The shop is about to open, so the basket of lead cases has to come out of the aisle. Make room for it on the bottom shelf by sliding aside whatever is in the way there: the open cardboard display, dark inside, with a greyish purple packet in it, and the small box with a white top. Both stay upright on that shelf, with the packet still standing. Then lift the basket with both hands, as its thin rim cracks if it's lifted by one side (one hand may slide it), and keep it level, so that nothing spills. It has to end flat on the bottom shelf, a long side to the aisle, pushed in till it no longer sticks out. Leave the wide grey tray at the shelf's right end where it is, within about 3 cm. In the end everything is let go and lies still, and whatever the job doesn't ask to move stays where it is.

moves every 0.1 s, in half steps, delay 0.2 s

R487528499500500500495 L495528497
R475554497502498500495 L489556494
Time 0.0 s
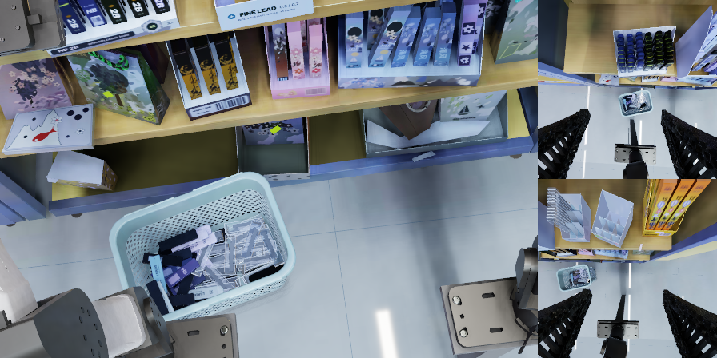C568 R559635360492591541599503513094 L424629348497587550599497511094

R462572496 L486576491498502500500
R472542502510500500500 L487544497507502503500
R475532509516504499495 L487536505513504503495
R474540514518506498495 L487542505513506503495
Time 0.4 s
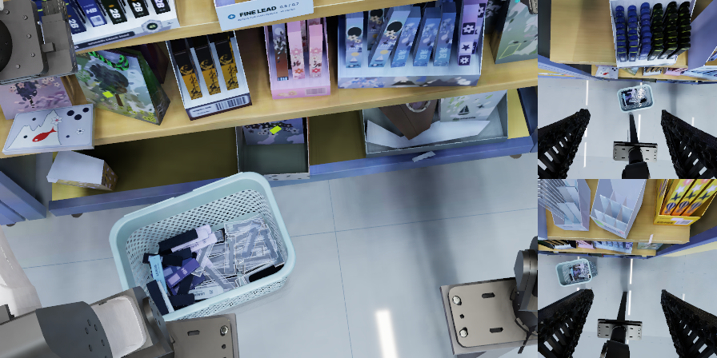C568 R555647358490593535599505516089 L423642346498590543599496512094

R465558507514504499500 L484558501511506504500
R475540509514504499500 L487540505511506504500
R477536515516506499495 L488540509513506503500
R475540517518506498495 L486542509513506503500
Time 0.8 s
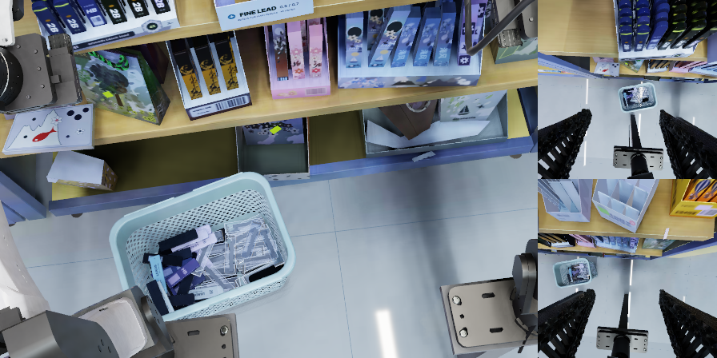C568 R549657357489592537598504518085 L421653344498591542599496512090

R468556511516504499500 L484558503511506502500
R478538511515506501500 L489540506511506502500
R477536517516506501495 L488540509513506503494
R474538520518506500495 L486544509513508503494
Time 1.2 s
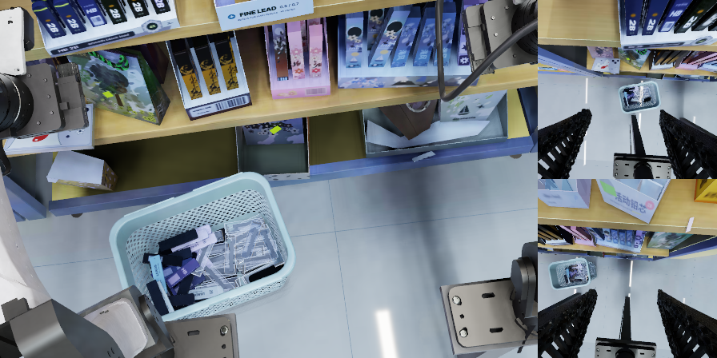C568 R544668356490592538598503519080 L419664343498591541599496513090

R464556514516504501500 L482560504511506504500
R474538514515506501500 L487544507511506504500
R475536517516508501495 L486542511511506504500
R472538522517508503495 L484546512511506504500
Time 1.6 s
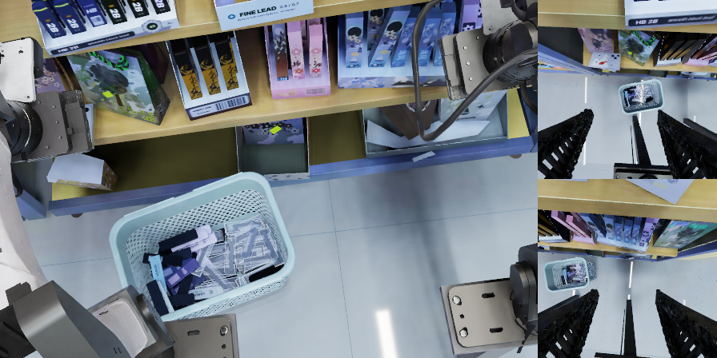C568 R540679355490591539598503520075 L417675341499591541599496512085

R464560516515506501500 L481564508509506502500
R475546516513506501500 L485552507509506502500
R473546518513506501495 L484554510509508502494
R470548523515506503495 L482556512509508502494
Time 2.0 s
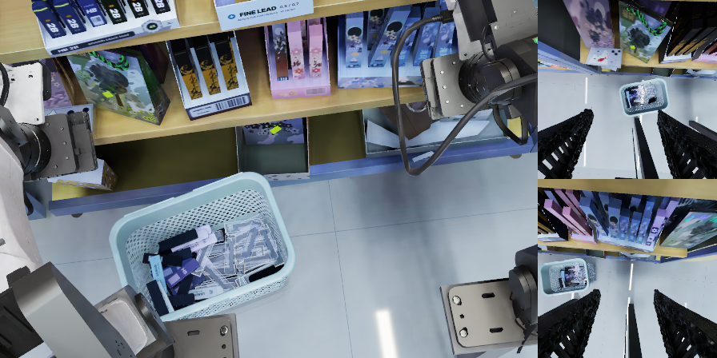C568 R535689355489590541598502520071 L416685340498591541599496512085

R463564518513504501500 L481572508506506501500
R471550516513506501500 L488554509506506501500
R470544521515506503495 L484552512509506502500
R466544523517506503495 L481554514511506504500
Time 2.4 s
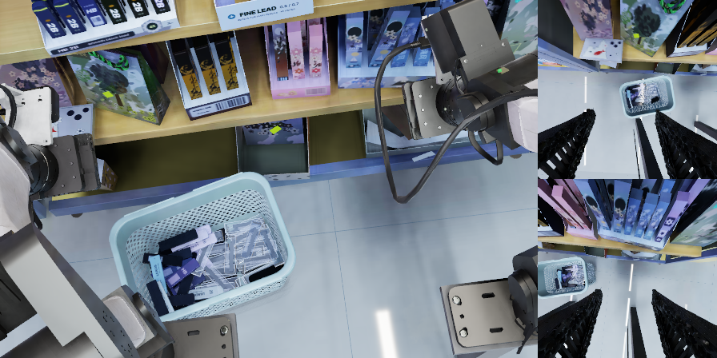C568 R530700354489590542598502521066 L414697339499592539599496512079

R461562518515506503500 L479572506507506503500
R471548516513506501500 L485556505506506501500
R470544521515508505495 L482552512509506502494
R463544528518508507495 L479554515511506504494
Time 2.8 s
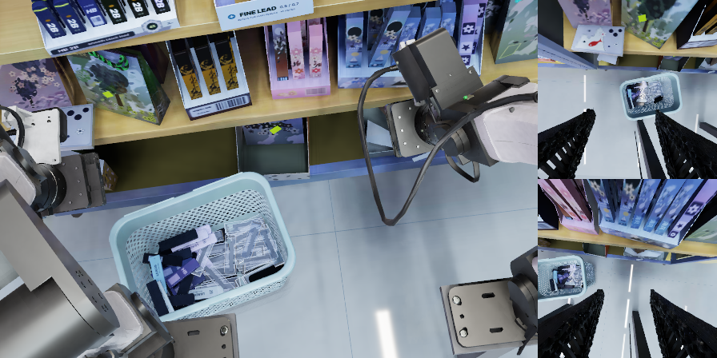C568 R526711353490590542597501522062 L412708337500592538599495512079

R457560521515506505500 L481572508509506502500
R469546517513506503500 L485556507507506503500
R467540519517506505495 L482552512509508504500
R462544524520506506495 L477554515511508506500
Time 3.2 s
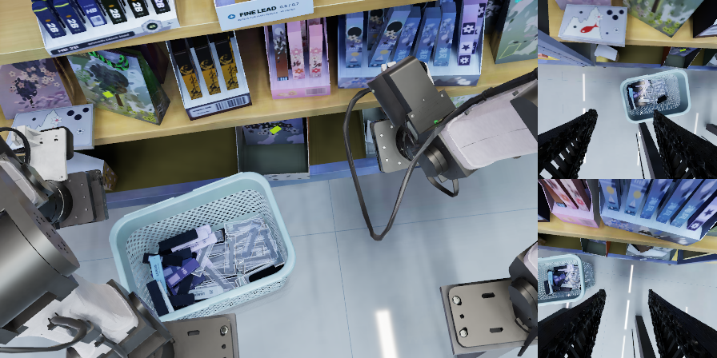C568 R521721353490590543597500523057 L410719336501593537599495512074

R459564517515504505500 L477572507509506502500
R468546515513506503500 L484556503507506503500
R464540522516506507495 L488524513511506504500
R453540528518506508495 L490498519513506505500
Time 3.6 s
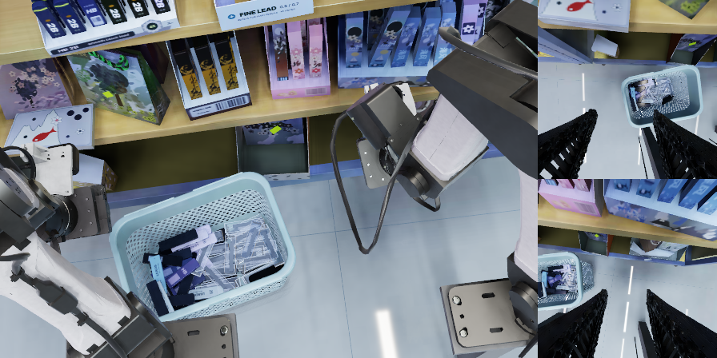C568 R517732352490589544597499523052 L408730335501593536599495511074

R448560525518504507500 L495494513509504502500
R458544523515506505500 L503498505506504499500
R457540527518506507495 L506500501
R456544532518506508495 L506500501
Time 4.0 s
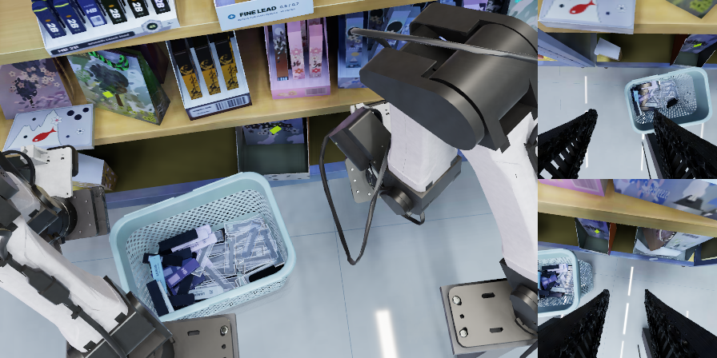C568 R512743352490588546597499524048 L406732337498592539599498510074

R452564526516506507500 L506502501
R467548517513506503500 L504502499
R464546524515506505500 L504502499
R462548533520506506500 L504502497
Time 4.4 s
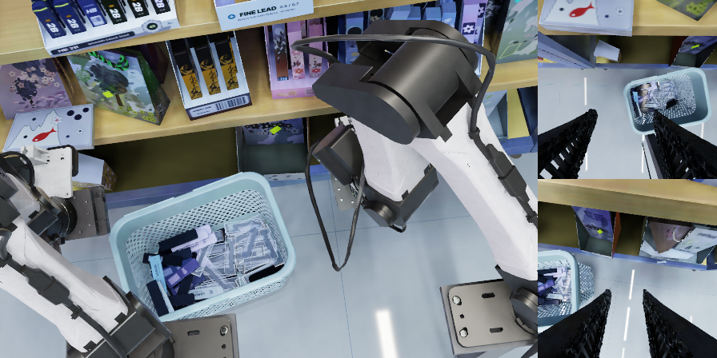C568 R506752353488586549597500524043 L406731337499591541600497509074

R458566535519506504500 L504502497
R472550524517504503500
R471546527517506503500
R468550533521506504500
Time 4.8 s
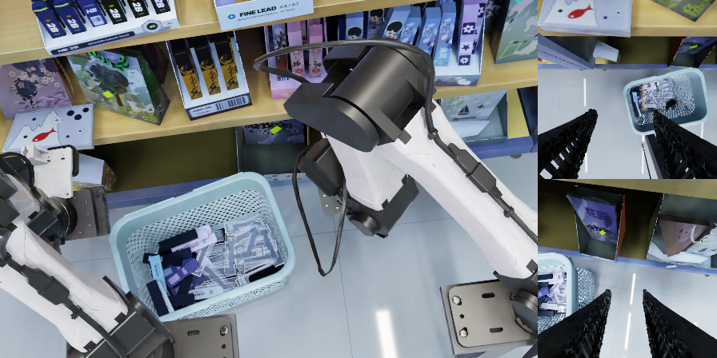C568 R501762356486584553597500525043 L406731337500591541600496508074

R465564536521506504500
R477552527517504503500
R482542522516506501500
R483532524516506501500
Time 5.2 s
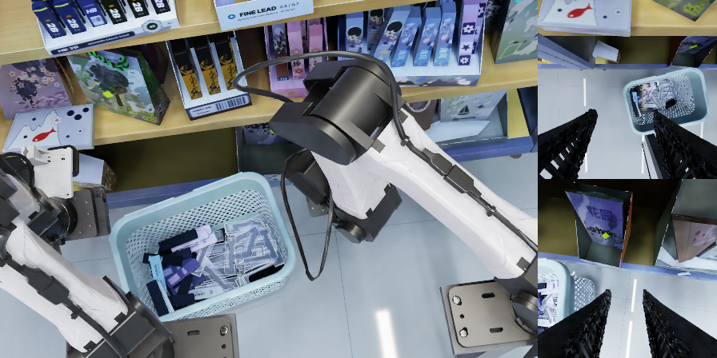C568 R495772360485580559597501524043 L407731337500591541600496508074

R480532523516504501500
R489530515512504500500
R494526511510504500500
R496522509510504498500
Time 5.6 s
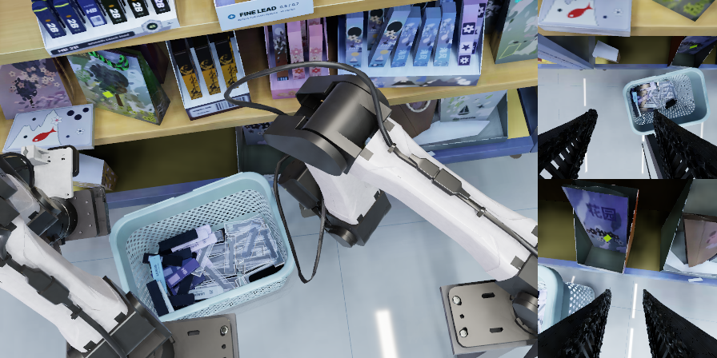C568 R491777364484576563597501524043 L407731337500591541600496508074

R496518509510504498500
R495518507510502498500
R497518507510502498500
R499520506508502498500
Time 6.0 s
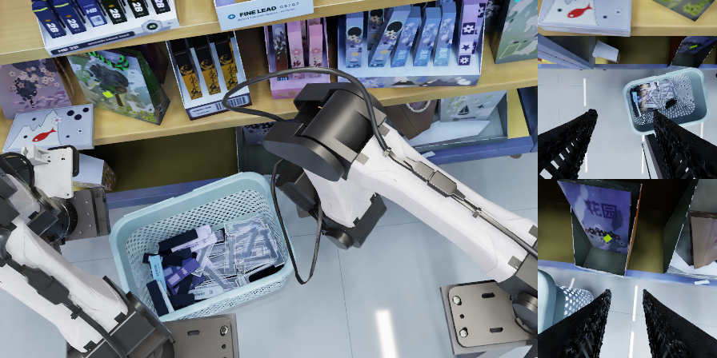C568 R490780365483574565597501523043 L407731337500591541600496508074

R501514504507502496500
R503508504507502496500
R502504502507502496500
R504504501505502497500
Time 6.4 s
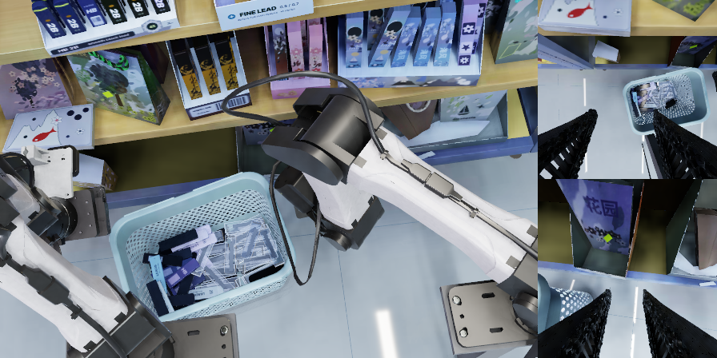C568 R489783366483574566597502523043 L407731337500591541600496508074

R504504499505502497500
R504506499505502497500
R504504499
hold
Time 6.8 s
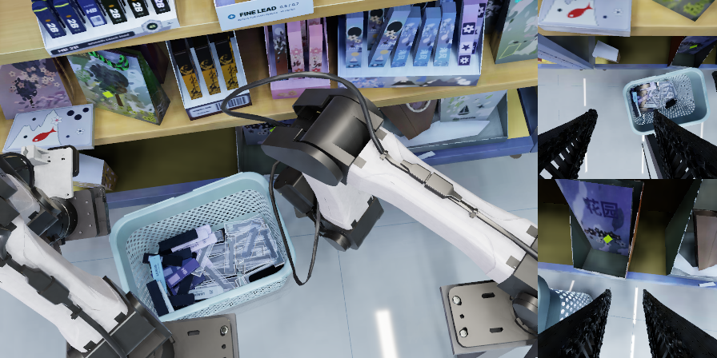C568 R489783366484573566597501523043 L407731337500591541600496508074

hold
hold
hold
hold
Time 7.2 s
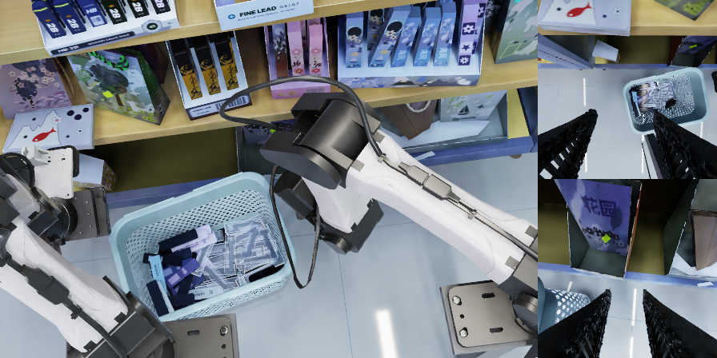C568 R490783366485572568597500522043 L407731337500591541600496508074

hold
R494522520504504501500
R488544539509508502500
R489542537509508502500
R502544540508510498500
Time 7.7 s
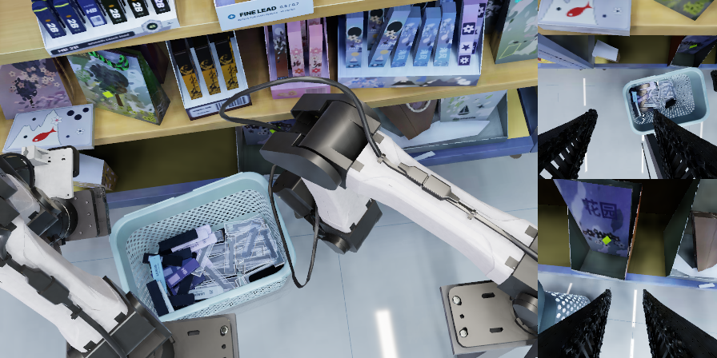C568 R488784368484570569598501522043 L407731337500591541600496508074

R510544547509510496500
R511548563509508496494
R520548565509506494494
R524544565508504490493
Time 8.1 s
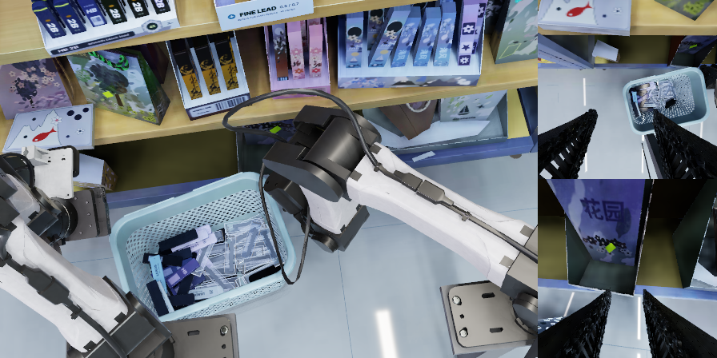C568 R483790375483564575598504519042 L407731337500591541600496508074

R517542564508502490500
R515530542502500491500
R517518521498500490500
R517512505496500491466
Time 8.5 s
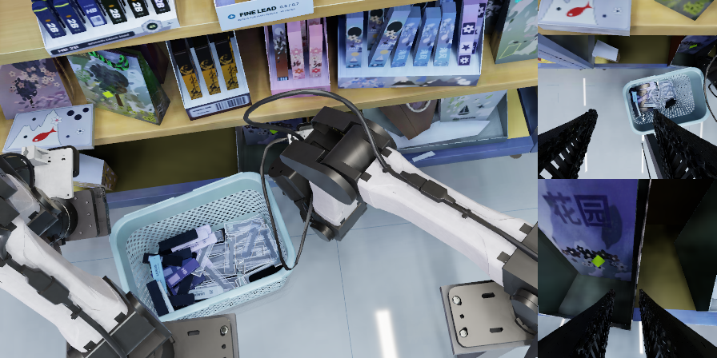C568 R483796386485558580599504516034 L407731337500591541600496508074

R513510501494498493466
R513510501494500493487
R510510500495498495500
R510510498495500497500
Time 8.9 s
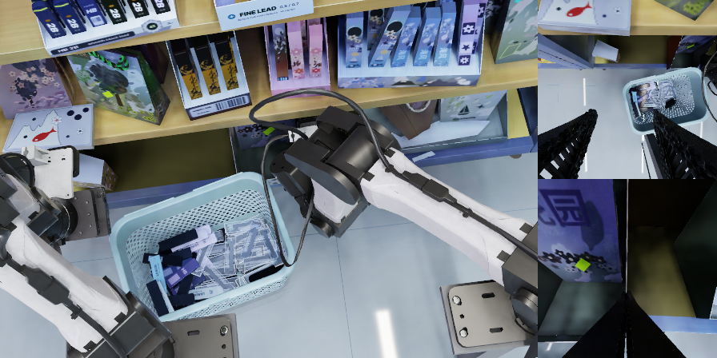C568 R484797387486557581599501516001 L407731337500591541600496508074

R510510498495500497500
R526510505493500497499
R543510511493502497499
R559510516495502497499
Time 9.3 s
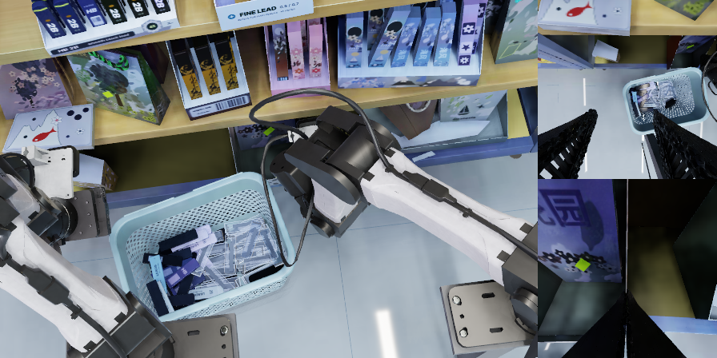C568 R485797387486557581599500517002 L407731337500591541600496508074

R566510515495502497499
R568510510
R565508509495502497499
R563508507
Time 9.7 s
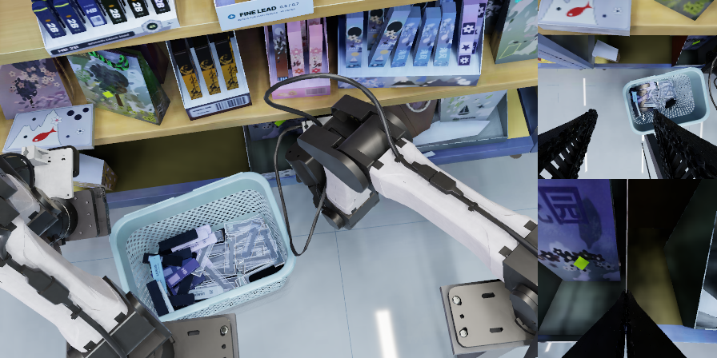C568 R492797392487558581599501514002 L407731337500591541600496508074

R563508507
R545508501
R527508494
R512508487497498496527
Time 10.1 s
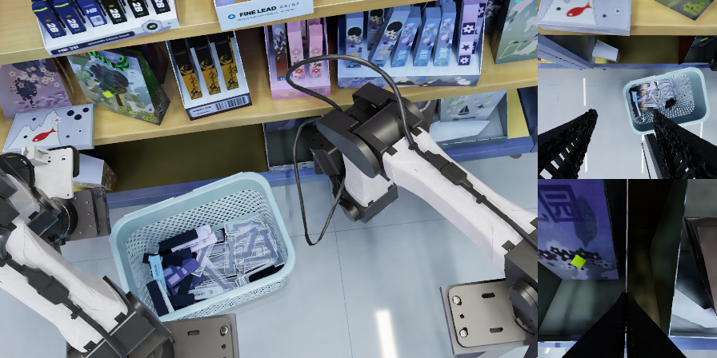C568 R501797395489558581599502513002 L407731337500591541600496508074

R505508485497498496527
R503506487498498498518
R495500497
R492496502
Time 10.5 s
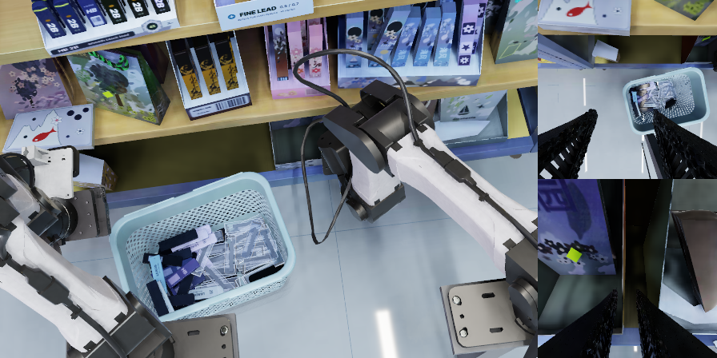C568 R504798394490560579599500513027 L407731337500591541600496508074

R493494504
R493472504
R493448504
R492436481503498504500
R477416478506500507500
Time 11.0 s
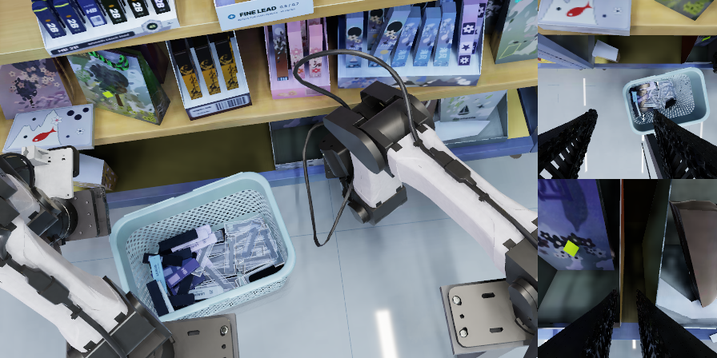C568 R506800391491563577599498513027 L407731337500591541600496508074

R466410485511500512500
R458410476507502513500
R461414469503504514500
R464416473501508514500
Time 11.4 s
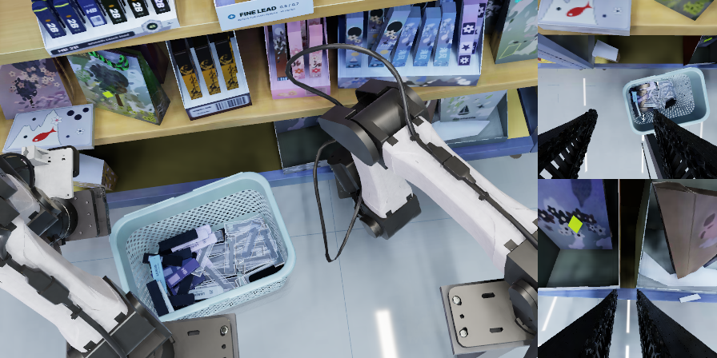C568 R510797380492569572599494516027 L407731337500591541600496508074

R457406470499508513520
R449396464496508511520
R440382455494506509533
R435378452491506508523
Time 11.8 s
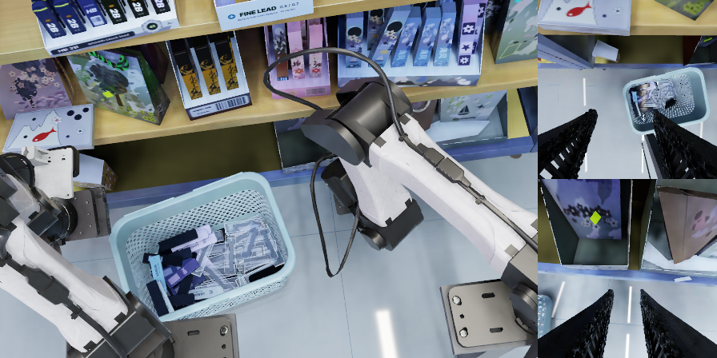C568 R507789368490574566598496519042 L407731337500591541600496508074

R454412475495508507512
R477448497499512504500
R501480506502514500500
R508488507502512498500
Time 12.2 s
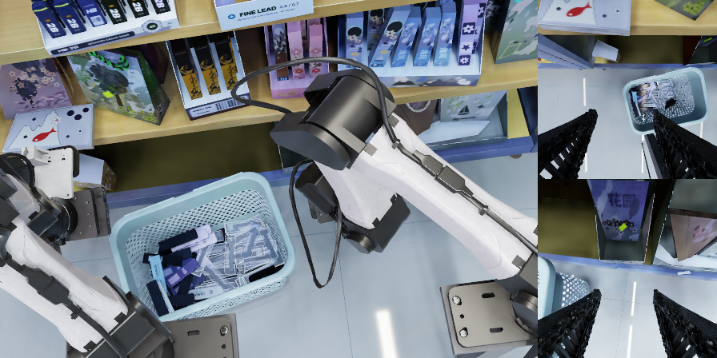C568 R498774360484577561597501523070 L407731337500591541600496508074

R502484512504512499500
R501482516506512501500
R497480515506508501500
R493480516505506503500
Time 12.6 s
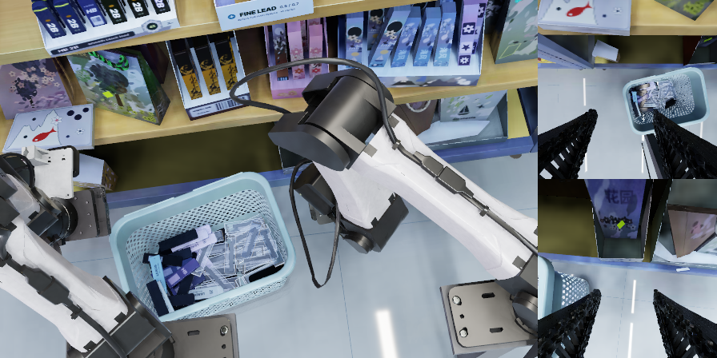C568 R499775359487579560598500520070 L407731337500591541600496508074

R490482512
R493490508
hold
R504504497
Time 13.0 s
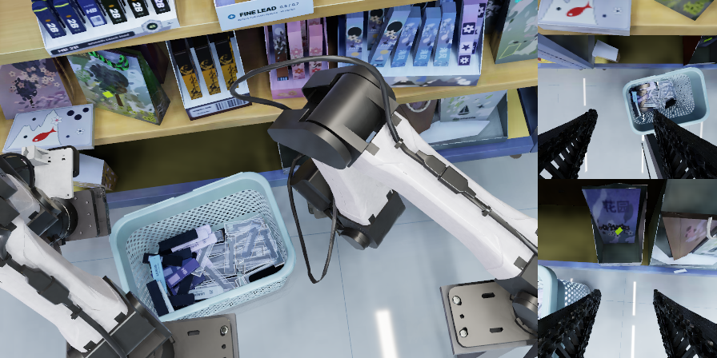C568 R499772361488577563599501517070 L407731337500591541600496508074

R502504498
R502504498
R502504498
R501504496
R501504496
R502504498
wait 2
R490502473489506506500 L505518485498488490500
R480502451478514513500 L510536467496476480500
R468502433470520521500 L515552454494466471500
R453496424465524528500 L517556454497462468500
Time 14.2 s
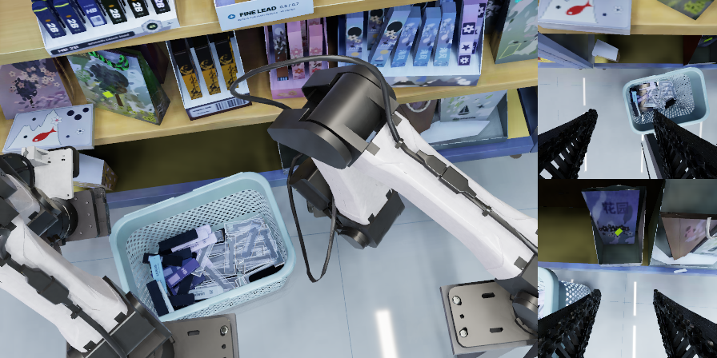C568 R499772360489578562599502515070 L407733336501592540599495511074

R451496422461528531500 L515550464504462469500
R457500419457530529500 L514546470506460468500
R462502416455530528500 L515546472508460468500
R464502414455530528500 L515546472508460468500
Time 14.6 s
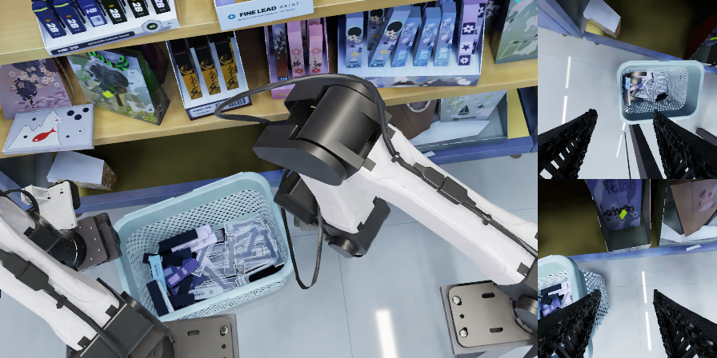C568 R493772351486584552599514504070 L408743325508594533593481531074

R465502411455530528500 L513546475508462470500
R463500410455530528500 L510544478508462470500
R459498411455530528500 L504546481508462472500
R457496411455530528500 L500546480508462472500
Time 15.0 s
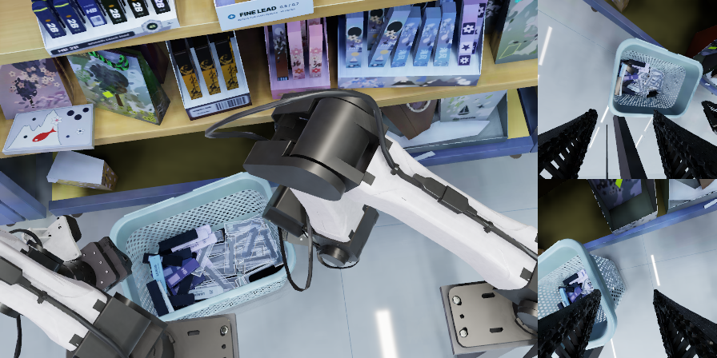C568 R489773340481590538596526487070 L412752315517593533579467551074

R455494411455530530500 L505548474506462470500
R455492411455530530500 L510548471506462468500
R466492436466522521500 L513530485505474476500
R471490461477514515500 L521526485505476474500
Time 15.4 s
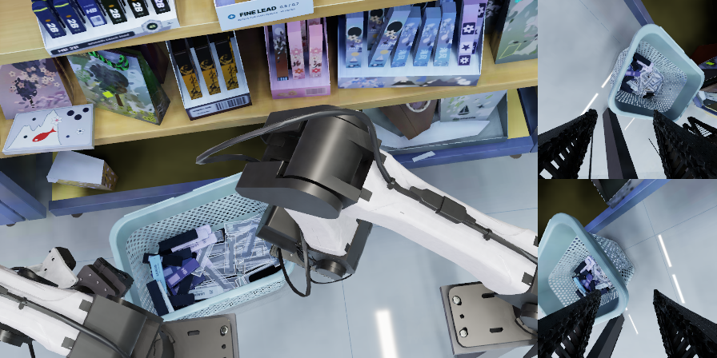C568 R485773329473593525589534469070 L410761309522591536562459567074

R474488481486508513500 L526522486505478474500
R477488486490504510500 L531528483506478470500
R477488488491500508500 L528516488505482474500
R478488490493500508500 L527510494506486478500
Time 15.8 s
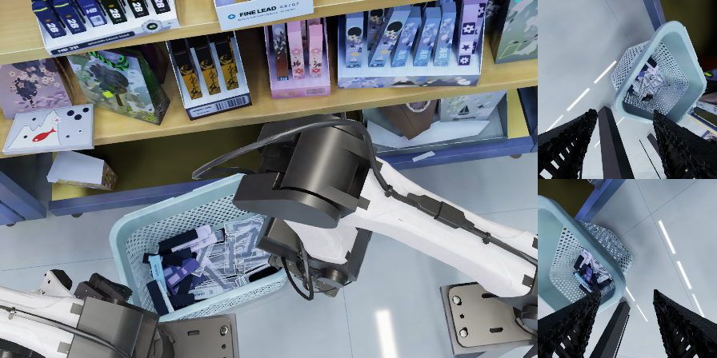C568 R484774324471594518584534458070 L409768304523589538549455575074

R482488492495498507500 L528508496506488478500
R492494491 L527512494506488478500
R497498495 L527510494506488478500
L528508496506490480500
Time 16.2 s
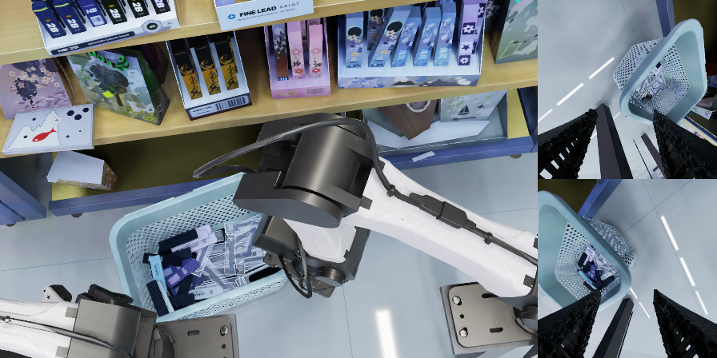C568 R482773323468593516583536457070 L409771301525588539540453579074

L528508498506490480500
L528508498506490480500
L527504501507492482500
L525498503507494484500
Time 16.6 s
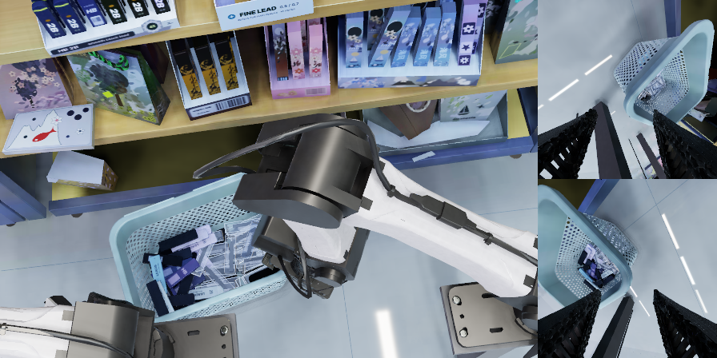C568 R481773323467593515583536457070 L410774298527587540533452581074

L526496505507498486500
L524496507508498488500
L524496507508500488500
L524496509508500488500
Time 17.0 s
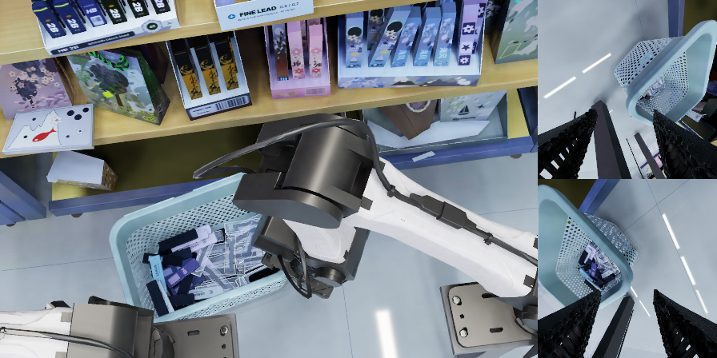C568 R481773323467593515583536457070 L410775297528587541530452582074

L520494508506500491500
L514494507507500494500
L507496505
L503498504
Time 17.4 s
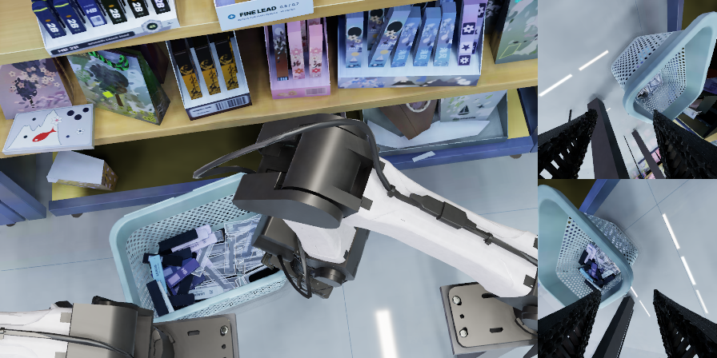C568 R481773323467593515583536457070 L413775298531585543528449581074

hold
hold
hold
hold
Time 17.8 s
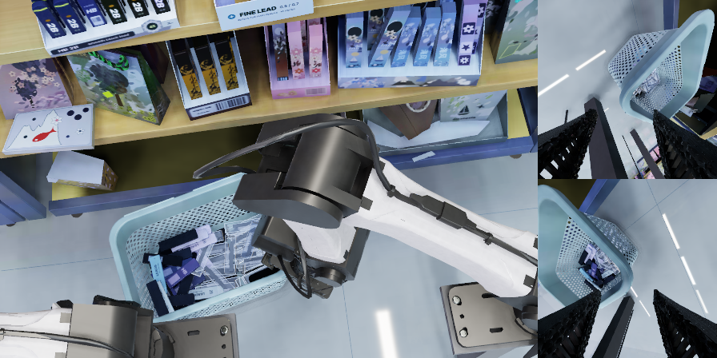C568 R481773323467593515583536457070 L413774298532584544527447580074

R495524505500500500492 L508524509498500500489
R490548510502500500492 L518546517498498500489
R488570513502502498487 L523562522498496500485
R498582511501502496492 L515560523499496504491
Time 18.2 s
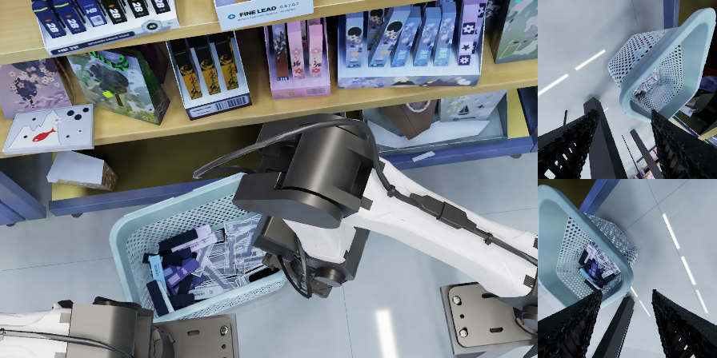C568 R480773323466593515582537457065 L415776299533583544527447580067

R513574505498502492500 L494550522500494510495
R519550504498502492500 L477532515499494513500
R519534504499502494500 L471516510499494513500
R521526502501500494500 L471508508500494510500
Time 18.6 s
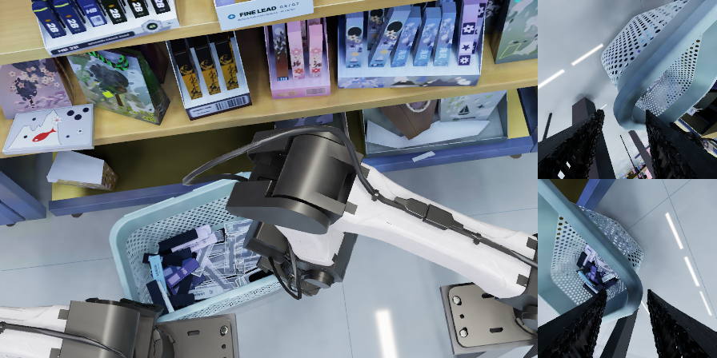C568 R476781324465592516582538457054 L422784301537582544525446580056

R524526499498500492500 L477506507500496508500
R524526499498500492460 L479506506500496508460
R524526499498500492460 L480506504500498508460
R520522500501500494464 L482504504499498506463
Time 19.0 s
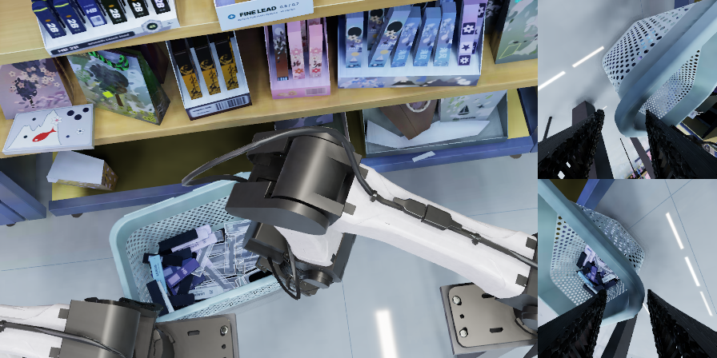C568 R476781325465592516582538457045 L421785302534583544525446581046

R513516501501498496476 L485506497498504509477
R513516501501496496476 L485506499500506510478
R513516501503496495476 L485506499500508510478
R513516501503496495490 L487506499500508510490
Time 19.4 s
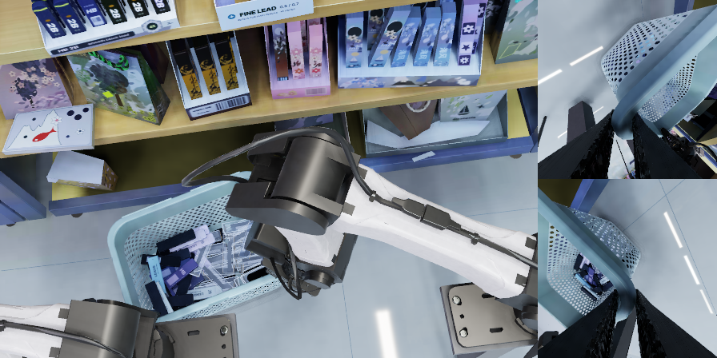C568 R477782324466593515581537455024 L420785302534582546520446582023

R513516501503494495490 L489504498500508508490
R513502501503494495490 L491490498500508508490
R513486501503494495490 L491474498500508508490
R513472501503494495490 L491460498500508508490
R511458502503494495490 L491448498499508506490
R505458505505492495490 L487454499501506506490
R501466514509492494490 L484466503505506505490
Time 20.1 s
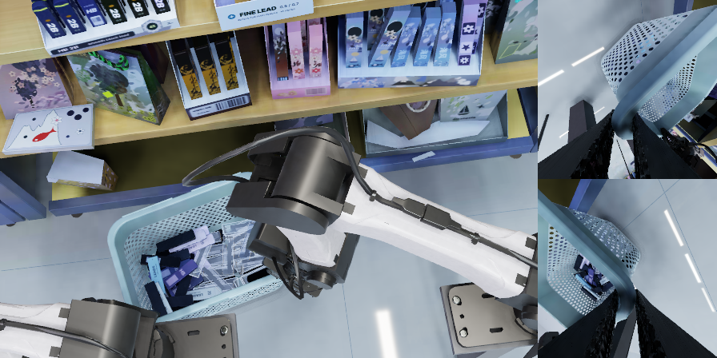C568 R477782324465593514580537453024 L420783302533584544521448583023

R501476516511492494490 L483478506508506507490
R501480516511492494490 L483482506508506507490
R499480516511492496490 L483482506508506507490
R499480516511492496490 L483482506508506507490
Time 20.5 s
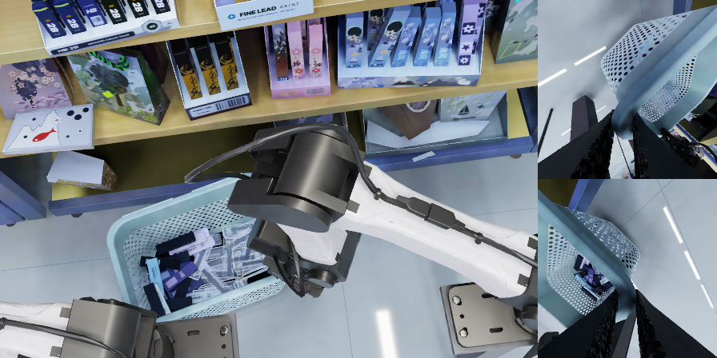C568 R477780323465593512580536452024 L420780301533584543522449583023

R501482516511492496490 L485484505508506507490
R503488516511492496490 L487488505508506507490
R507494513511492494490 L489494504506506507490
R508500511509492494490 L493498504505506505490
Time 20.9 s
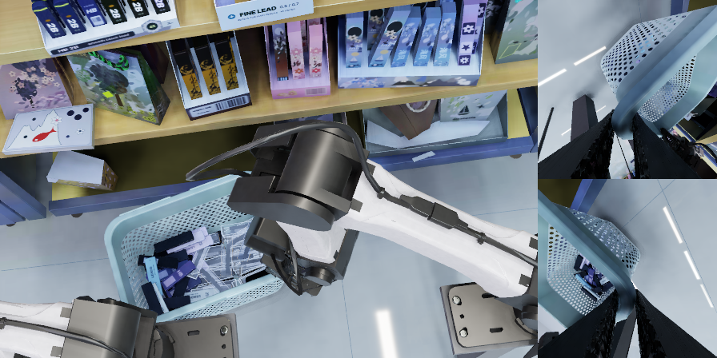C568 R477778323465593512580536452024 L420778301533584543521449583023

R508502509509492496490 L492500502503506505490
R509504506507494494490 L494502499501506506490
R511504504505494495490 L496504499501506506490
R511504504505494495490 L496504499499506504490
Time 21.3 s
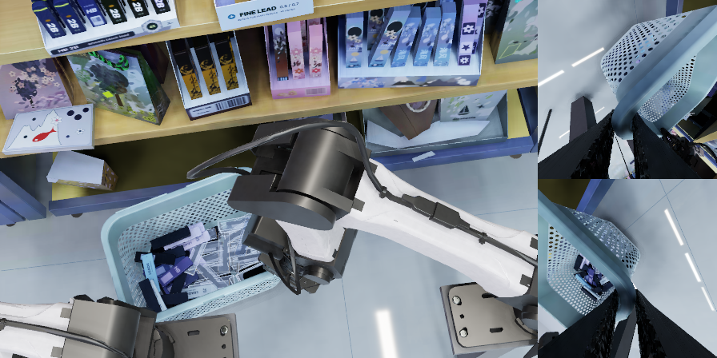C568 R476776324465593514580538454024 L419777302532583545521447582023

R511504504505494495490 L498502498499506504490
R511504504505494495490 L498502498499506504490
R511506502505494495490 L500502498499506504490
R513506501503496495490 L499502496498506502490
R512506500503496495490 L499502496498506502490
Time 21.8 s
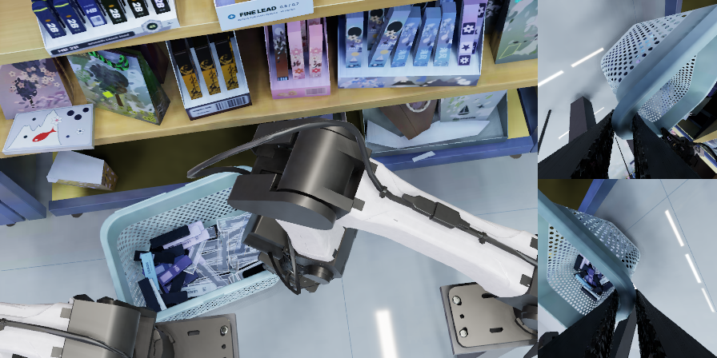C568 R476776325465592515580538454024 L419777302532583546521447582023

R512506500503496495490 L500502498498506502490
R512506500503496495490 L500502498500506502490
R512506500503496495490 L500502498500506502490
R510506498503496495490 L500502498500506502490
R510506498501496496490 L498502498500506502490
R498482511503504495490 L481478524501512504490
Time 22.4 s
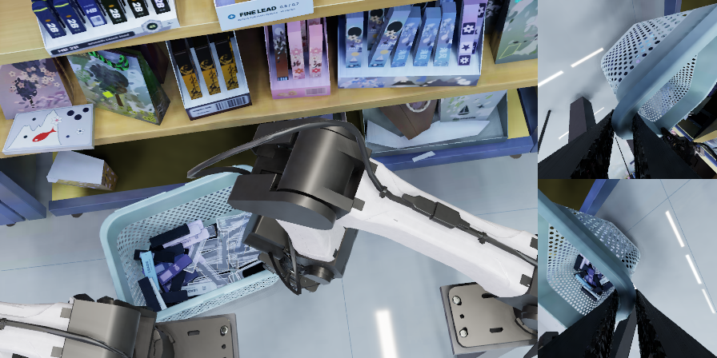C568 R476776325465592515580539455024 L419777303532583546521446582023

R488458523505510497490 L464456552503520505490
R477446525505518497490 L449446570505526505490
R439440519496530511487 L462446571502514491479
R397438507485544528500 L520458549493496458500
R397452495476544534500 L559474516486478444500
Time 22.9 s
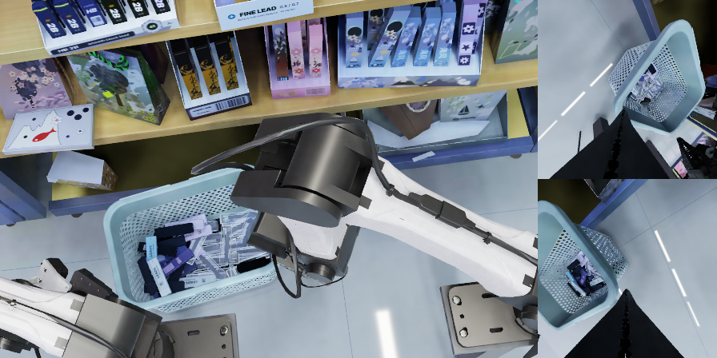C568 R483773329478594526588531463000 L403770314523588543554452569000

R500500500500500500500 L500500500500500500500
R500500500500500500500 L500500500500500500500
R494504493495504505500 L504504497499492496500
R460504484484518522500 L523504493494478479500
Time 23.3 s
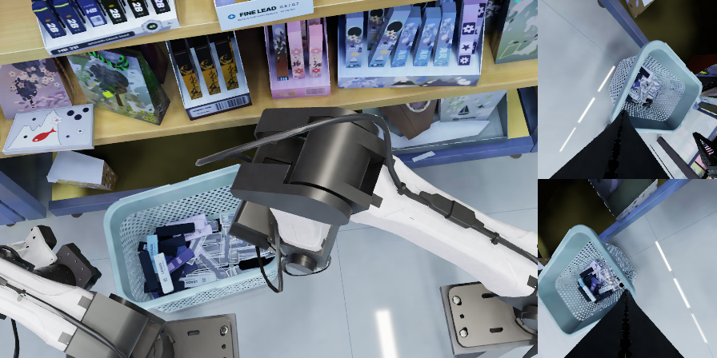C568 R482767335483592536590529468000 L399766321524588540569455557000

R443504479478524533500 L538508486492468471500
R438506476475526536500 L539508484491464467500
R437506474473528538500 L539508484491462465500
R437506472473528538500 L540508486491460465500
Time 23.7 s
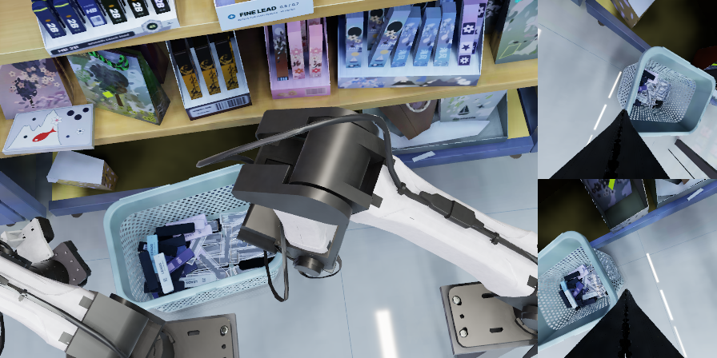C568 R486767337490591541595521476000 L396765323520589540578461548000

R441506471473528538500 L540508486491460465500
R451508469472528534500 L538508488491462467500
R463510469472526530500 L537508490491464469500
R471510469475524526500 L531508491493468475500
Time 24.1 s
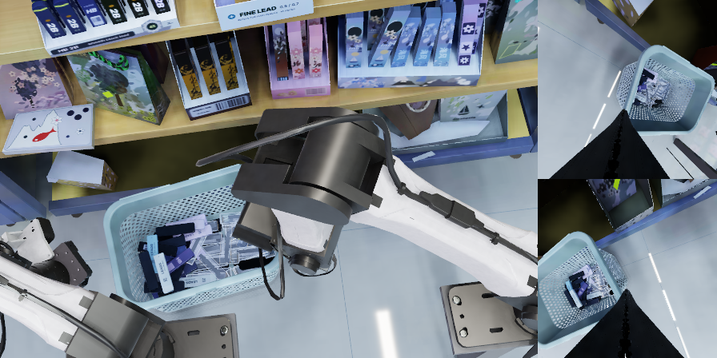C568 R483766337487590541594524476000 L397765322521589540577459550000

R480510472478522521500 L519504494494472481500
R487508476481520516500 L507502496495476487500
R492508481484516512500 L498500500496482493500
R495506487489514508500 L500500500497486495500
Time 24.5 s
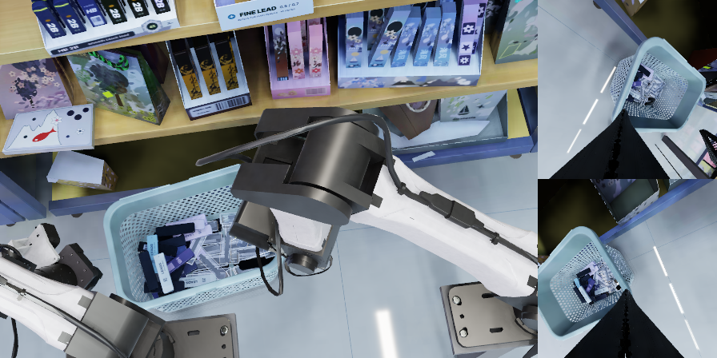C568 R480767335482592536591529470000 L401766321526588540569454556000

R498504492493510506500 L502500500497490496500
R501504496496508503500 L500500500498494498500
R504502499
R504502501
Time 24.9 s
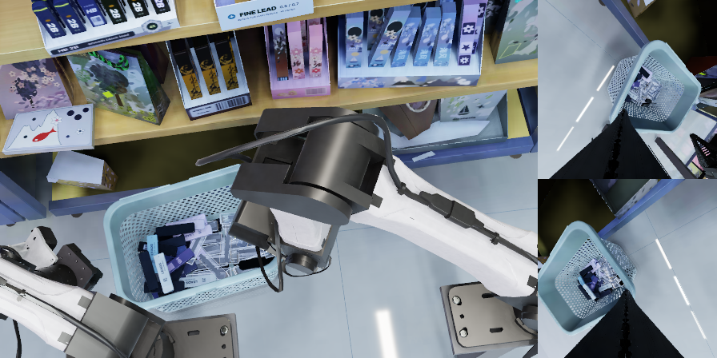C568 R479768334480593532587532463000 L400766321526588540564453561000

R504502501
R504502501
R489506488491504506540 L514506487498490490535
R472508475483510516540 L531512471494480481535
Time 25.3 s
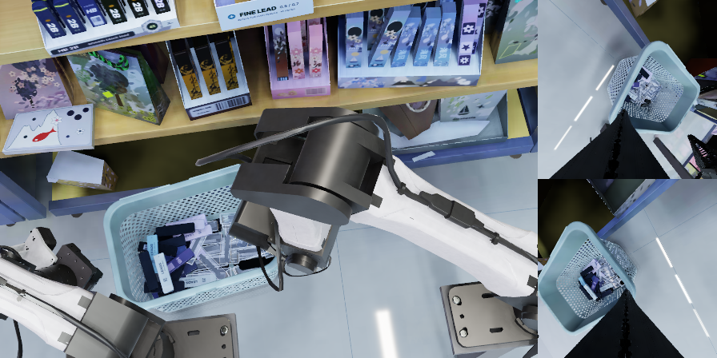C568 R479768334480593532586532461000 L400766321526588540562453562000

R458508464474516524540 L546516458490468471540
R450508455471518527531 L555516452489462466537
R460504463478512521523 L542508469493472475528
R460504465477512519508 L539506473495476475511
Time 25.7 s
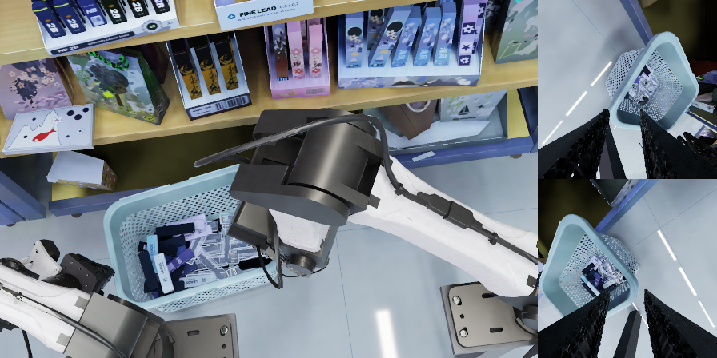C568 R477769331475593526582534454054 L404769316529587540552450570051

R464504467477512519500 L538504476495478477500
R463504469477512519500 L539504471495476475500
R472502473485506515500 L532502479496482480500
R482500481490502510500 L531500483496486482500
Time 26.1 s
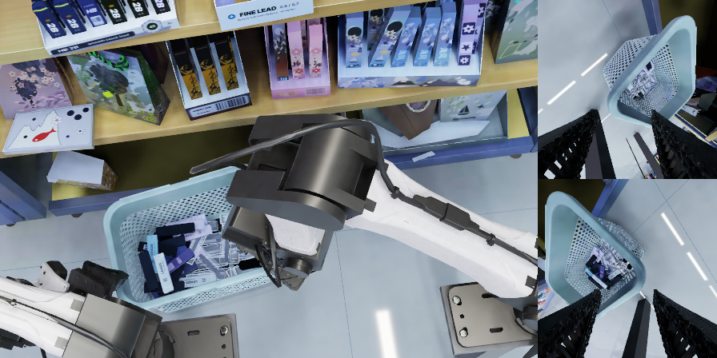C568 R472771327468593518575536445069 L408772311533585542536448577070

R487498488495500507500 L530498486496488482500
R490498490 L531498483496488482500
R494498491 L531498483496488482500
R494500491 L532498485496488482500
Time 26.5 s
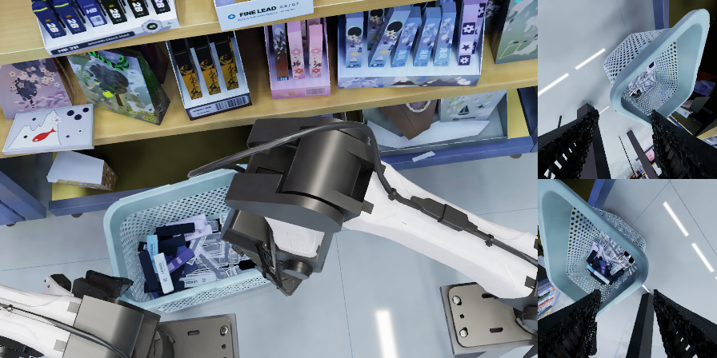C568 R470771325465592515571537441069 L410773308534583543526447581070

R496500493 L532498485496488482500
R499500496 L530498486496490482500
L525496491497492486500
L519496494498496490500
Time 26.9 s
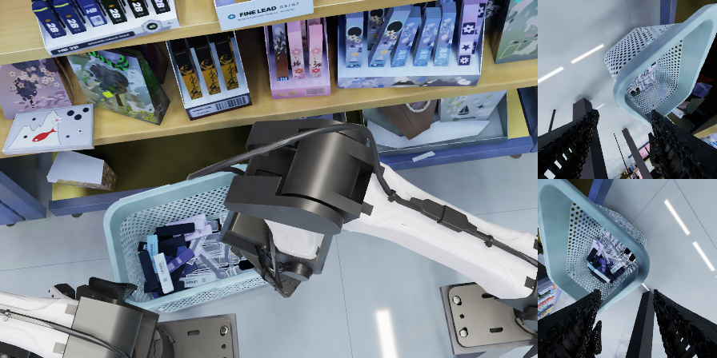C568 R469771324463592514571538441069 L413774305536582544519448583070

L516494497498498492500
L516494497498500492500
L516494497498500492500
L516494497498500492500
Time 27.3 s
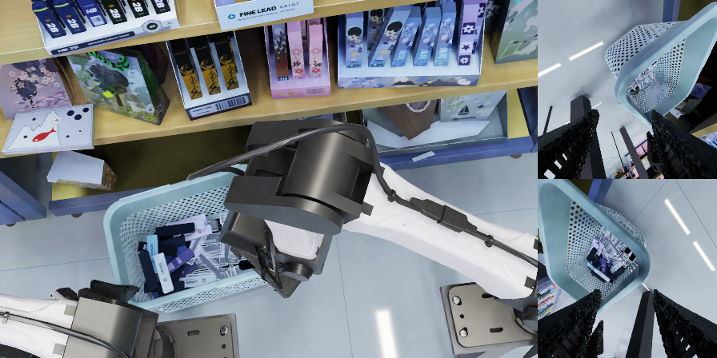C568 R469771324463592514571538441069 L414774305537582544516448584070

L514496497499500494500
L512496498
L508498498
L506498499
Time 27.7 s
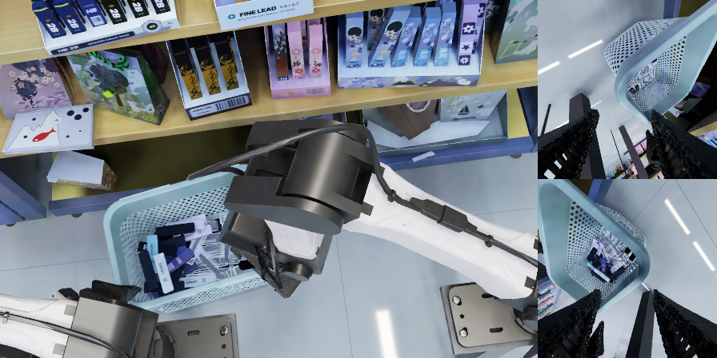C568 R469771324463592514571538441069 L415774305538581544515448584070

L506498499
L504498499
hold
hold
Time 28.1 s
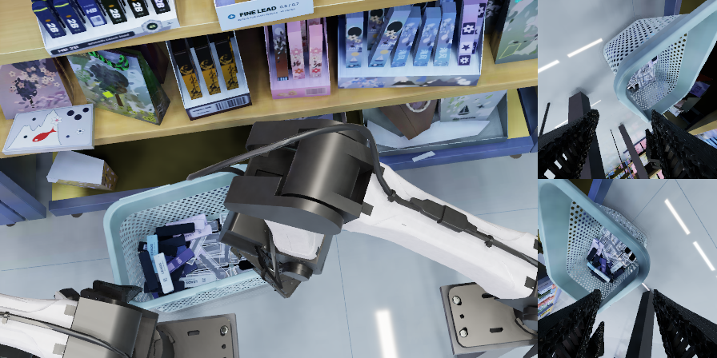C568 R469771324463592514571538441069 L416774304539581544514448584070

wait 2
R515506503503496493500 L486506501503506505500
R526510505507492486500 L476510501504510511500
R534514507509490484500 L470512502505514515500
R534514507509492484500 L468514503505514515500
R539514508510492481500 L465514501505514515500
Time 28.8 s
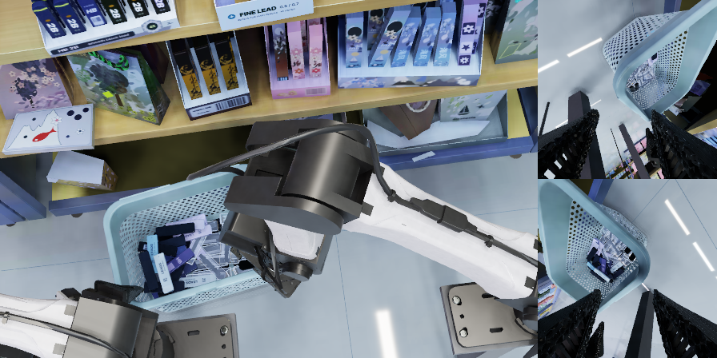C568 R469771324463592514572538442069 L416774304539581544516447584070

R539514512510492480500 L465516501503514516500
R541514512512492479500 L467516501503514516500
R542516514512492479500 L467516501503514516500
R542516514512492479500 L467516499503516516500
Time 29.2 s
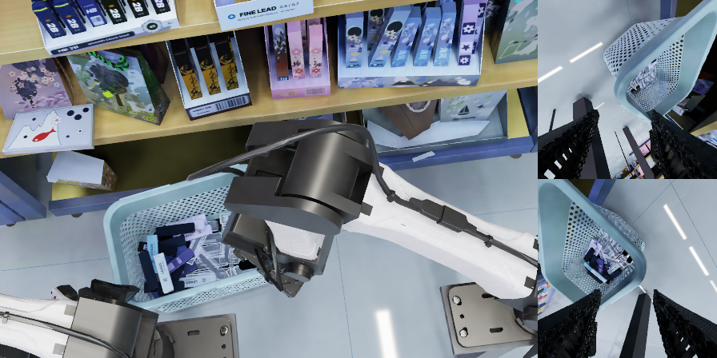C568 R470772324466593515576537446069 L413774305538582544521446582070

R544516513512494479500 L465516499503516516500
R537512513510496481500 L471514498501512514500
R531508512509496486500 L479512496500510510500
R527508511507498486500 L483510495498508509500
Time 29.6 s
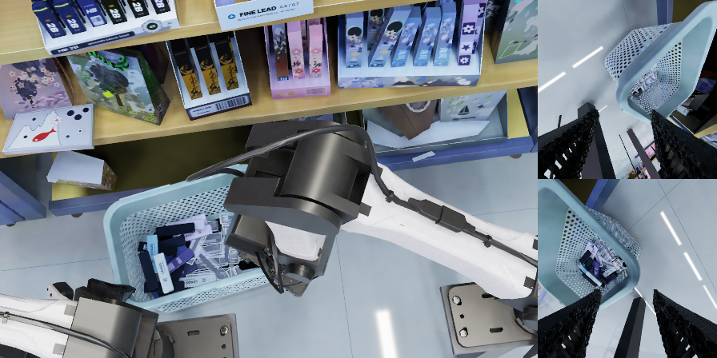C568 R473773325469594516579535449069 L411775306536582544527445579070

R524506509506498489500 L483510495498508509500
R524506509506498489500 L483510495497506507500
R522506510506498489500 L483510495497506507500
R522506508506500491500 L485510497497506507500
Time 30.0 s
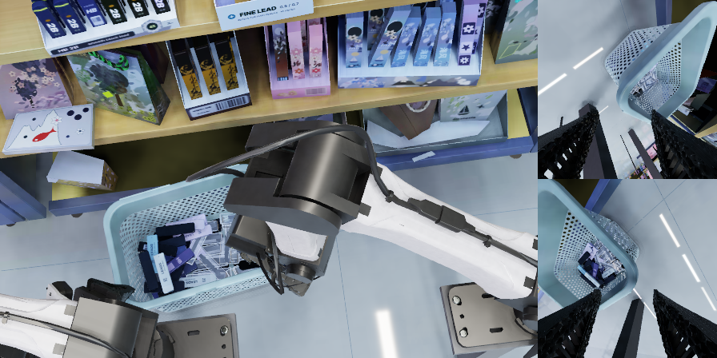C568 R474773325471594517580534450069 L410775306536582544528445579070

R515504505505500493500 L491506496499504504500
R509504502 L497504496
R504502501
hold
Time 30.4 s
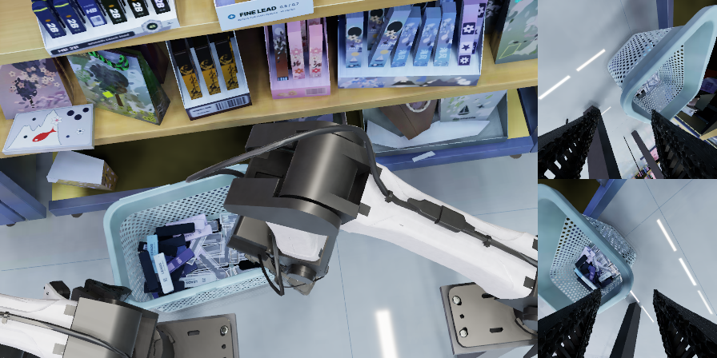C568 R476774326474595519581532452069 L409776306535583543531447578070

hold
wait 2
R495516503498500500493 L508514509500498500493
R491530506498500500493 L513526514500500500493
R485538507 L514534518500500500495
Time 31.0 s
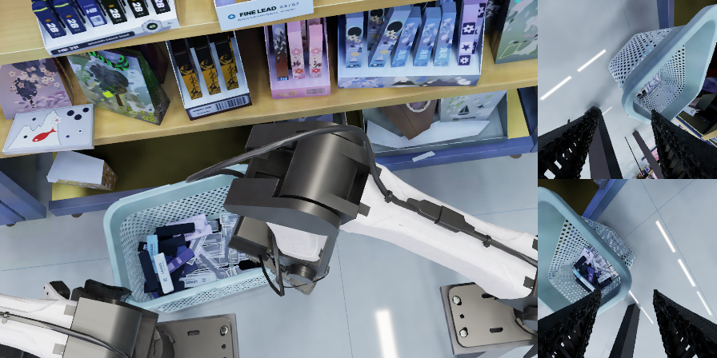C568 R477774326475595520582531452068 L409776305535584542532447578069

R481522506 L502526518
R477514509501500506491 L492520520501498506491
R478512511501500506491 L490518520502496508491
R476514511 L492520522503496505495
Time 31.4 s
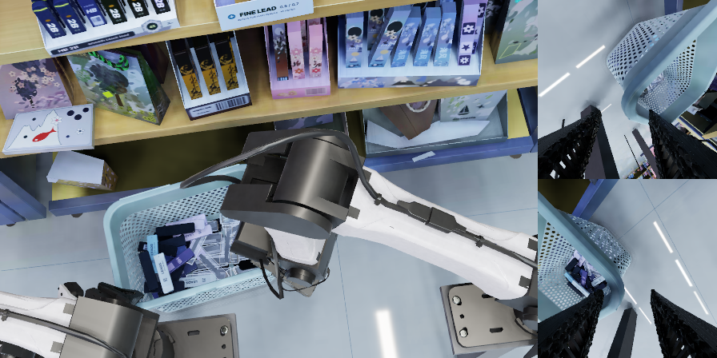C568 R477780326477595519583529452061 L413781306538583541531447579062

R478514511 L496518521503496505500
R478512511501502506500 L492518522503496505500
R478512513499502506500 L492514522505496505500
R478512513499502506500 L491514524505496505500
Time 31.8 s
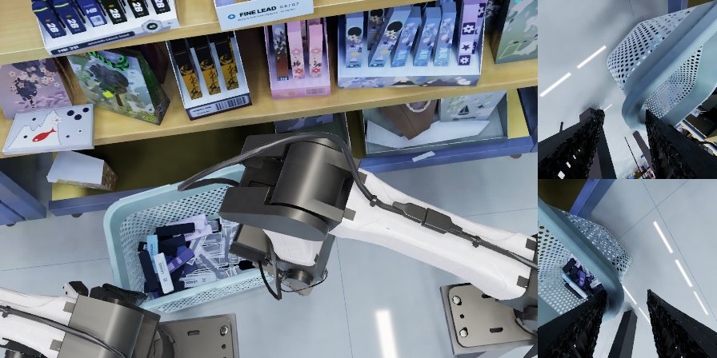C568 R477783326477596519583529452054 L414784307537584540531448579055

R480506510501502506500 L490510520505496505500
R481500508 L490504520505496505500
R481496506499500506460 L490500519507496505460
R481496508499500506460 L490500519507496505460
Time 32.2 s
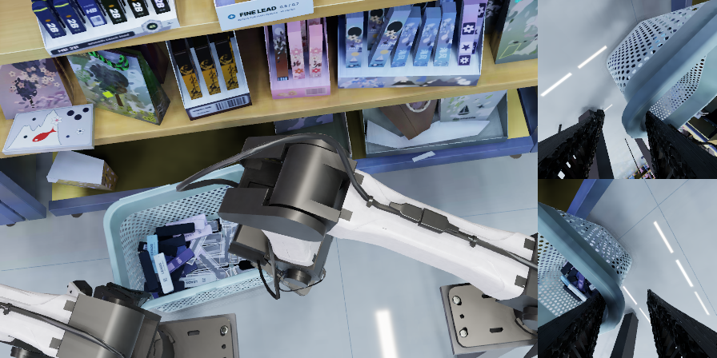C568 R476785327477595519582529452054 L414786307537584540532449580055

R491498504498500502465 L491500514505498503463
R500500500498500500477 L487506505500502508478
R498500500498500500477 L487506505500506510479
R498500500498500500477 L487506505500506510479
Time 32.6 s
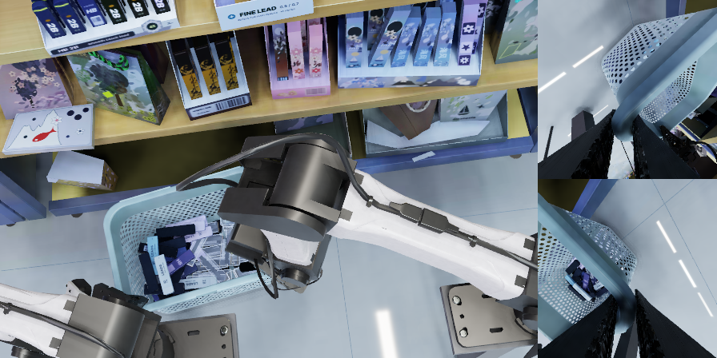C568 R474785327475595520582532452023 L414785309537582543527446580022

L487504505502504508490
L488504502502504508490
L490502502502504508490
L490502502502504508490
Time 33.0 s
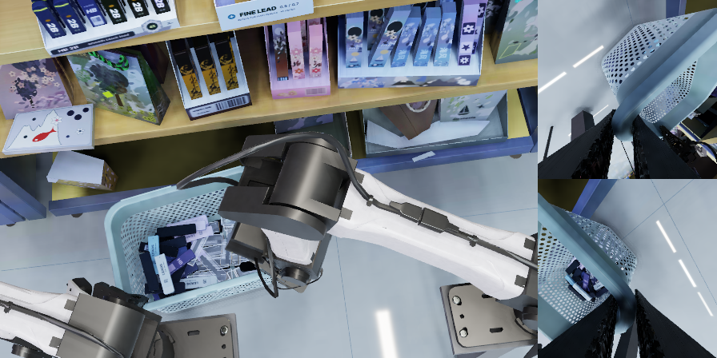C568 R474785328475595520582531452023 L415785309537582543527446580022

L490502502501504506490
L490502502501504506490
L490502502501504506490
L490502502501504506490
L490502502501504506490
L490502502501504506490
L490502502501504506490
L490502502501504506490
L490502502501504506490
R498488498 L496488501500502502490
R498474500 L502474500500498498490
R500458500 L502458500
R500440500 L498442500
R491442504 L495446503
R484450513507500503490 L488456513506500501490
R480460523511500504490 L480466521511498502490
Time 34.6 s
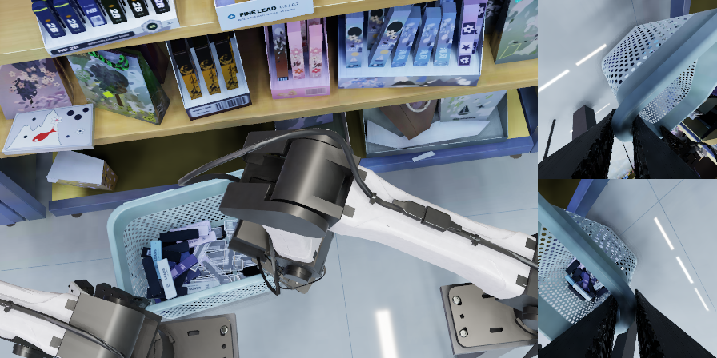C568 R476783325476596515582528450023 L416783307537584539527450582022

R481462526513500503490 L480470523513498501490
R479462527515500503490 L480470523513498501490
R479462527515500503490 L480470523515498503490
R479466527515500503490 L480472523515498503490
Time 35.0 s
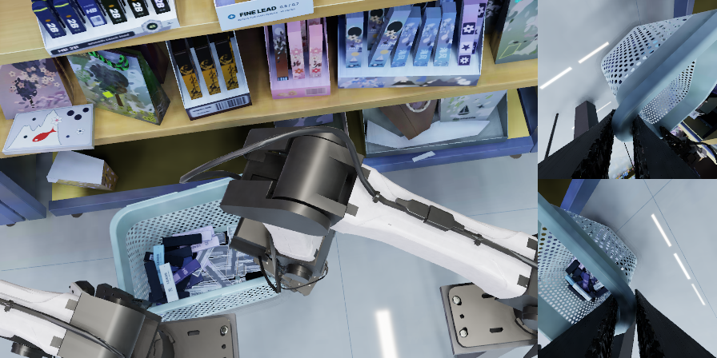C568 R477782324477596513582526449023 L417782306538585537527452583022

R483474526515500503490 L484480520513498501490
R486484521513498503490 L487488515511500502490
R493492514509498502490 L492496510506500501490
R498498509 L495498503
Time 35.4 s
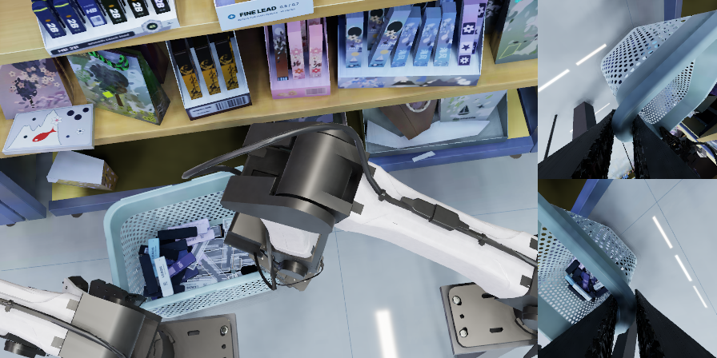C568 R475778326476596515582528450023 L415778308537584540527449581022

R499500504 L496500501
R499500504 L496500501
R499500504
R499500504
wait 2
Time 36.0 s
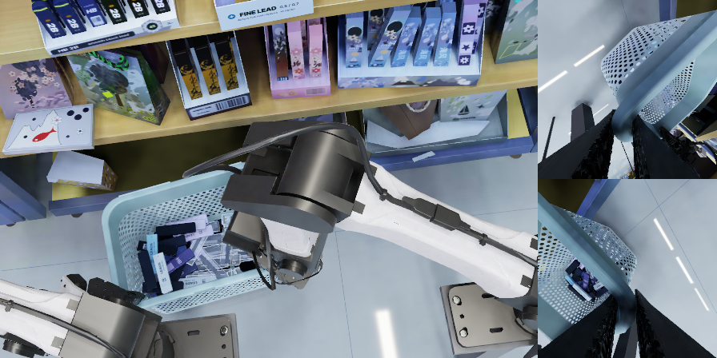C568 R475777327476596517582529450023 L415778309537583542527447581022

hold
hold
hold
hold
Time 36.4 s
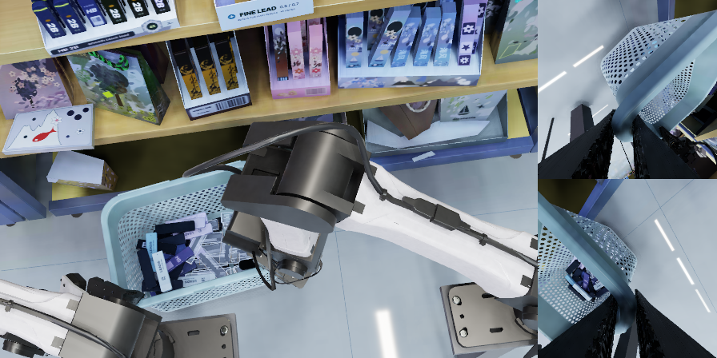C568 R475777327476595518582530451023 L415778310537583543527447580022

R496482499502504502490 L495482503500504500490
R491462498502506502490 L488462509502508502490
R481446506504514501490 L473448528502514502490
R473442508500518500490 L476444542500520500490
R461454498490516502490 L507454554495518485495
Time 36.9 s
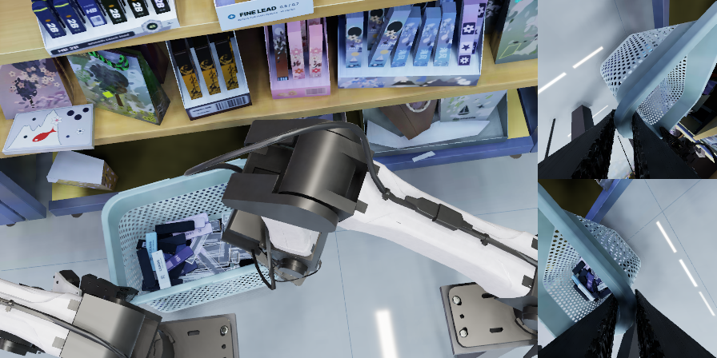C568 R475774330476594523580533450023 L410774312534583544531446578014

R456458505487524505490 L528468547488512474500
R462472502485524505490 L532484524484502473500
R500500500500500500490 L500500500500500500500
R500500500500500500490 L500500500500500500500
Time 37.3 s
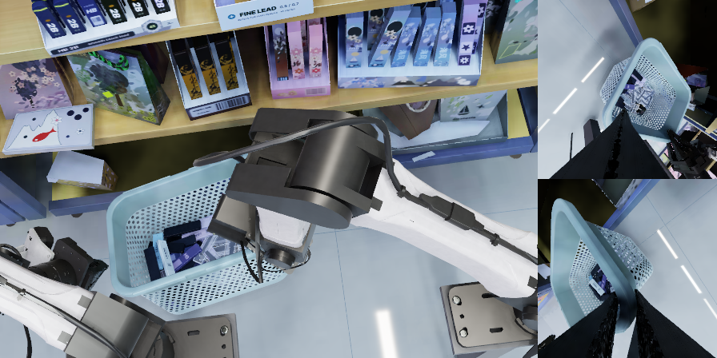C568 R472766334479594529580533450022 L402765324536583544548444567000

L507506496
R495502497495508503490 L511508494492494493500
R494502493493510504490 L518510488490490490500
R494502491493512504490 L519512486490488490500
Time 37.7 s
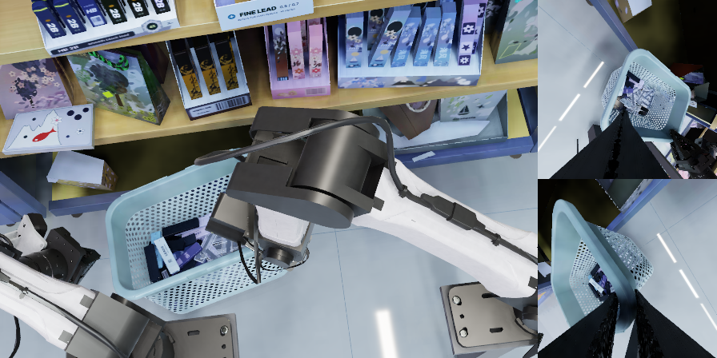C568 R472766335479593531583533455022 L400763328535582545554443562000

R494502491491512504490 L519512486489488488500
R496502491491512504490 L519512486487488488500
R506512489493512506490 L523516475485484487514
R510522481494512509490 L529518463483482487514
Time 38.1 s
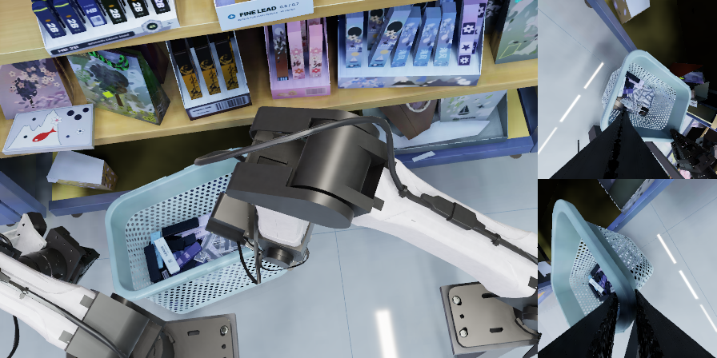C568 R472766335479593531583533455022 L400762328535582546555443561000

R526538476497512513490 L535520452483480485525
R535554474499512516490 L536522446481480488515
R537566472502510518490 L533524442479478488523
R539572469502508518490 L531528442480480490515
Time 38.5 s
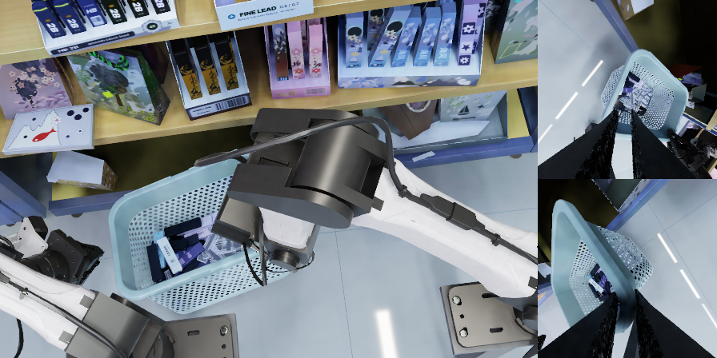C568 R474767334478592531582535454022 L401763326535582546550442565023

R539574471501506516490 L531530442480480490522
R541572471501504514490 L533530442479480488515
R541568471500504510490 L539532441477482488523
R541564471500502508490 L541532442477484488515
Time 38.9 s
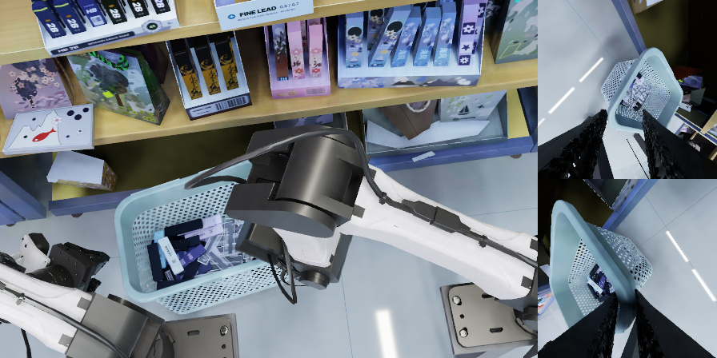C568 R478774332470589536577544453022 L402763320534583545543444571051

R535550472497502505540 L545536444480486490508
R532538475494502501540 L547538443481488490500
R532508469492502500535 L548540447484492491500
R529484463490502502505 L547538451486496493500
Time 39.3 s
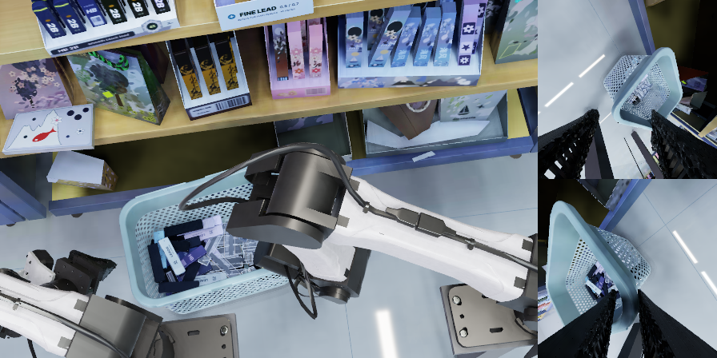C568 R481779331467586539575549455045 L405766314533584544537446575070

R532476457488500500500 L542534458489498494500
R518470461484500499500 L545532460489500496500
R502472469482500502500 L545530460489500496500
R502478469477498499500 L547528462489500494500
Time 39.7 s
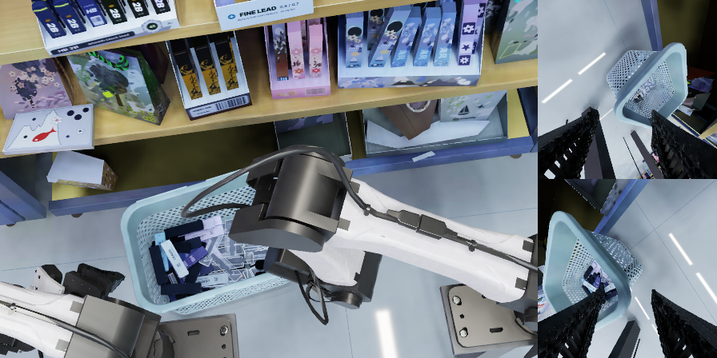C568 R486777328469587539576547456065 L407769310533584543534447577070

R517494464476498495500 L544524464489500494500
R526506460469496488505 L540524467491500494500
R528514459466494485505 L542522467490500492500
R524512460462492485500 L546524466490500492500
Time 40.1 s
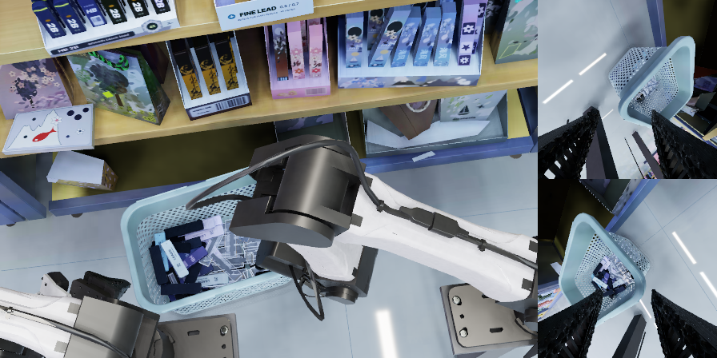C568 R483770328467586539575549456066 L409771308532584543535447577070

R523510463462492485500 L546524466488500492500
R522510461462490485500 L544522468488500492500
R518514459469492488500 L541518473488500492500
R514516460472492492500 L540514475490500492500
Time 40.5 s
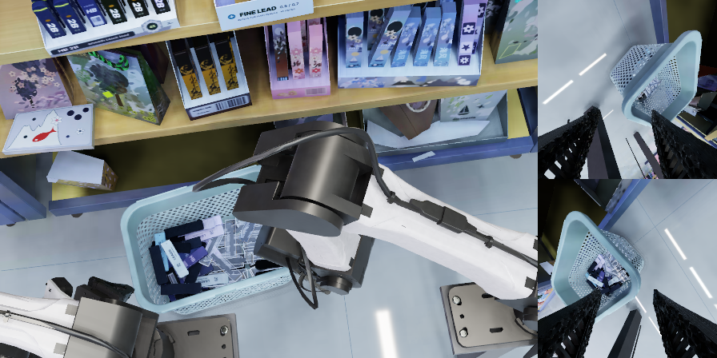C568 R484769328471590531578541453069 L410773306532584544535447577070

R513518463476494495500 L540512477490498490500
R511516465479496496500 L542512477490498490500
R508514468479498498500 L542512477490498490500
R506514470480498500500 L537508482490498490500
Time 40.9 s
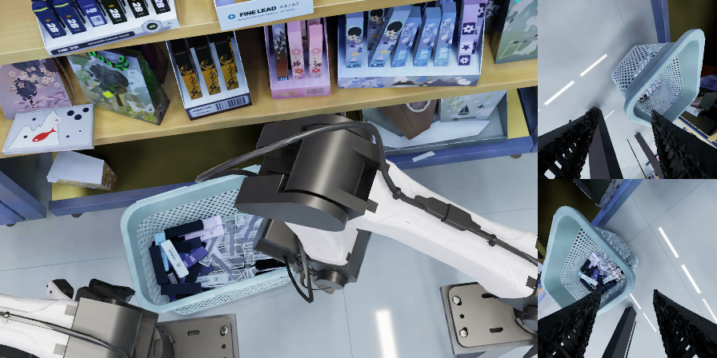C568 R485769327474593527581536453069 L410774305531585543536447577070

R504512473482498500500 L522504487492500493500
R504510479486500501500 L503504495
R503508485490500500500
R504506491494500499500
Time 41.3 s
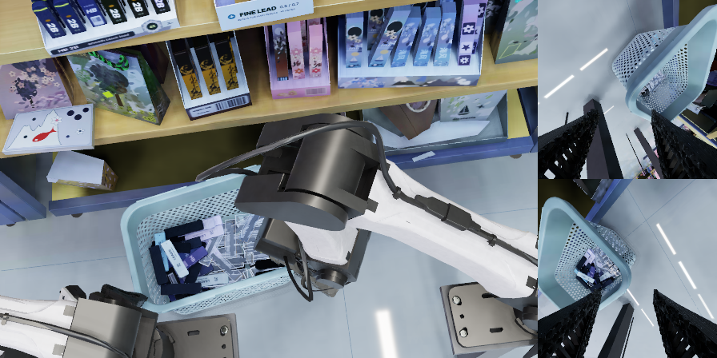C568 R486770324474594522581533452069 L415775303535585540534449579070

R505506495
R505504497
R506504499
R506504499
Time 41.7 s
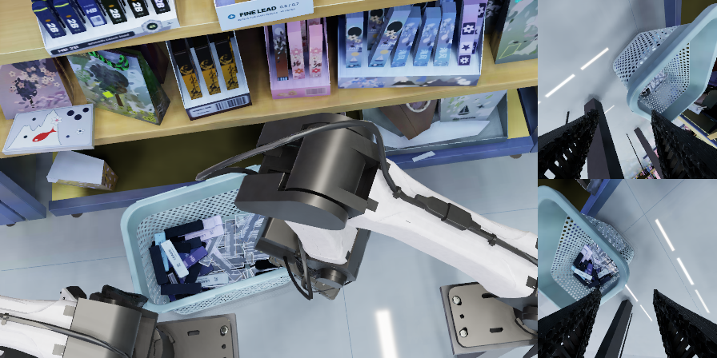C568 R485771323474595518582532452069 L416775302535585539534450580070

R506504499
R506504499
R504504499
R504504499
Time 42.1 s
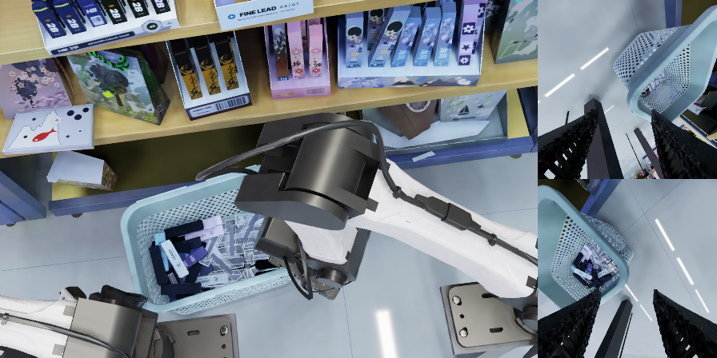C568 R485771323474595518582532452069 L415776302534585539533450580070

R504504499
R504504499 L504498499
R504504499 L504498499
R504502501 L504498501
L504498501
L504498501
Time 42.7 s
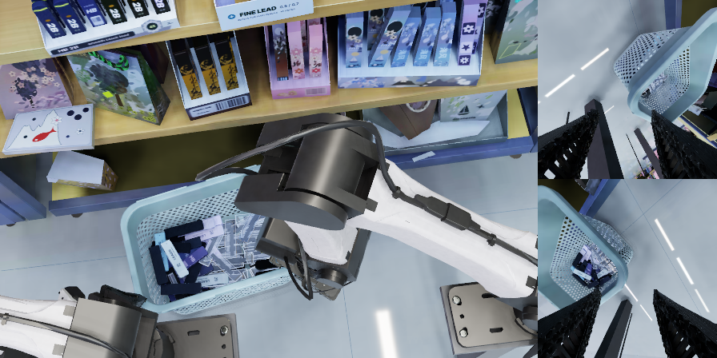C568 R486771323474595518582531451069 L415776302534585539533450580070

hold
R492518512502500500496 L517506513504496499496
R482534522504498499500 L530514524508494498500
R484530522 L527514523508496498500
R492530518504498499494 L518518529509496502494
R497530515504496497494 L504522530508496507494
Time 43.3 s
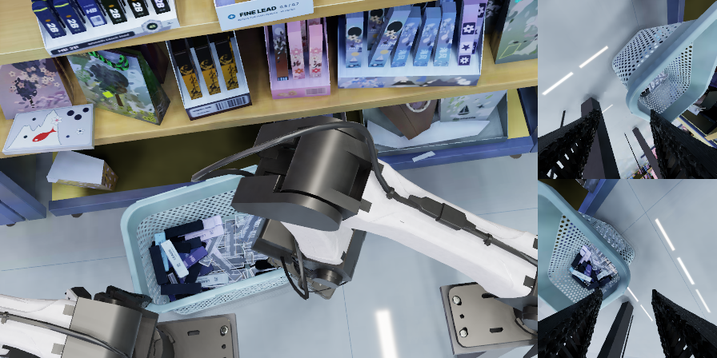C568 R484775324474595518581532451066 L419777303536584539531449580067

R497536513504496497500 L502528530508496507500
R497524513 L493522526508496507500
R497516513504496499494 L481520526508496511493
R497514513504496499494 L477518527509496512493
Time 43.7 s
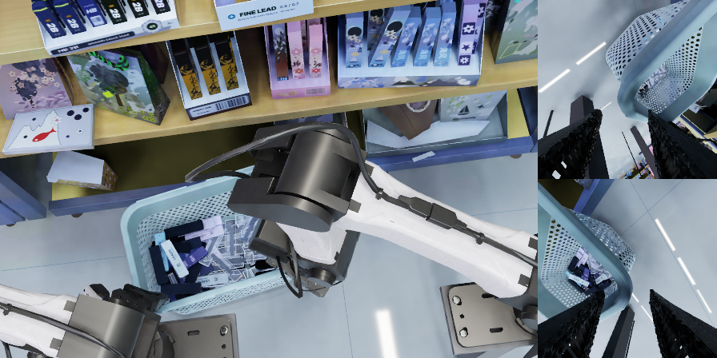C568 R483780325474595518581531451060 L424781305539583539530449581062

R497518513 L481520526508498511500
R498518511 L487520525508498509500
R498516511 L485518524508498509500
R496516511 L483516526510498508500
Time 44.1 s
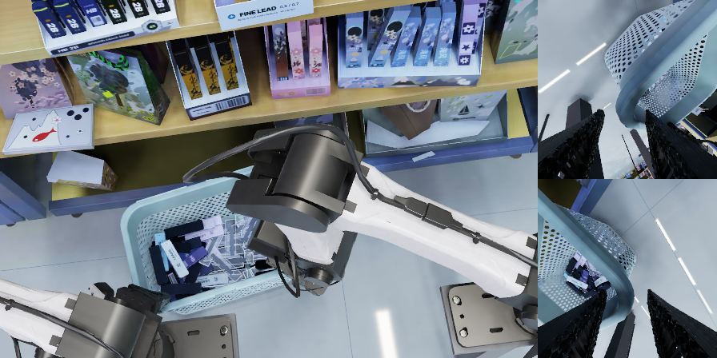C568 R482783326474595519581532451055 L425784306538584539530449581055

R498514511 L485514524510498508500
R500508508 L482510522510498508500
R502502508 L482506520508498509500
R500500508504496499460 L481502518508498509460
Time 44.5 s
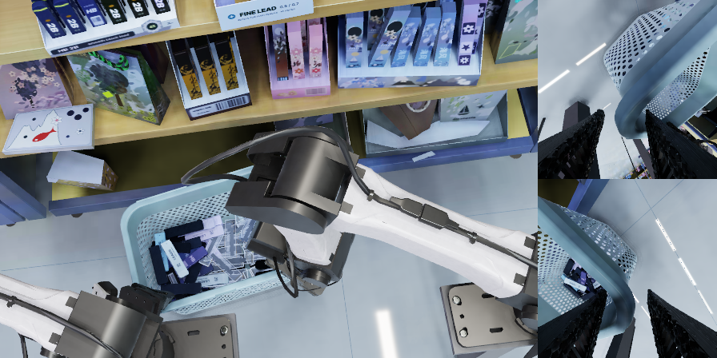C568 R481786327474595519581532451055 L425786307538584539529449581055

R500500508504496499460 L481502518508500509460
R500500508504496499464 L481502514508500509463
R505500503504492497476 L481506506505508513475
R504500501504492497476 L481506506507514515476
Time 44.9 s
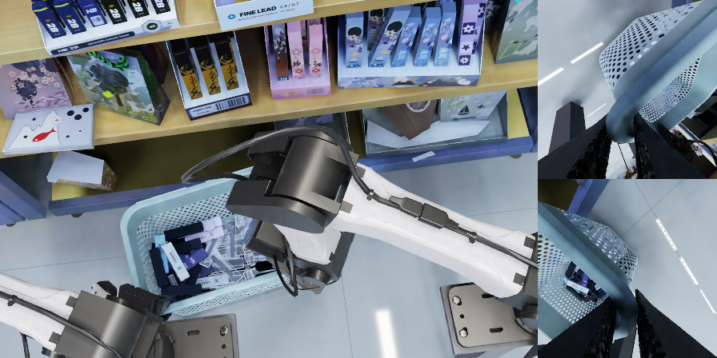C568 R481786327474595519580532449024 L425786308538582543523447582025

R504500501504492497476 L481506506507514515476
R504500501504492497490 L481506506507514515490
R504500501504492497490 L482506504507514515490
R504500501504492497490 L484506503507514513490
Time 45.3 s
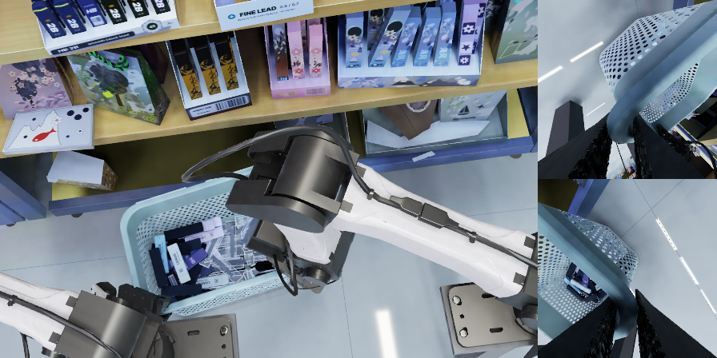C568 R481786327474595519580532449024 L425786308538582543521447582025

R504500501504492497490 L484506503505514513490
R504500501504492497490 L484506503505512513490
R504500501504492497490 L487504505507512513490
R502500502504492497490 L487504505507512513490
R502500502504492497490 L487504505507512513490
R502500502504492497490 L487504505506512511490
R500500502504492497490 L487504505506512511490
R500500502504492499490 L487504505506512511490
R500500502504492499490 L489502504506512511490
R502500502504494497490 L488502502506512511490
R502500502504494497490 L488502502506512511490
R502500502504494497490 L489504504506512511490
R502500502504494497490 L488502502504512511490
R502500502504494497490 L490502502504512511490
R503500504504494497490 L490502502504512511490
R503500504504494497490 L488504502506512511490
R500492502502500500490 L500490500502502502490
R500484500500504502490 L512478498498490492490
R500468502 L512462498496492493490
R498452500 L510448498496492493490
R495436503 L506434499496492493490
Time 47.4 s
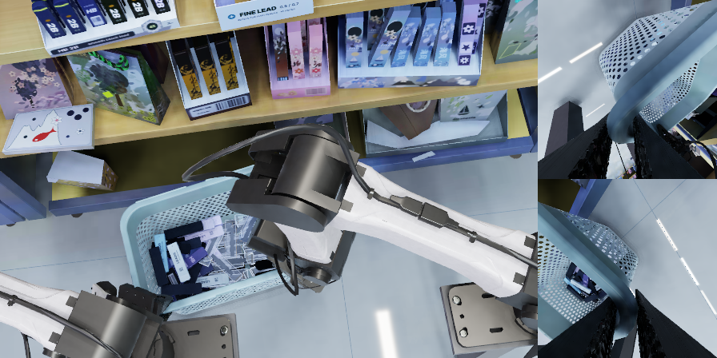C568 R481786328473594520580533449024 L425785309537582544522447582025

R491424504 L502424500496492491490
R491424504 L502424500496492491490
R492426502 L504428497496492489490
R494444501 L505448497496492489490
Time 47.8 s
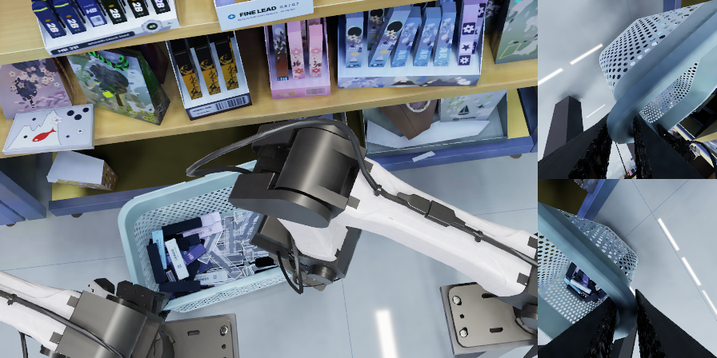C568 R482780328472594520579535449024 L426778309536582544523447581025

R496460501 L507464496496492489490
R496472501 L507476496496492489490
R496474501 L507478496496492489490
R496474501 L507478496496492489490
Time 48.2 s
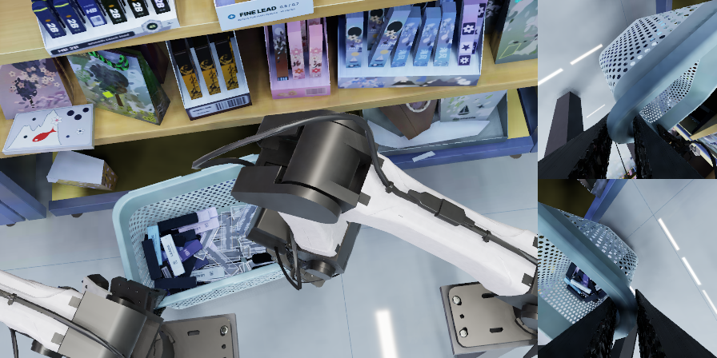C568 R481775328472594520579535449024 L425774309536582544523447581025

R496474501 L507478496496492489490
R496476501 L507480496496492489490
R496484501 L507484496496492491490
R496492501 L507492496496492491490
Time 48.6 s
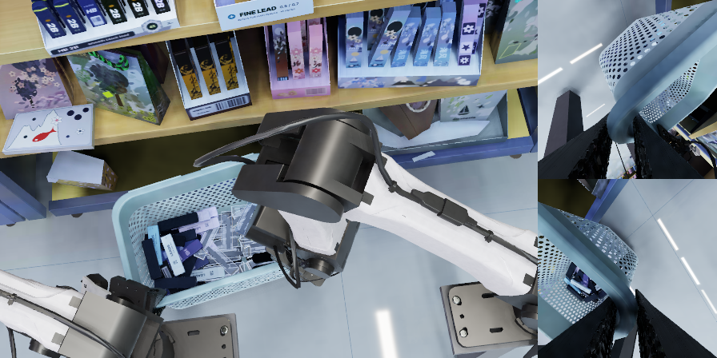C568 R481773328473594520579534449024 L425772309536582544522447582025

L509496496496492493490
L509496496496494493490
L509496496496494493490
L509496496498494492490
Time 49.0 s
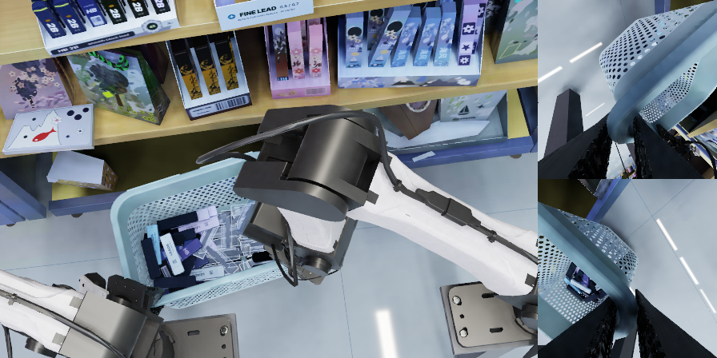C568 R481771328474594520580533449024 L425771309537582544522447582025

L510498498499496494490
L510498498499496494490
L508498498
L508498498
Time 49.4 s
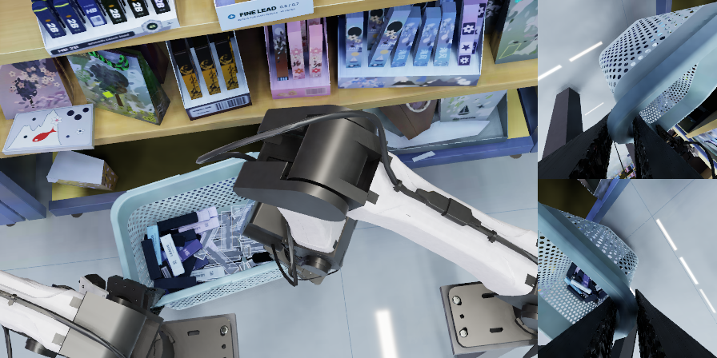C568 R481771328474594520580533449024 L425771309537582543520447583024

L508498498
R496500501 L508498498
R496500503 L508498498
R496500503 L508498498
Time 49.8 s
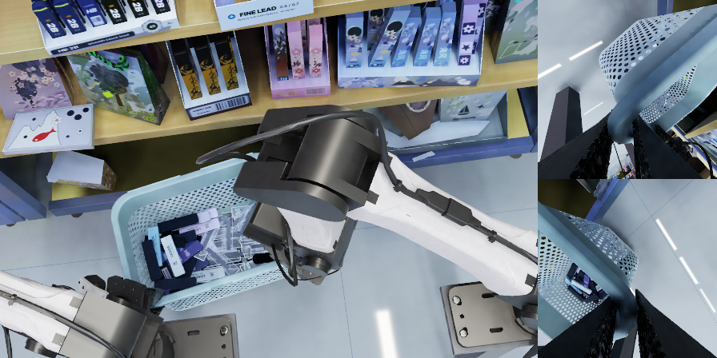C568 R481771328474595519579532449024 L425771308537582543519448583023

R496500503 L508498498
R496500503 L506498499
L506498499
L504498499
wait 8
R496500503 L499500504
R493500506500504500490 L494500509500504500490
R489500508 L485498517500506500490
R481500514500508500490 L477498525502506500490
R472498522502510500490 L469500535502510500490
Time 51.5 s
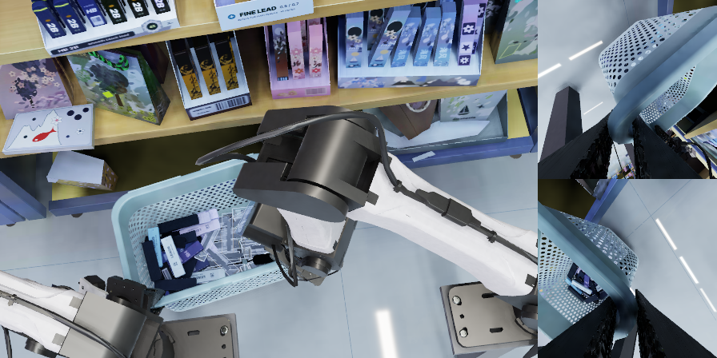C568 R481771328474595519579532448024 L425771308537582543519448583023

R469498527502510500490 L464502542502510498490
R466498534502512500490 L462502551502512498490
R465498536502512500490 L459500556502512500490
R462500541500512500490 L456500562502512500490
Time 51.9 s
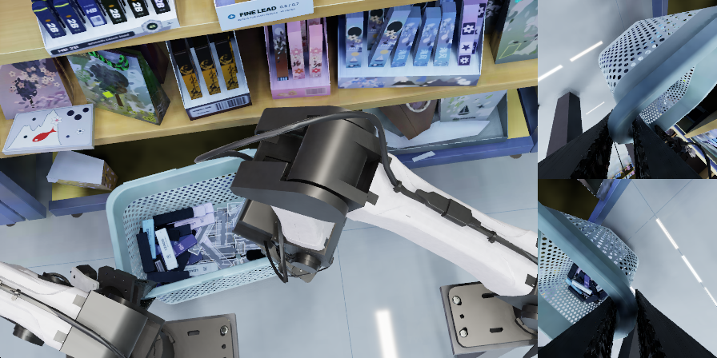C568 R478771330475594521577533445024 L421771313539582542522448582023

R458502544500510500490 L454500565502512500490
R459504549500510500490 L455502569500512500490
R458506552500510500490 L459502570500512500490
R463506557498510500490 L462502573500512500490
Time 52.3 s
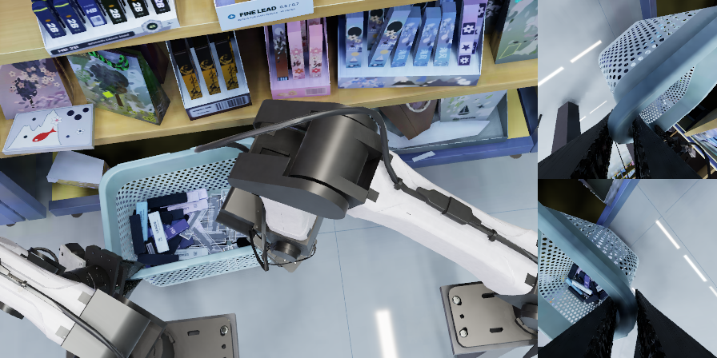C568 R473771335477594523574533441024 L415771321542581541526447580023

R464506561498508502490 L465500575498510500490
R466506564498508502490 L469500576498510500490
R469506568498506502490 L471500578500508500490
R473508567 L476504572
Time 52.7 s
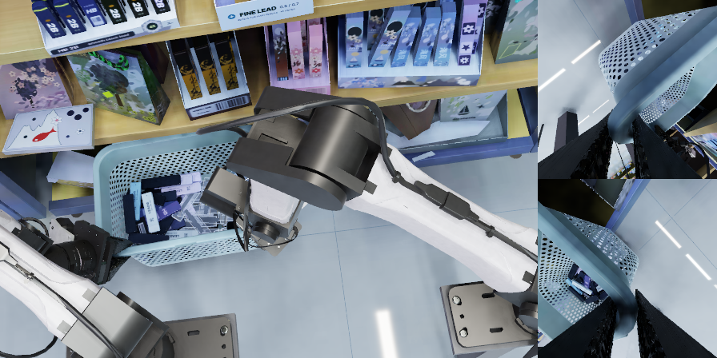C568 R468771342478595525570532437024 L410771332544581538530446579023

R481510563 L484506563
R490512549 L491510547
R492516540 L498516537
R495518536 L502520530
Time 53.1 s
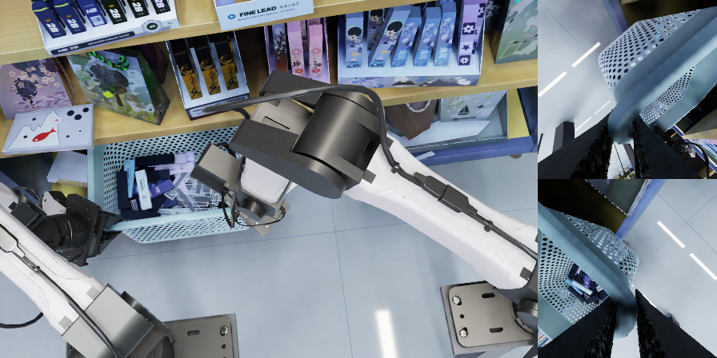C568 R464771351478594527568534435024 L406771342544581538533446577023

R497520533 L503524526495502497490
R501520526 L508526519495502495490
R505522522 L511528514493500495490
R504524520 L511530512495500495490
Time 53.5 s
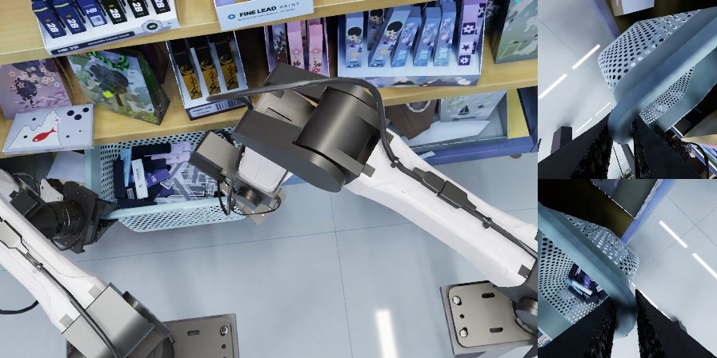C568 R463772356477593527567535435024 L404771347543581539534446577023

R502522520 L509528512495500495490
R504524518 L508530511495500495490
R503524516 L509530506495500495490
R503522514 L509528504495500495490
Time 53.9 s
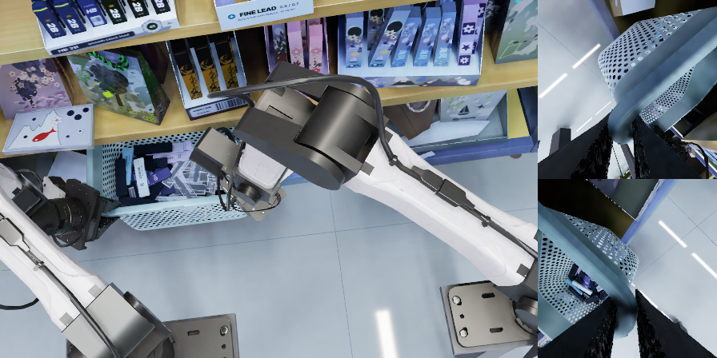C568 R463773357477594526567535435024 L404773348543582538534446577023

R503518514 L509524504495500497490
R503516514 L509520504495500497490
R503514514 L509518504
R503514514 L509518504
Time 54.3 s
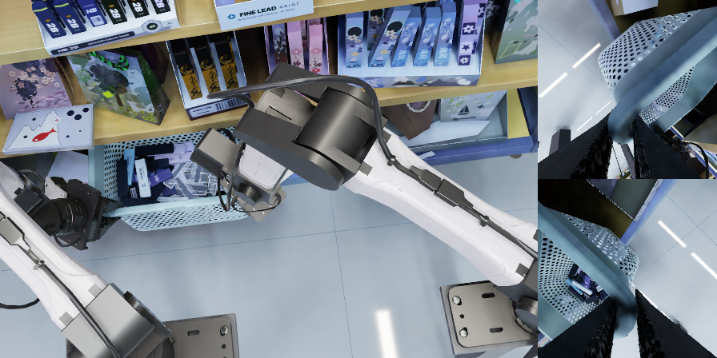C568 R463775357478594526567534434024 L404774349544582538534446577023

R504512511 L509518504
R506508507 L511514502
R506508501 L510512498
R505506495 L507508492
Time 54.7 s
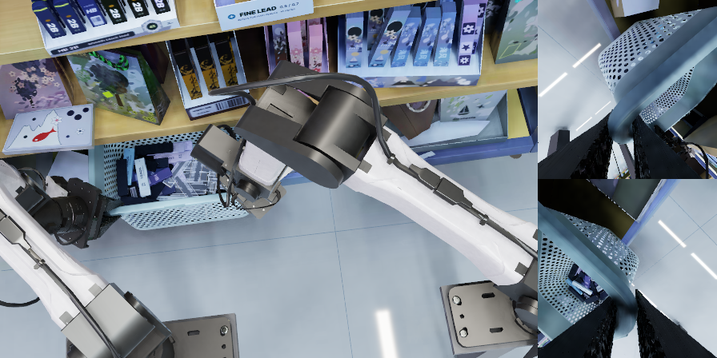C568 R463776359478594526568534435024 L404775350544582538533447578023

R503506493 L505506493
R501506494 L505504493
R501506494 L505504493
R501504494 L505504493
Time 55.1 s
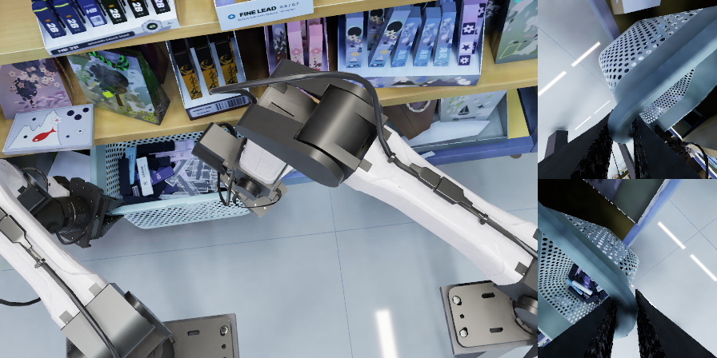C568 R463776359478594526569534436024 L405776350544581537532447578023

R501504494 L503504493
R501504494 L503504493
R501504494 L505502495
R501504494 L503502495
R501504494 L503502495
R501504494 L505502495
R501504494 L503502495
R501504494 L503502495
R501504494 L503502495
R501504494 L503502495
R501504494 L505502495500502500539
R501504494 L504502497500502500539
R499502494 L504500497497496496531
R496502489496506501490 L502496500492480489500
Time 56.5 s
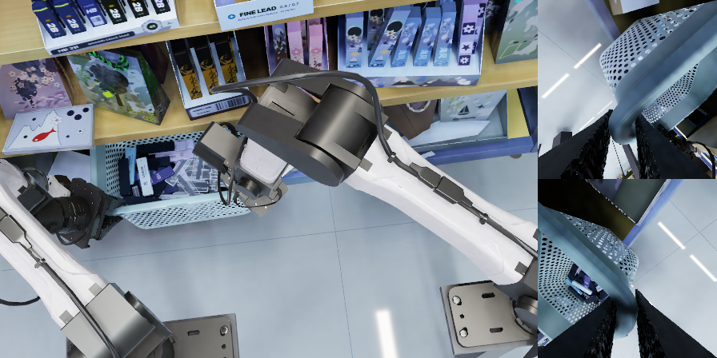C568 R464776360478594526570534437024 L405776350544582536539446575044

R495502487496508501490 L498496502489474488500
R495502487496510501490 L498496502489474488500
R495502487496510501490 L498496502489474488500
R496502489496510501490 L486472491492476489500
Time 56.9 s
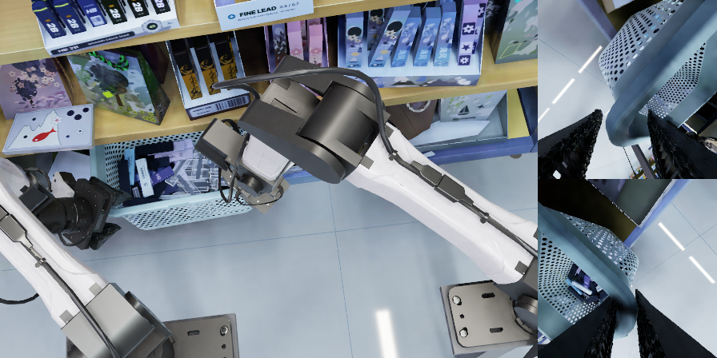C568 R464776360477594526571534438024 L406777349545583535544446571061

R498502492496510501490 L473446479492480491500
R498502492498510500490 L471436478494482493500
R498502492498508500490 L463426481499488504506
R498502492498508502490 L461426490503496514506
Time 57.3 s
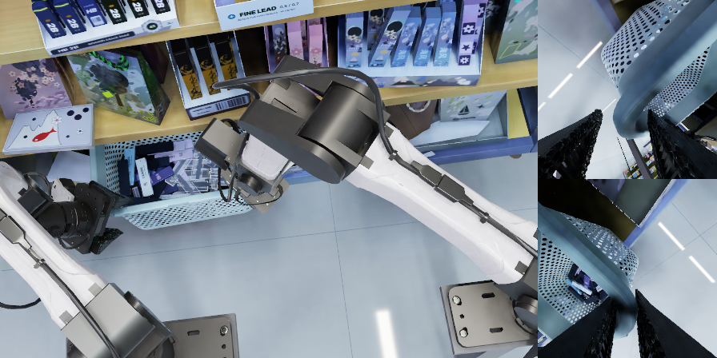C568 R464776360478594525571534438024 L406776346546582533539447576061

R501502494 L480444490503506526506
R501502494 L490466490503512536500
R501502496 L494482493506516546500
R503502495 L488490502509518553500
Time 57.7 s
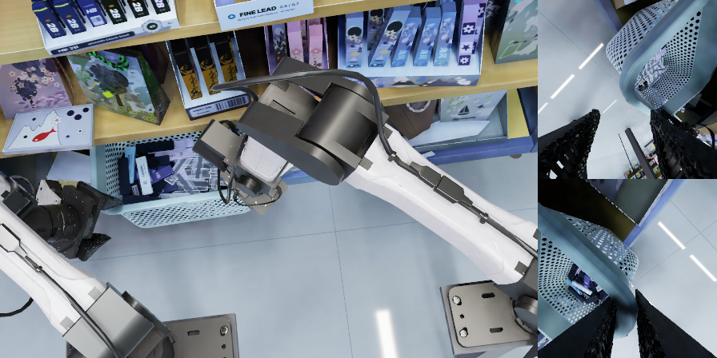C568 R463776360478594526569534436024 L405767342544584533543448574068

R504502497 L479490517515520560505
R504502497 L468488525519520563505
R504502497 L461486531522518565505
R504502499 L460484535522518565500
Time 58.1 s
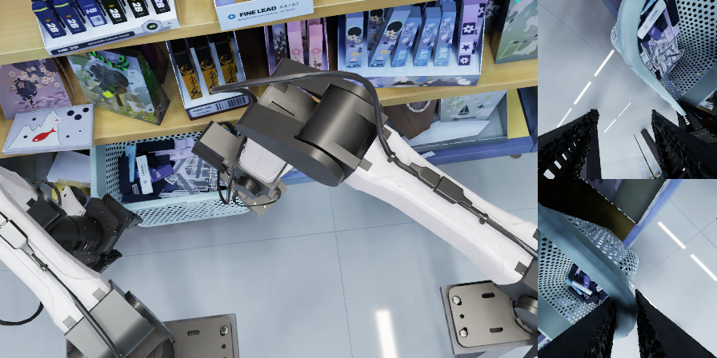C568 R463776360478594526568534435024 L413767335534590527561457567071

R504502499 L461482537524516566500
L465480536524516566500
L467482536526516564505
L470486533525516562505
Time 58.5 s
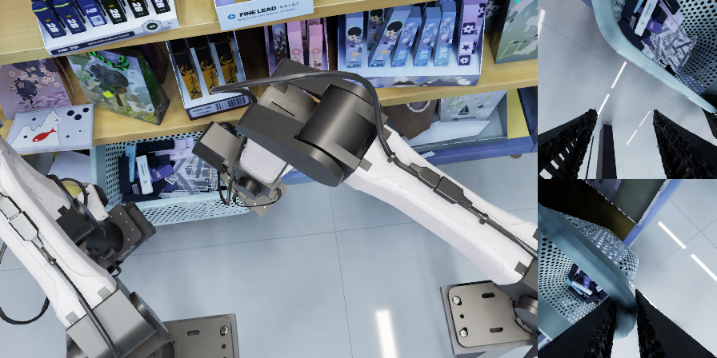C568 R463776360478594526568534435024 L416767334517595527579471554075

L488506531528516553500
L503518534528518547500
L512530547532520536500
L515530562537518529500
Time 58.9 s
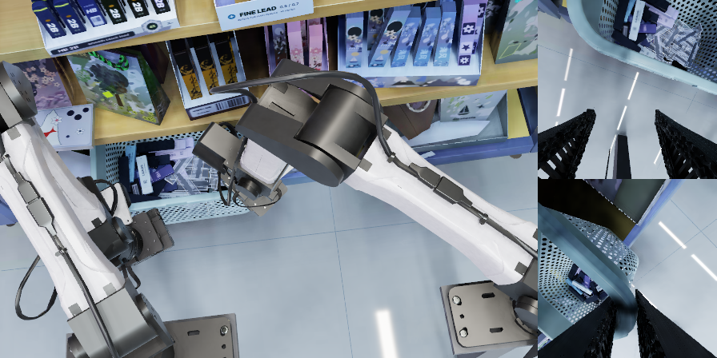C568 R463776360478594526568534435024 L420769333501595531592487537079

L512530575539516522500
L511530590543514518500
L513532593542512516500
L507522584537506513500
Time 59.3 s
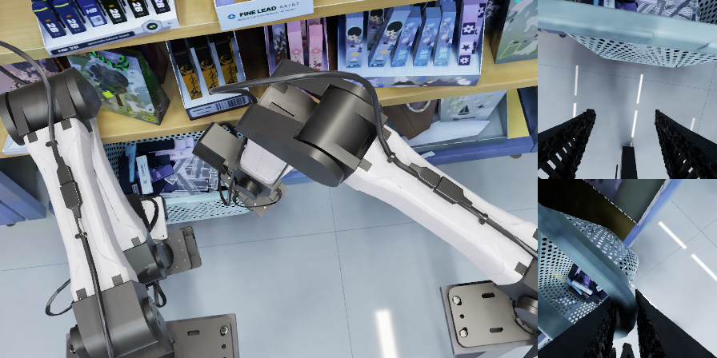C568 R463776360478594527568534435024 L429779334499593537598493519079

R502500498498500498535 L506520589537502509500
R501500496498500498535 L499520594538500506500
R508472490500498498533 L493508583534496505500
R505434493506494499506 L492492559525492503500
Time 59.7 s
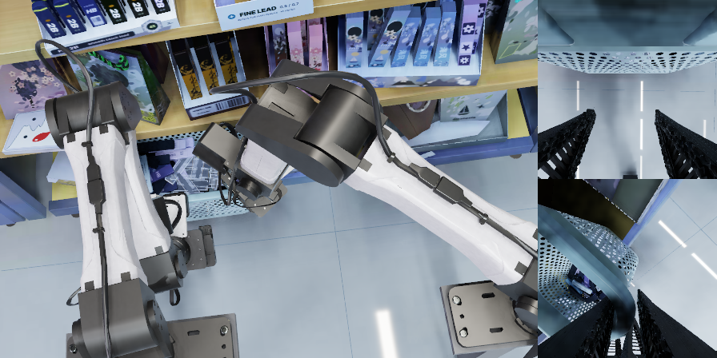C568 R464777358478594524567533434043 L434787342500589546600496507079

R496420503511494502500 L490478539519490502500
R502400510513496501500 L489476537518490500500
R499388513515496505500 L489476537518488500500
R490402519518494507500 L489476537518488500500
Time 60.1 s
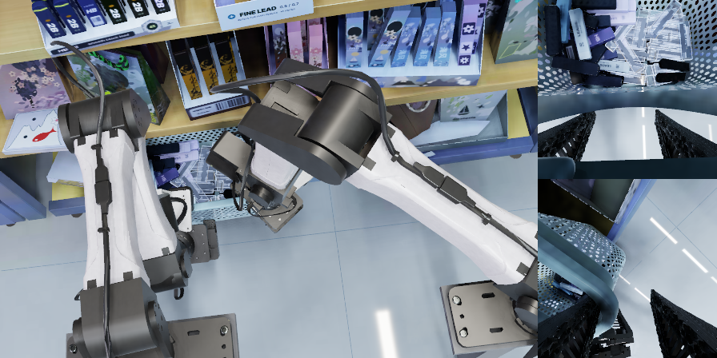C568 R471776352481596519568527431063 L435789346500586551600497505079

R504412520518494507500 L487478554523488501500
R517422523518494508500 L486482568525490503500
R510426527520494510500 L486486562521492502500
R502420538524494515500 L488490560521494502500
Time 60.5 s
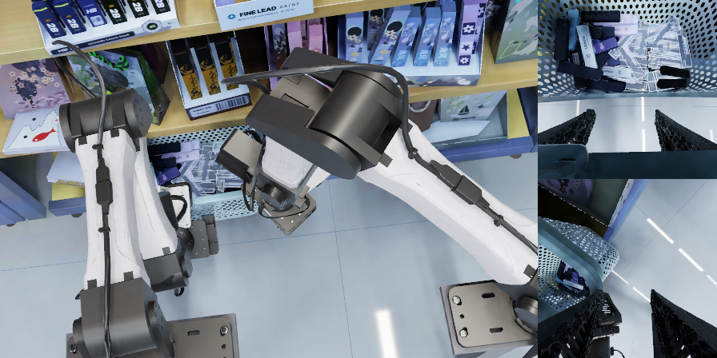C568 R478769347484597517568523431063 L434788349499583555600497507079

R498416547526492519500 L491490563521496502500
R492418549526492519500 L491490563521498502500
R500420547526490517500 L490484578525498501500
R503424544524488517500 L487484586529498502500
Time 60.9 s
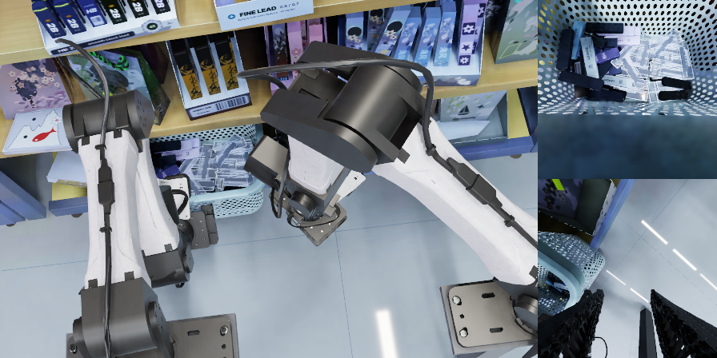C568 R490765342487598515567520429063 L433788354497581559600497508079

R499428545524488517500 L488484580527498501500
R476438552524488517500 L489486584527498501500
R453448557526486517500 L491490584527498501500
R444450557526486517500 L492492588529498500500
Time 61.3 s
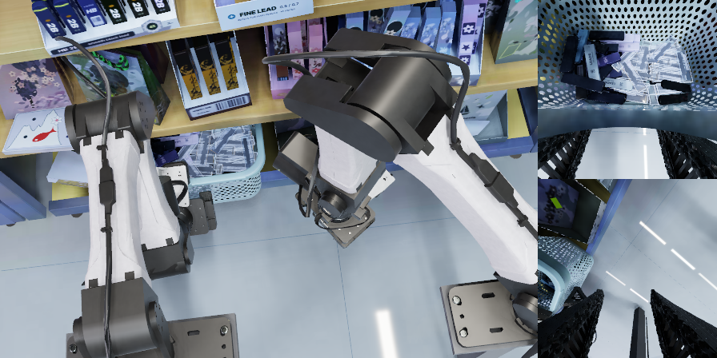C568 R500761340487598515566520428063 L432788362496576565600498508079

R448452554524486515500 L492494590529498500500
R449452551524488515500 L492496588526498499500
R451452551523488514500 L491498584524496499500
R456458546521490512500 L494498558518496498500
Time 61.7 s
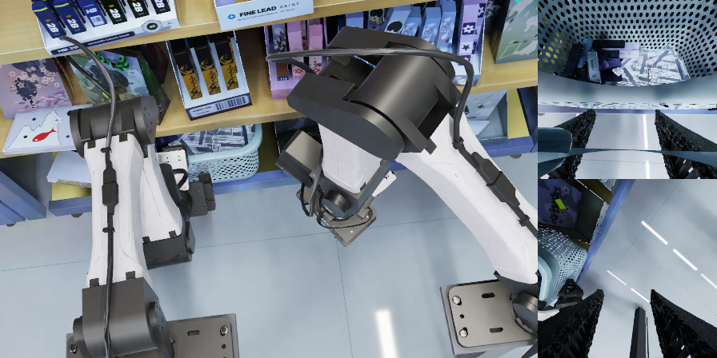C568 R499760341485597517567522429063 L430787373495567574600499507079

R470470535516492507500 L497496535512498498500
R486486523511496502500 L501490485497498496500
R495494515506498499500 L502484453489498496500
R497496513 L503480446487498495500
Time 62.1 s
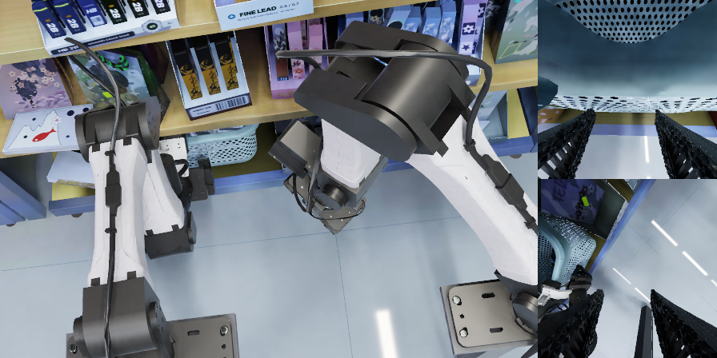C568 R493755346478595522568531434063 L430788380495561579600499507079

R498498509 L500462449487498497500
R501500504 L492442479497498496500
L490432492500498498500
L488444509506498501500
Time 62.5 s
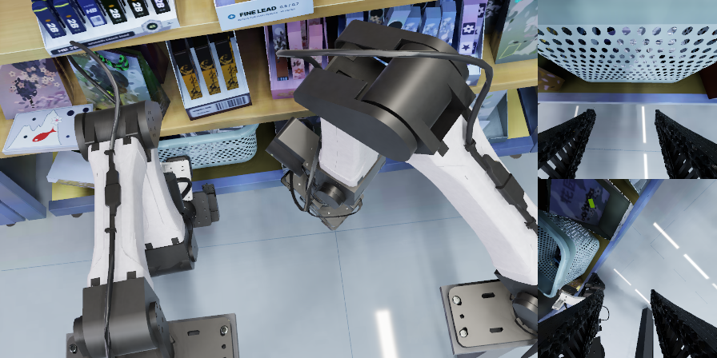C568 R492754347478594524569533436063 L432791366497573569600498507079

L487450507506498501500
L487454507504498501500
L486452503
L484452512506498501500
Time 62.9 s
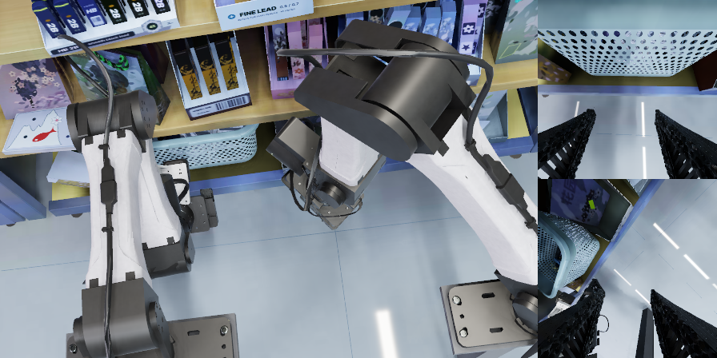C568 R492754347478594525569533436063 L432786361497576565600497508079

L484456513506500501500
L486458513506500501500
L489460515506500501500
L490462512
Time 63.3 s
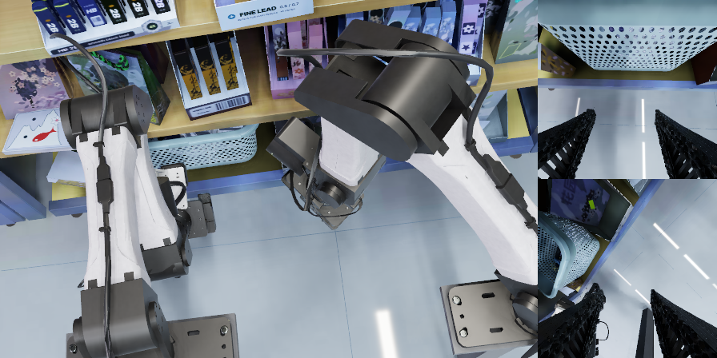C568 R492754347478594525569533436063 L432784358496578563600497509079

L489462515506500501500
L490464519508500500500
L489466525508500500500
L489470527510500500500
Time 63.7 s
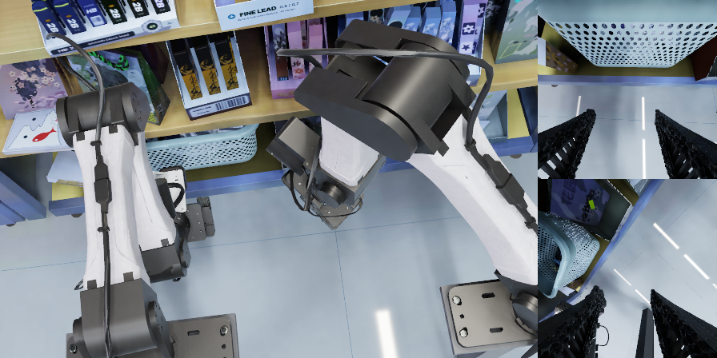C568 R492754347478594525569533436063 L432783355496579561600498509079

L489472525508500500500
L490472522508500500500
L490472522508500500500
L492476522508500498500
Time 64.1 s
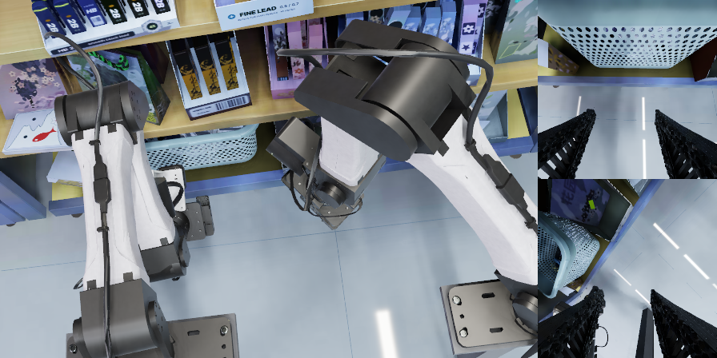C568 R492754347478594525569533436063 L432782356496579561600498509079

L497486517506500499500
L502494508
hold
hold
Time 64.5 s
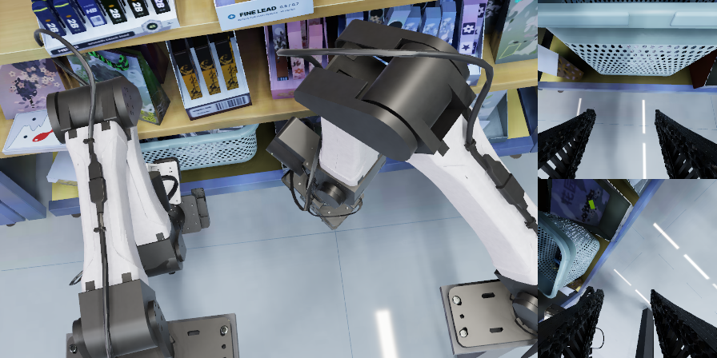C568 R492754347478594525569533436063 L430779359495577564600498510079

hold
hold
hold
hold
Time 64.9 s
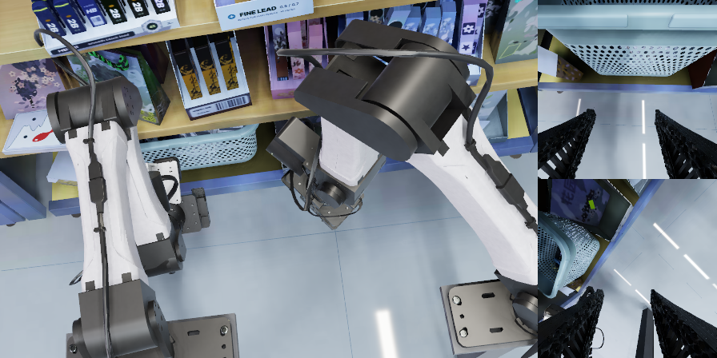C568 R492754347478594525569533436063 L430779359496577564600498509079

hold
hold
hold
hold
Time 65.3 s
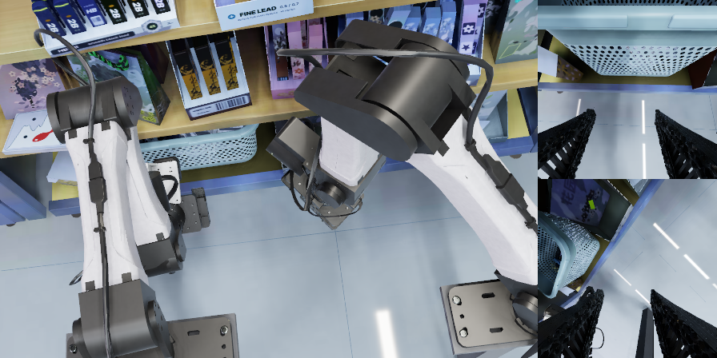C568 R492754347478594525569533436063 L430778359496577564600498509079

hold
hold
hold
hold
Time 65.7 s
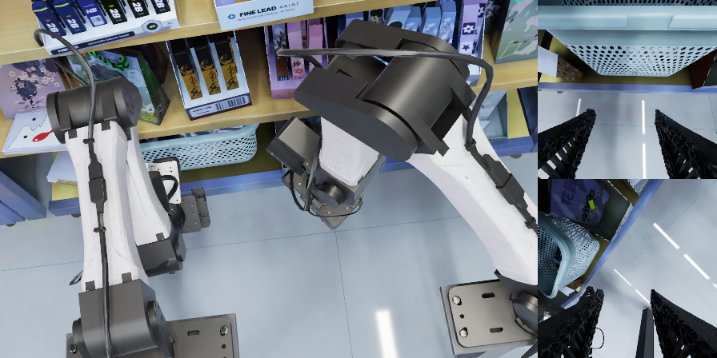C568 R492754347478594525569533435063 L430778359496577564600498509079

done
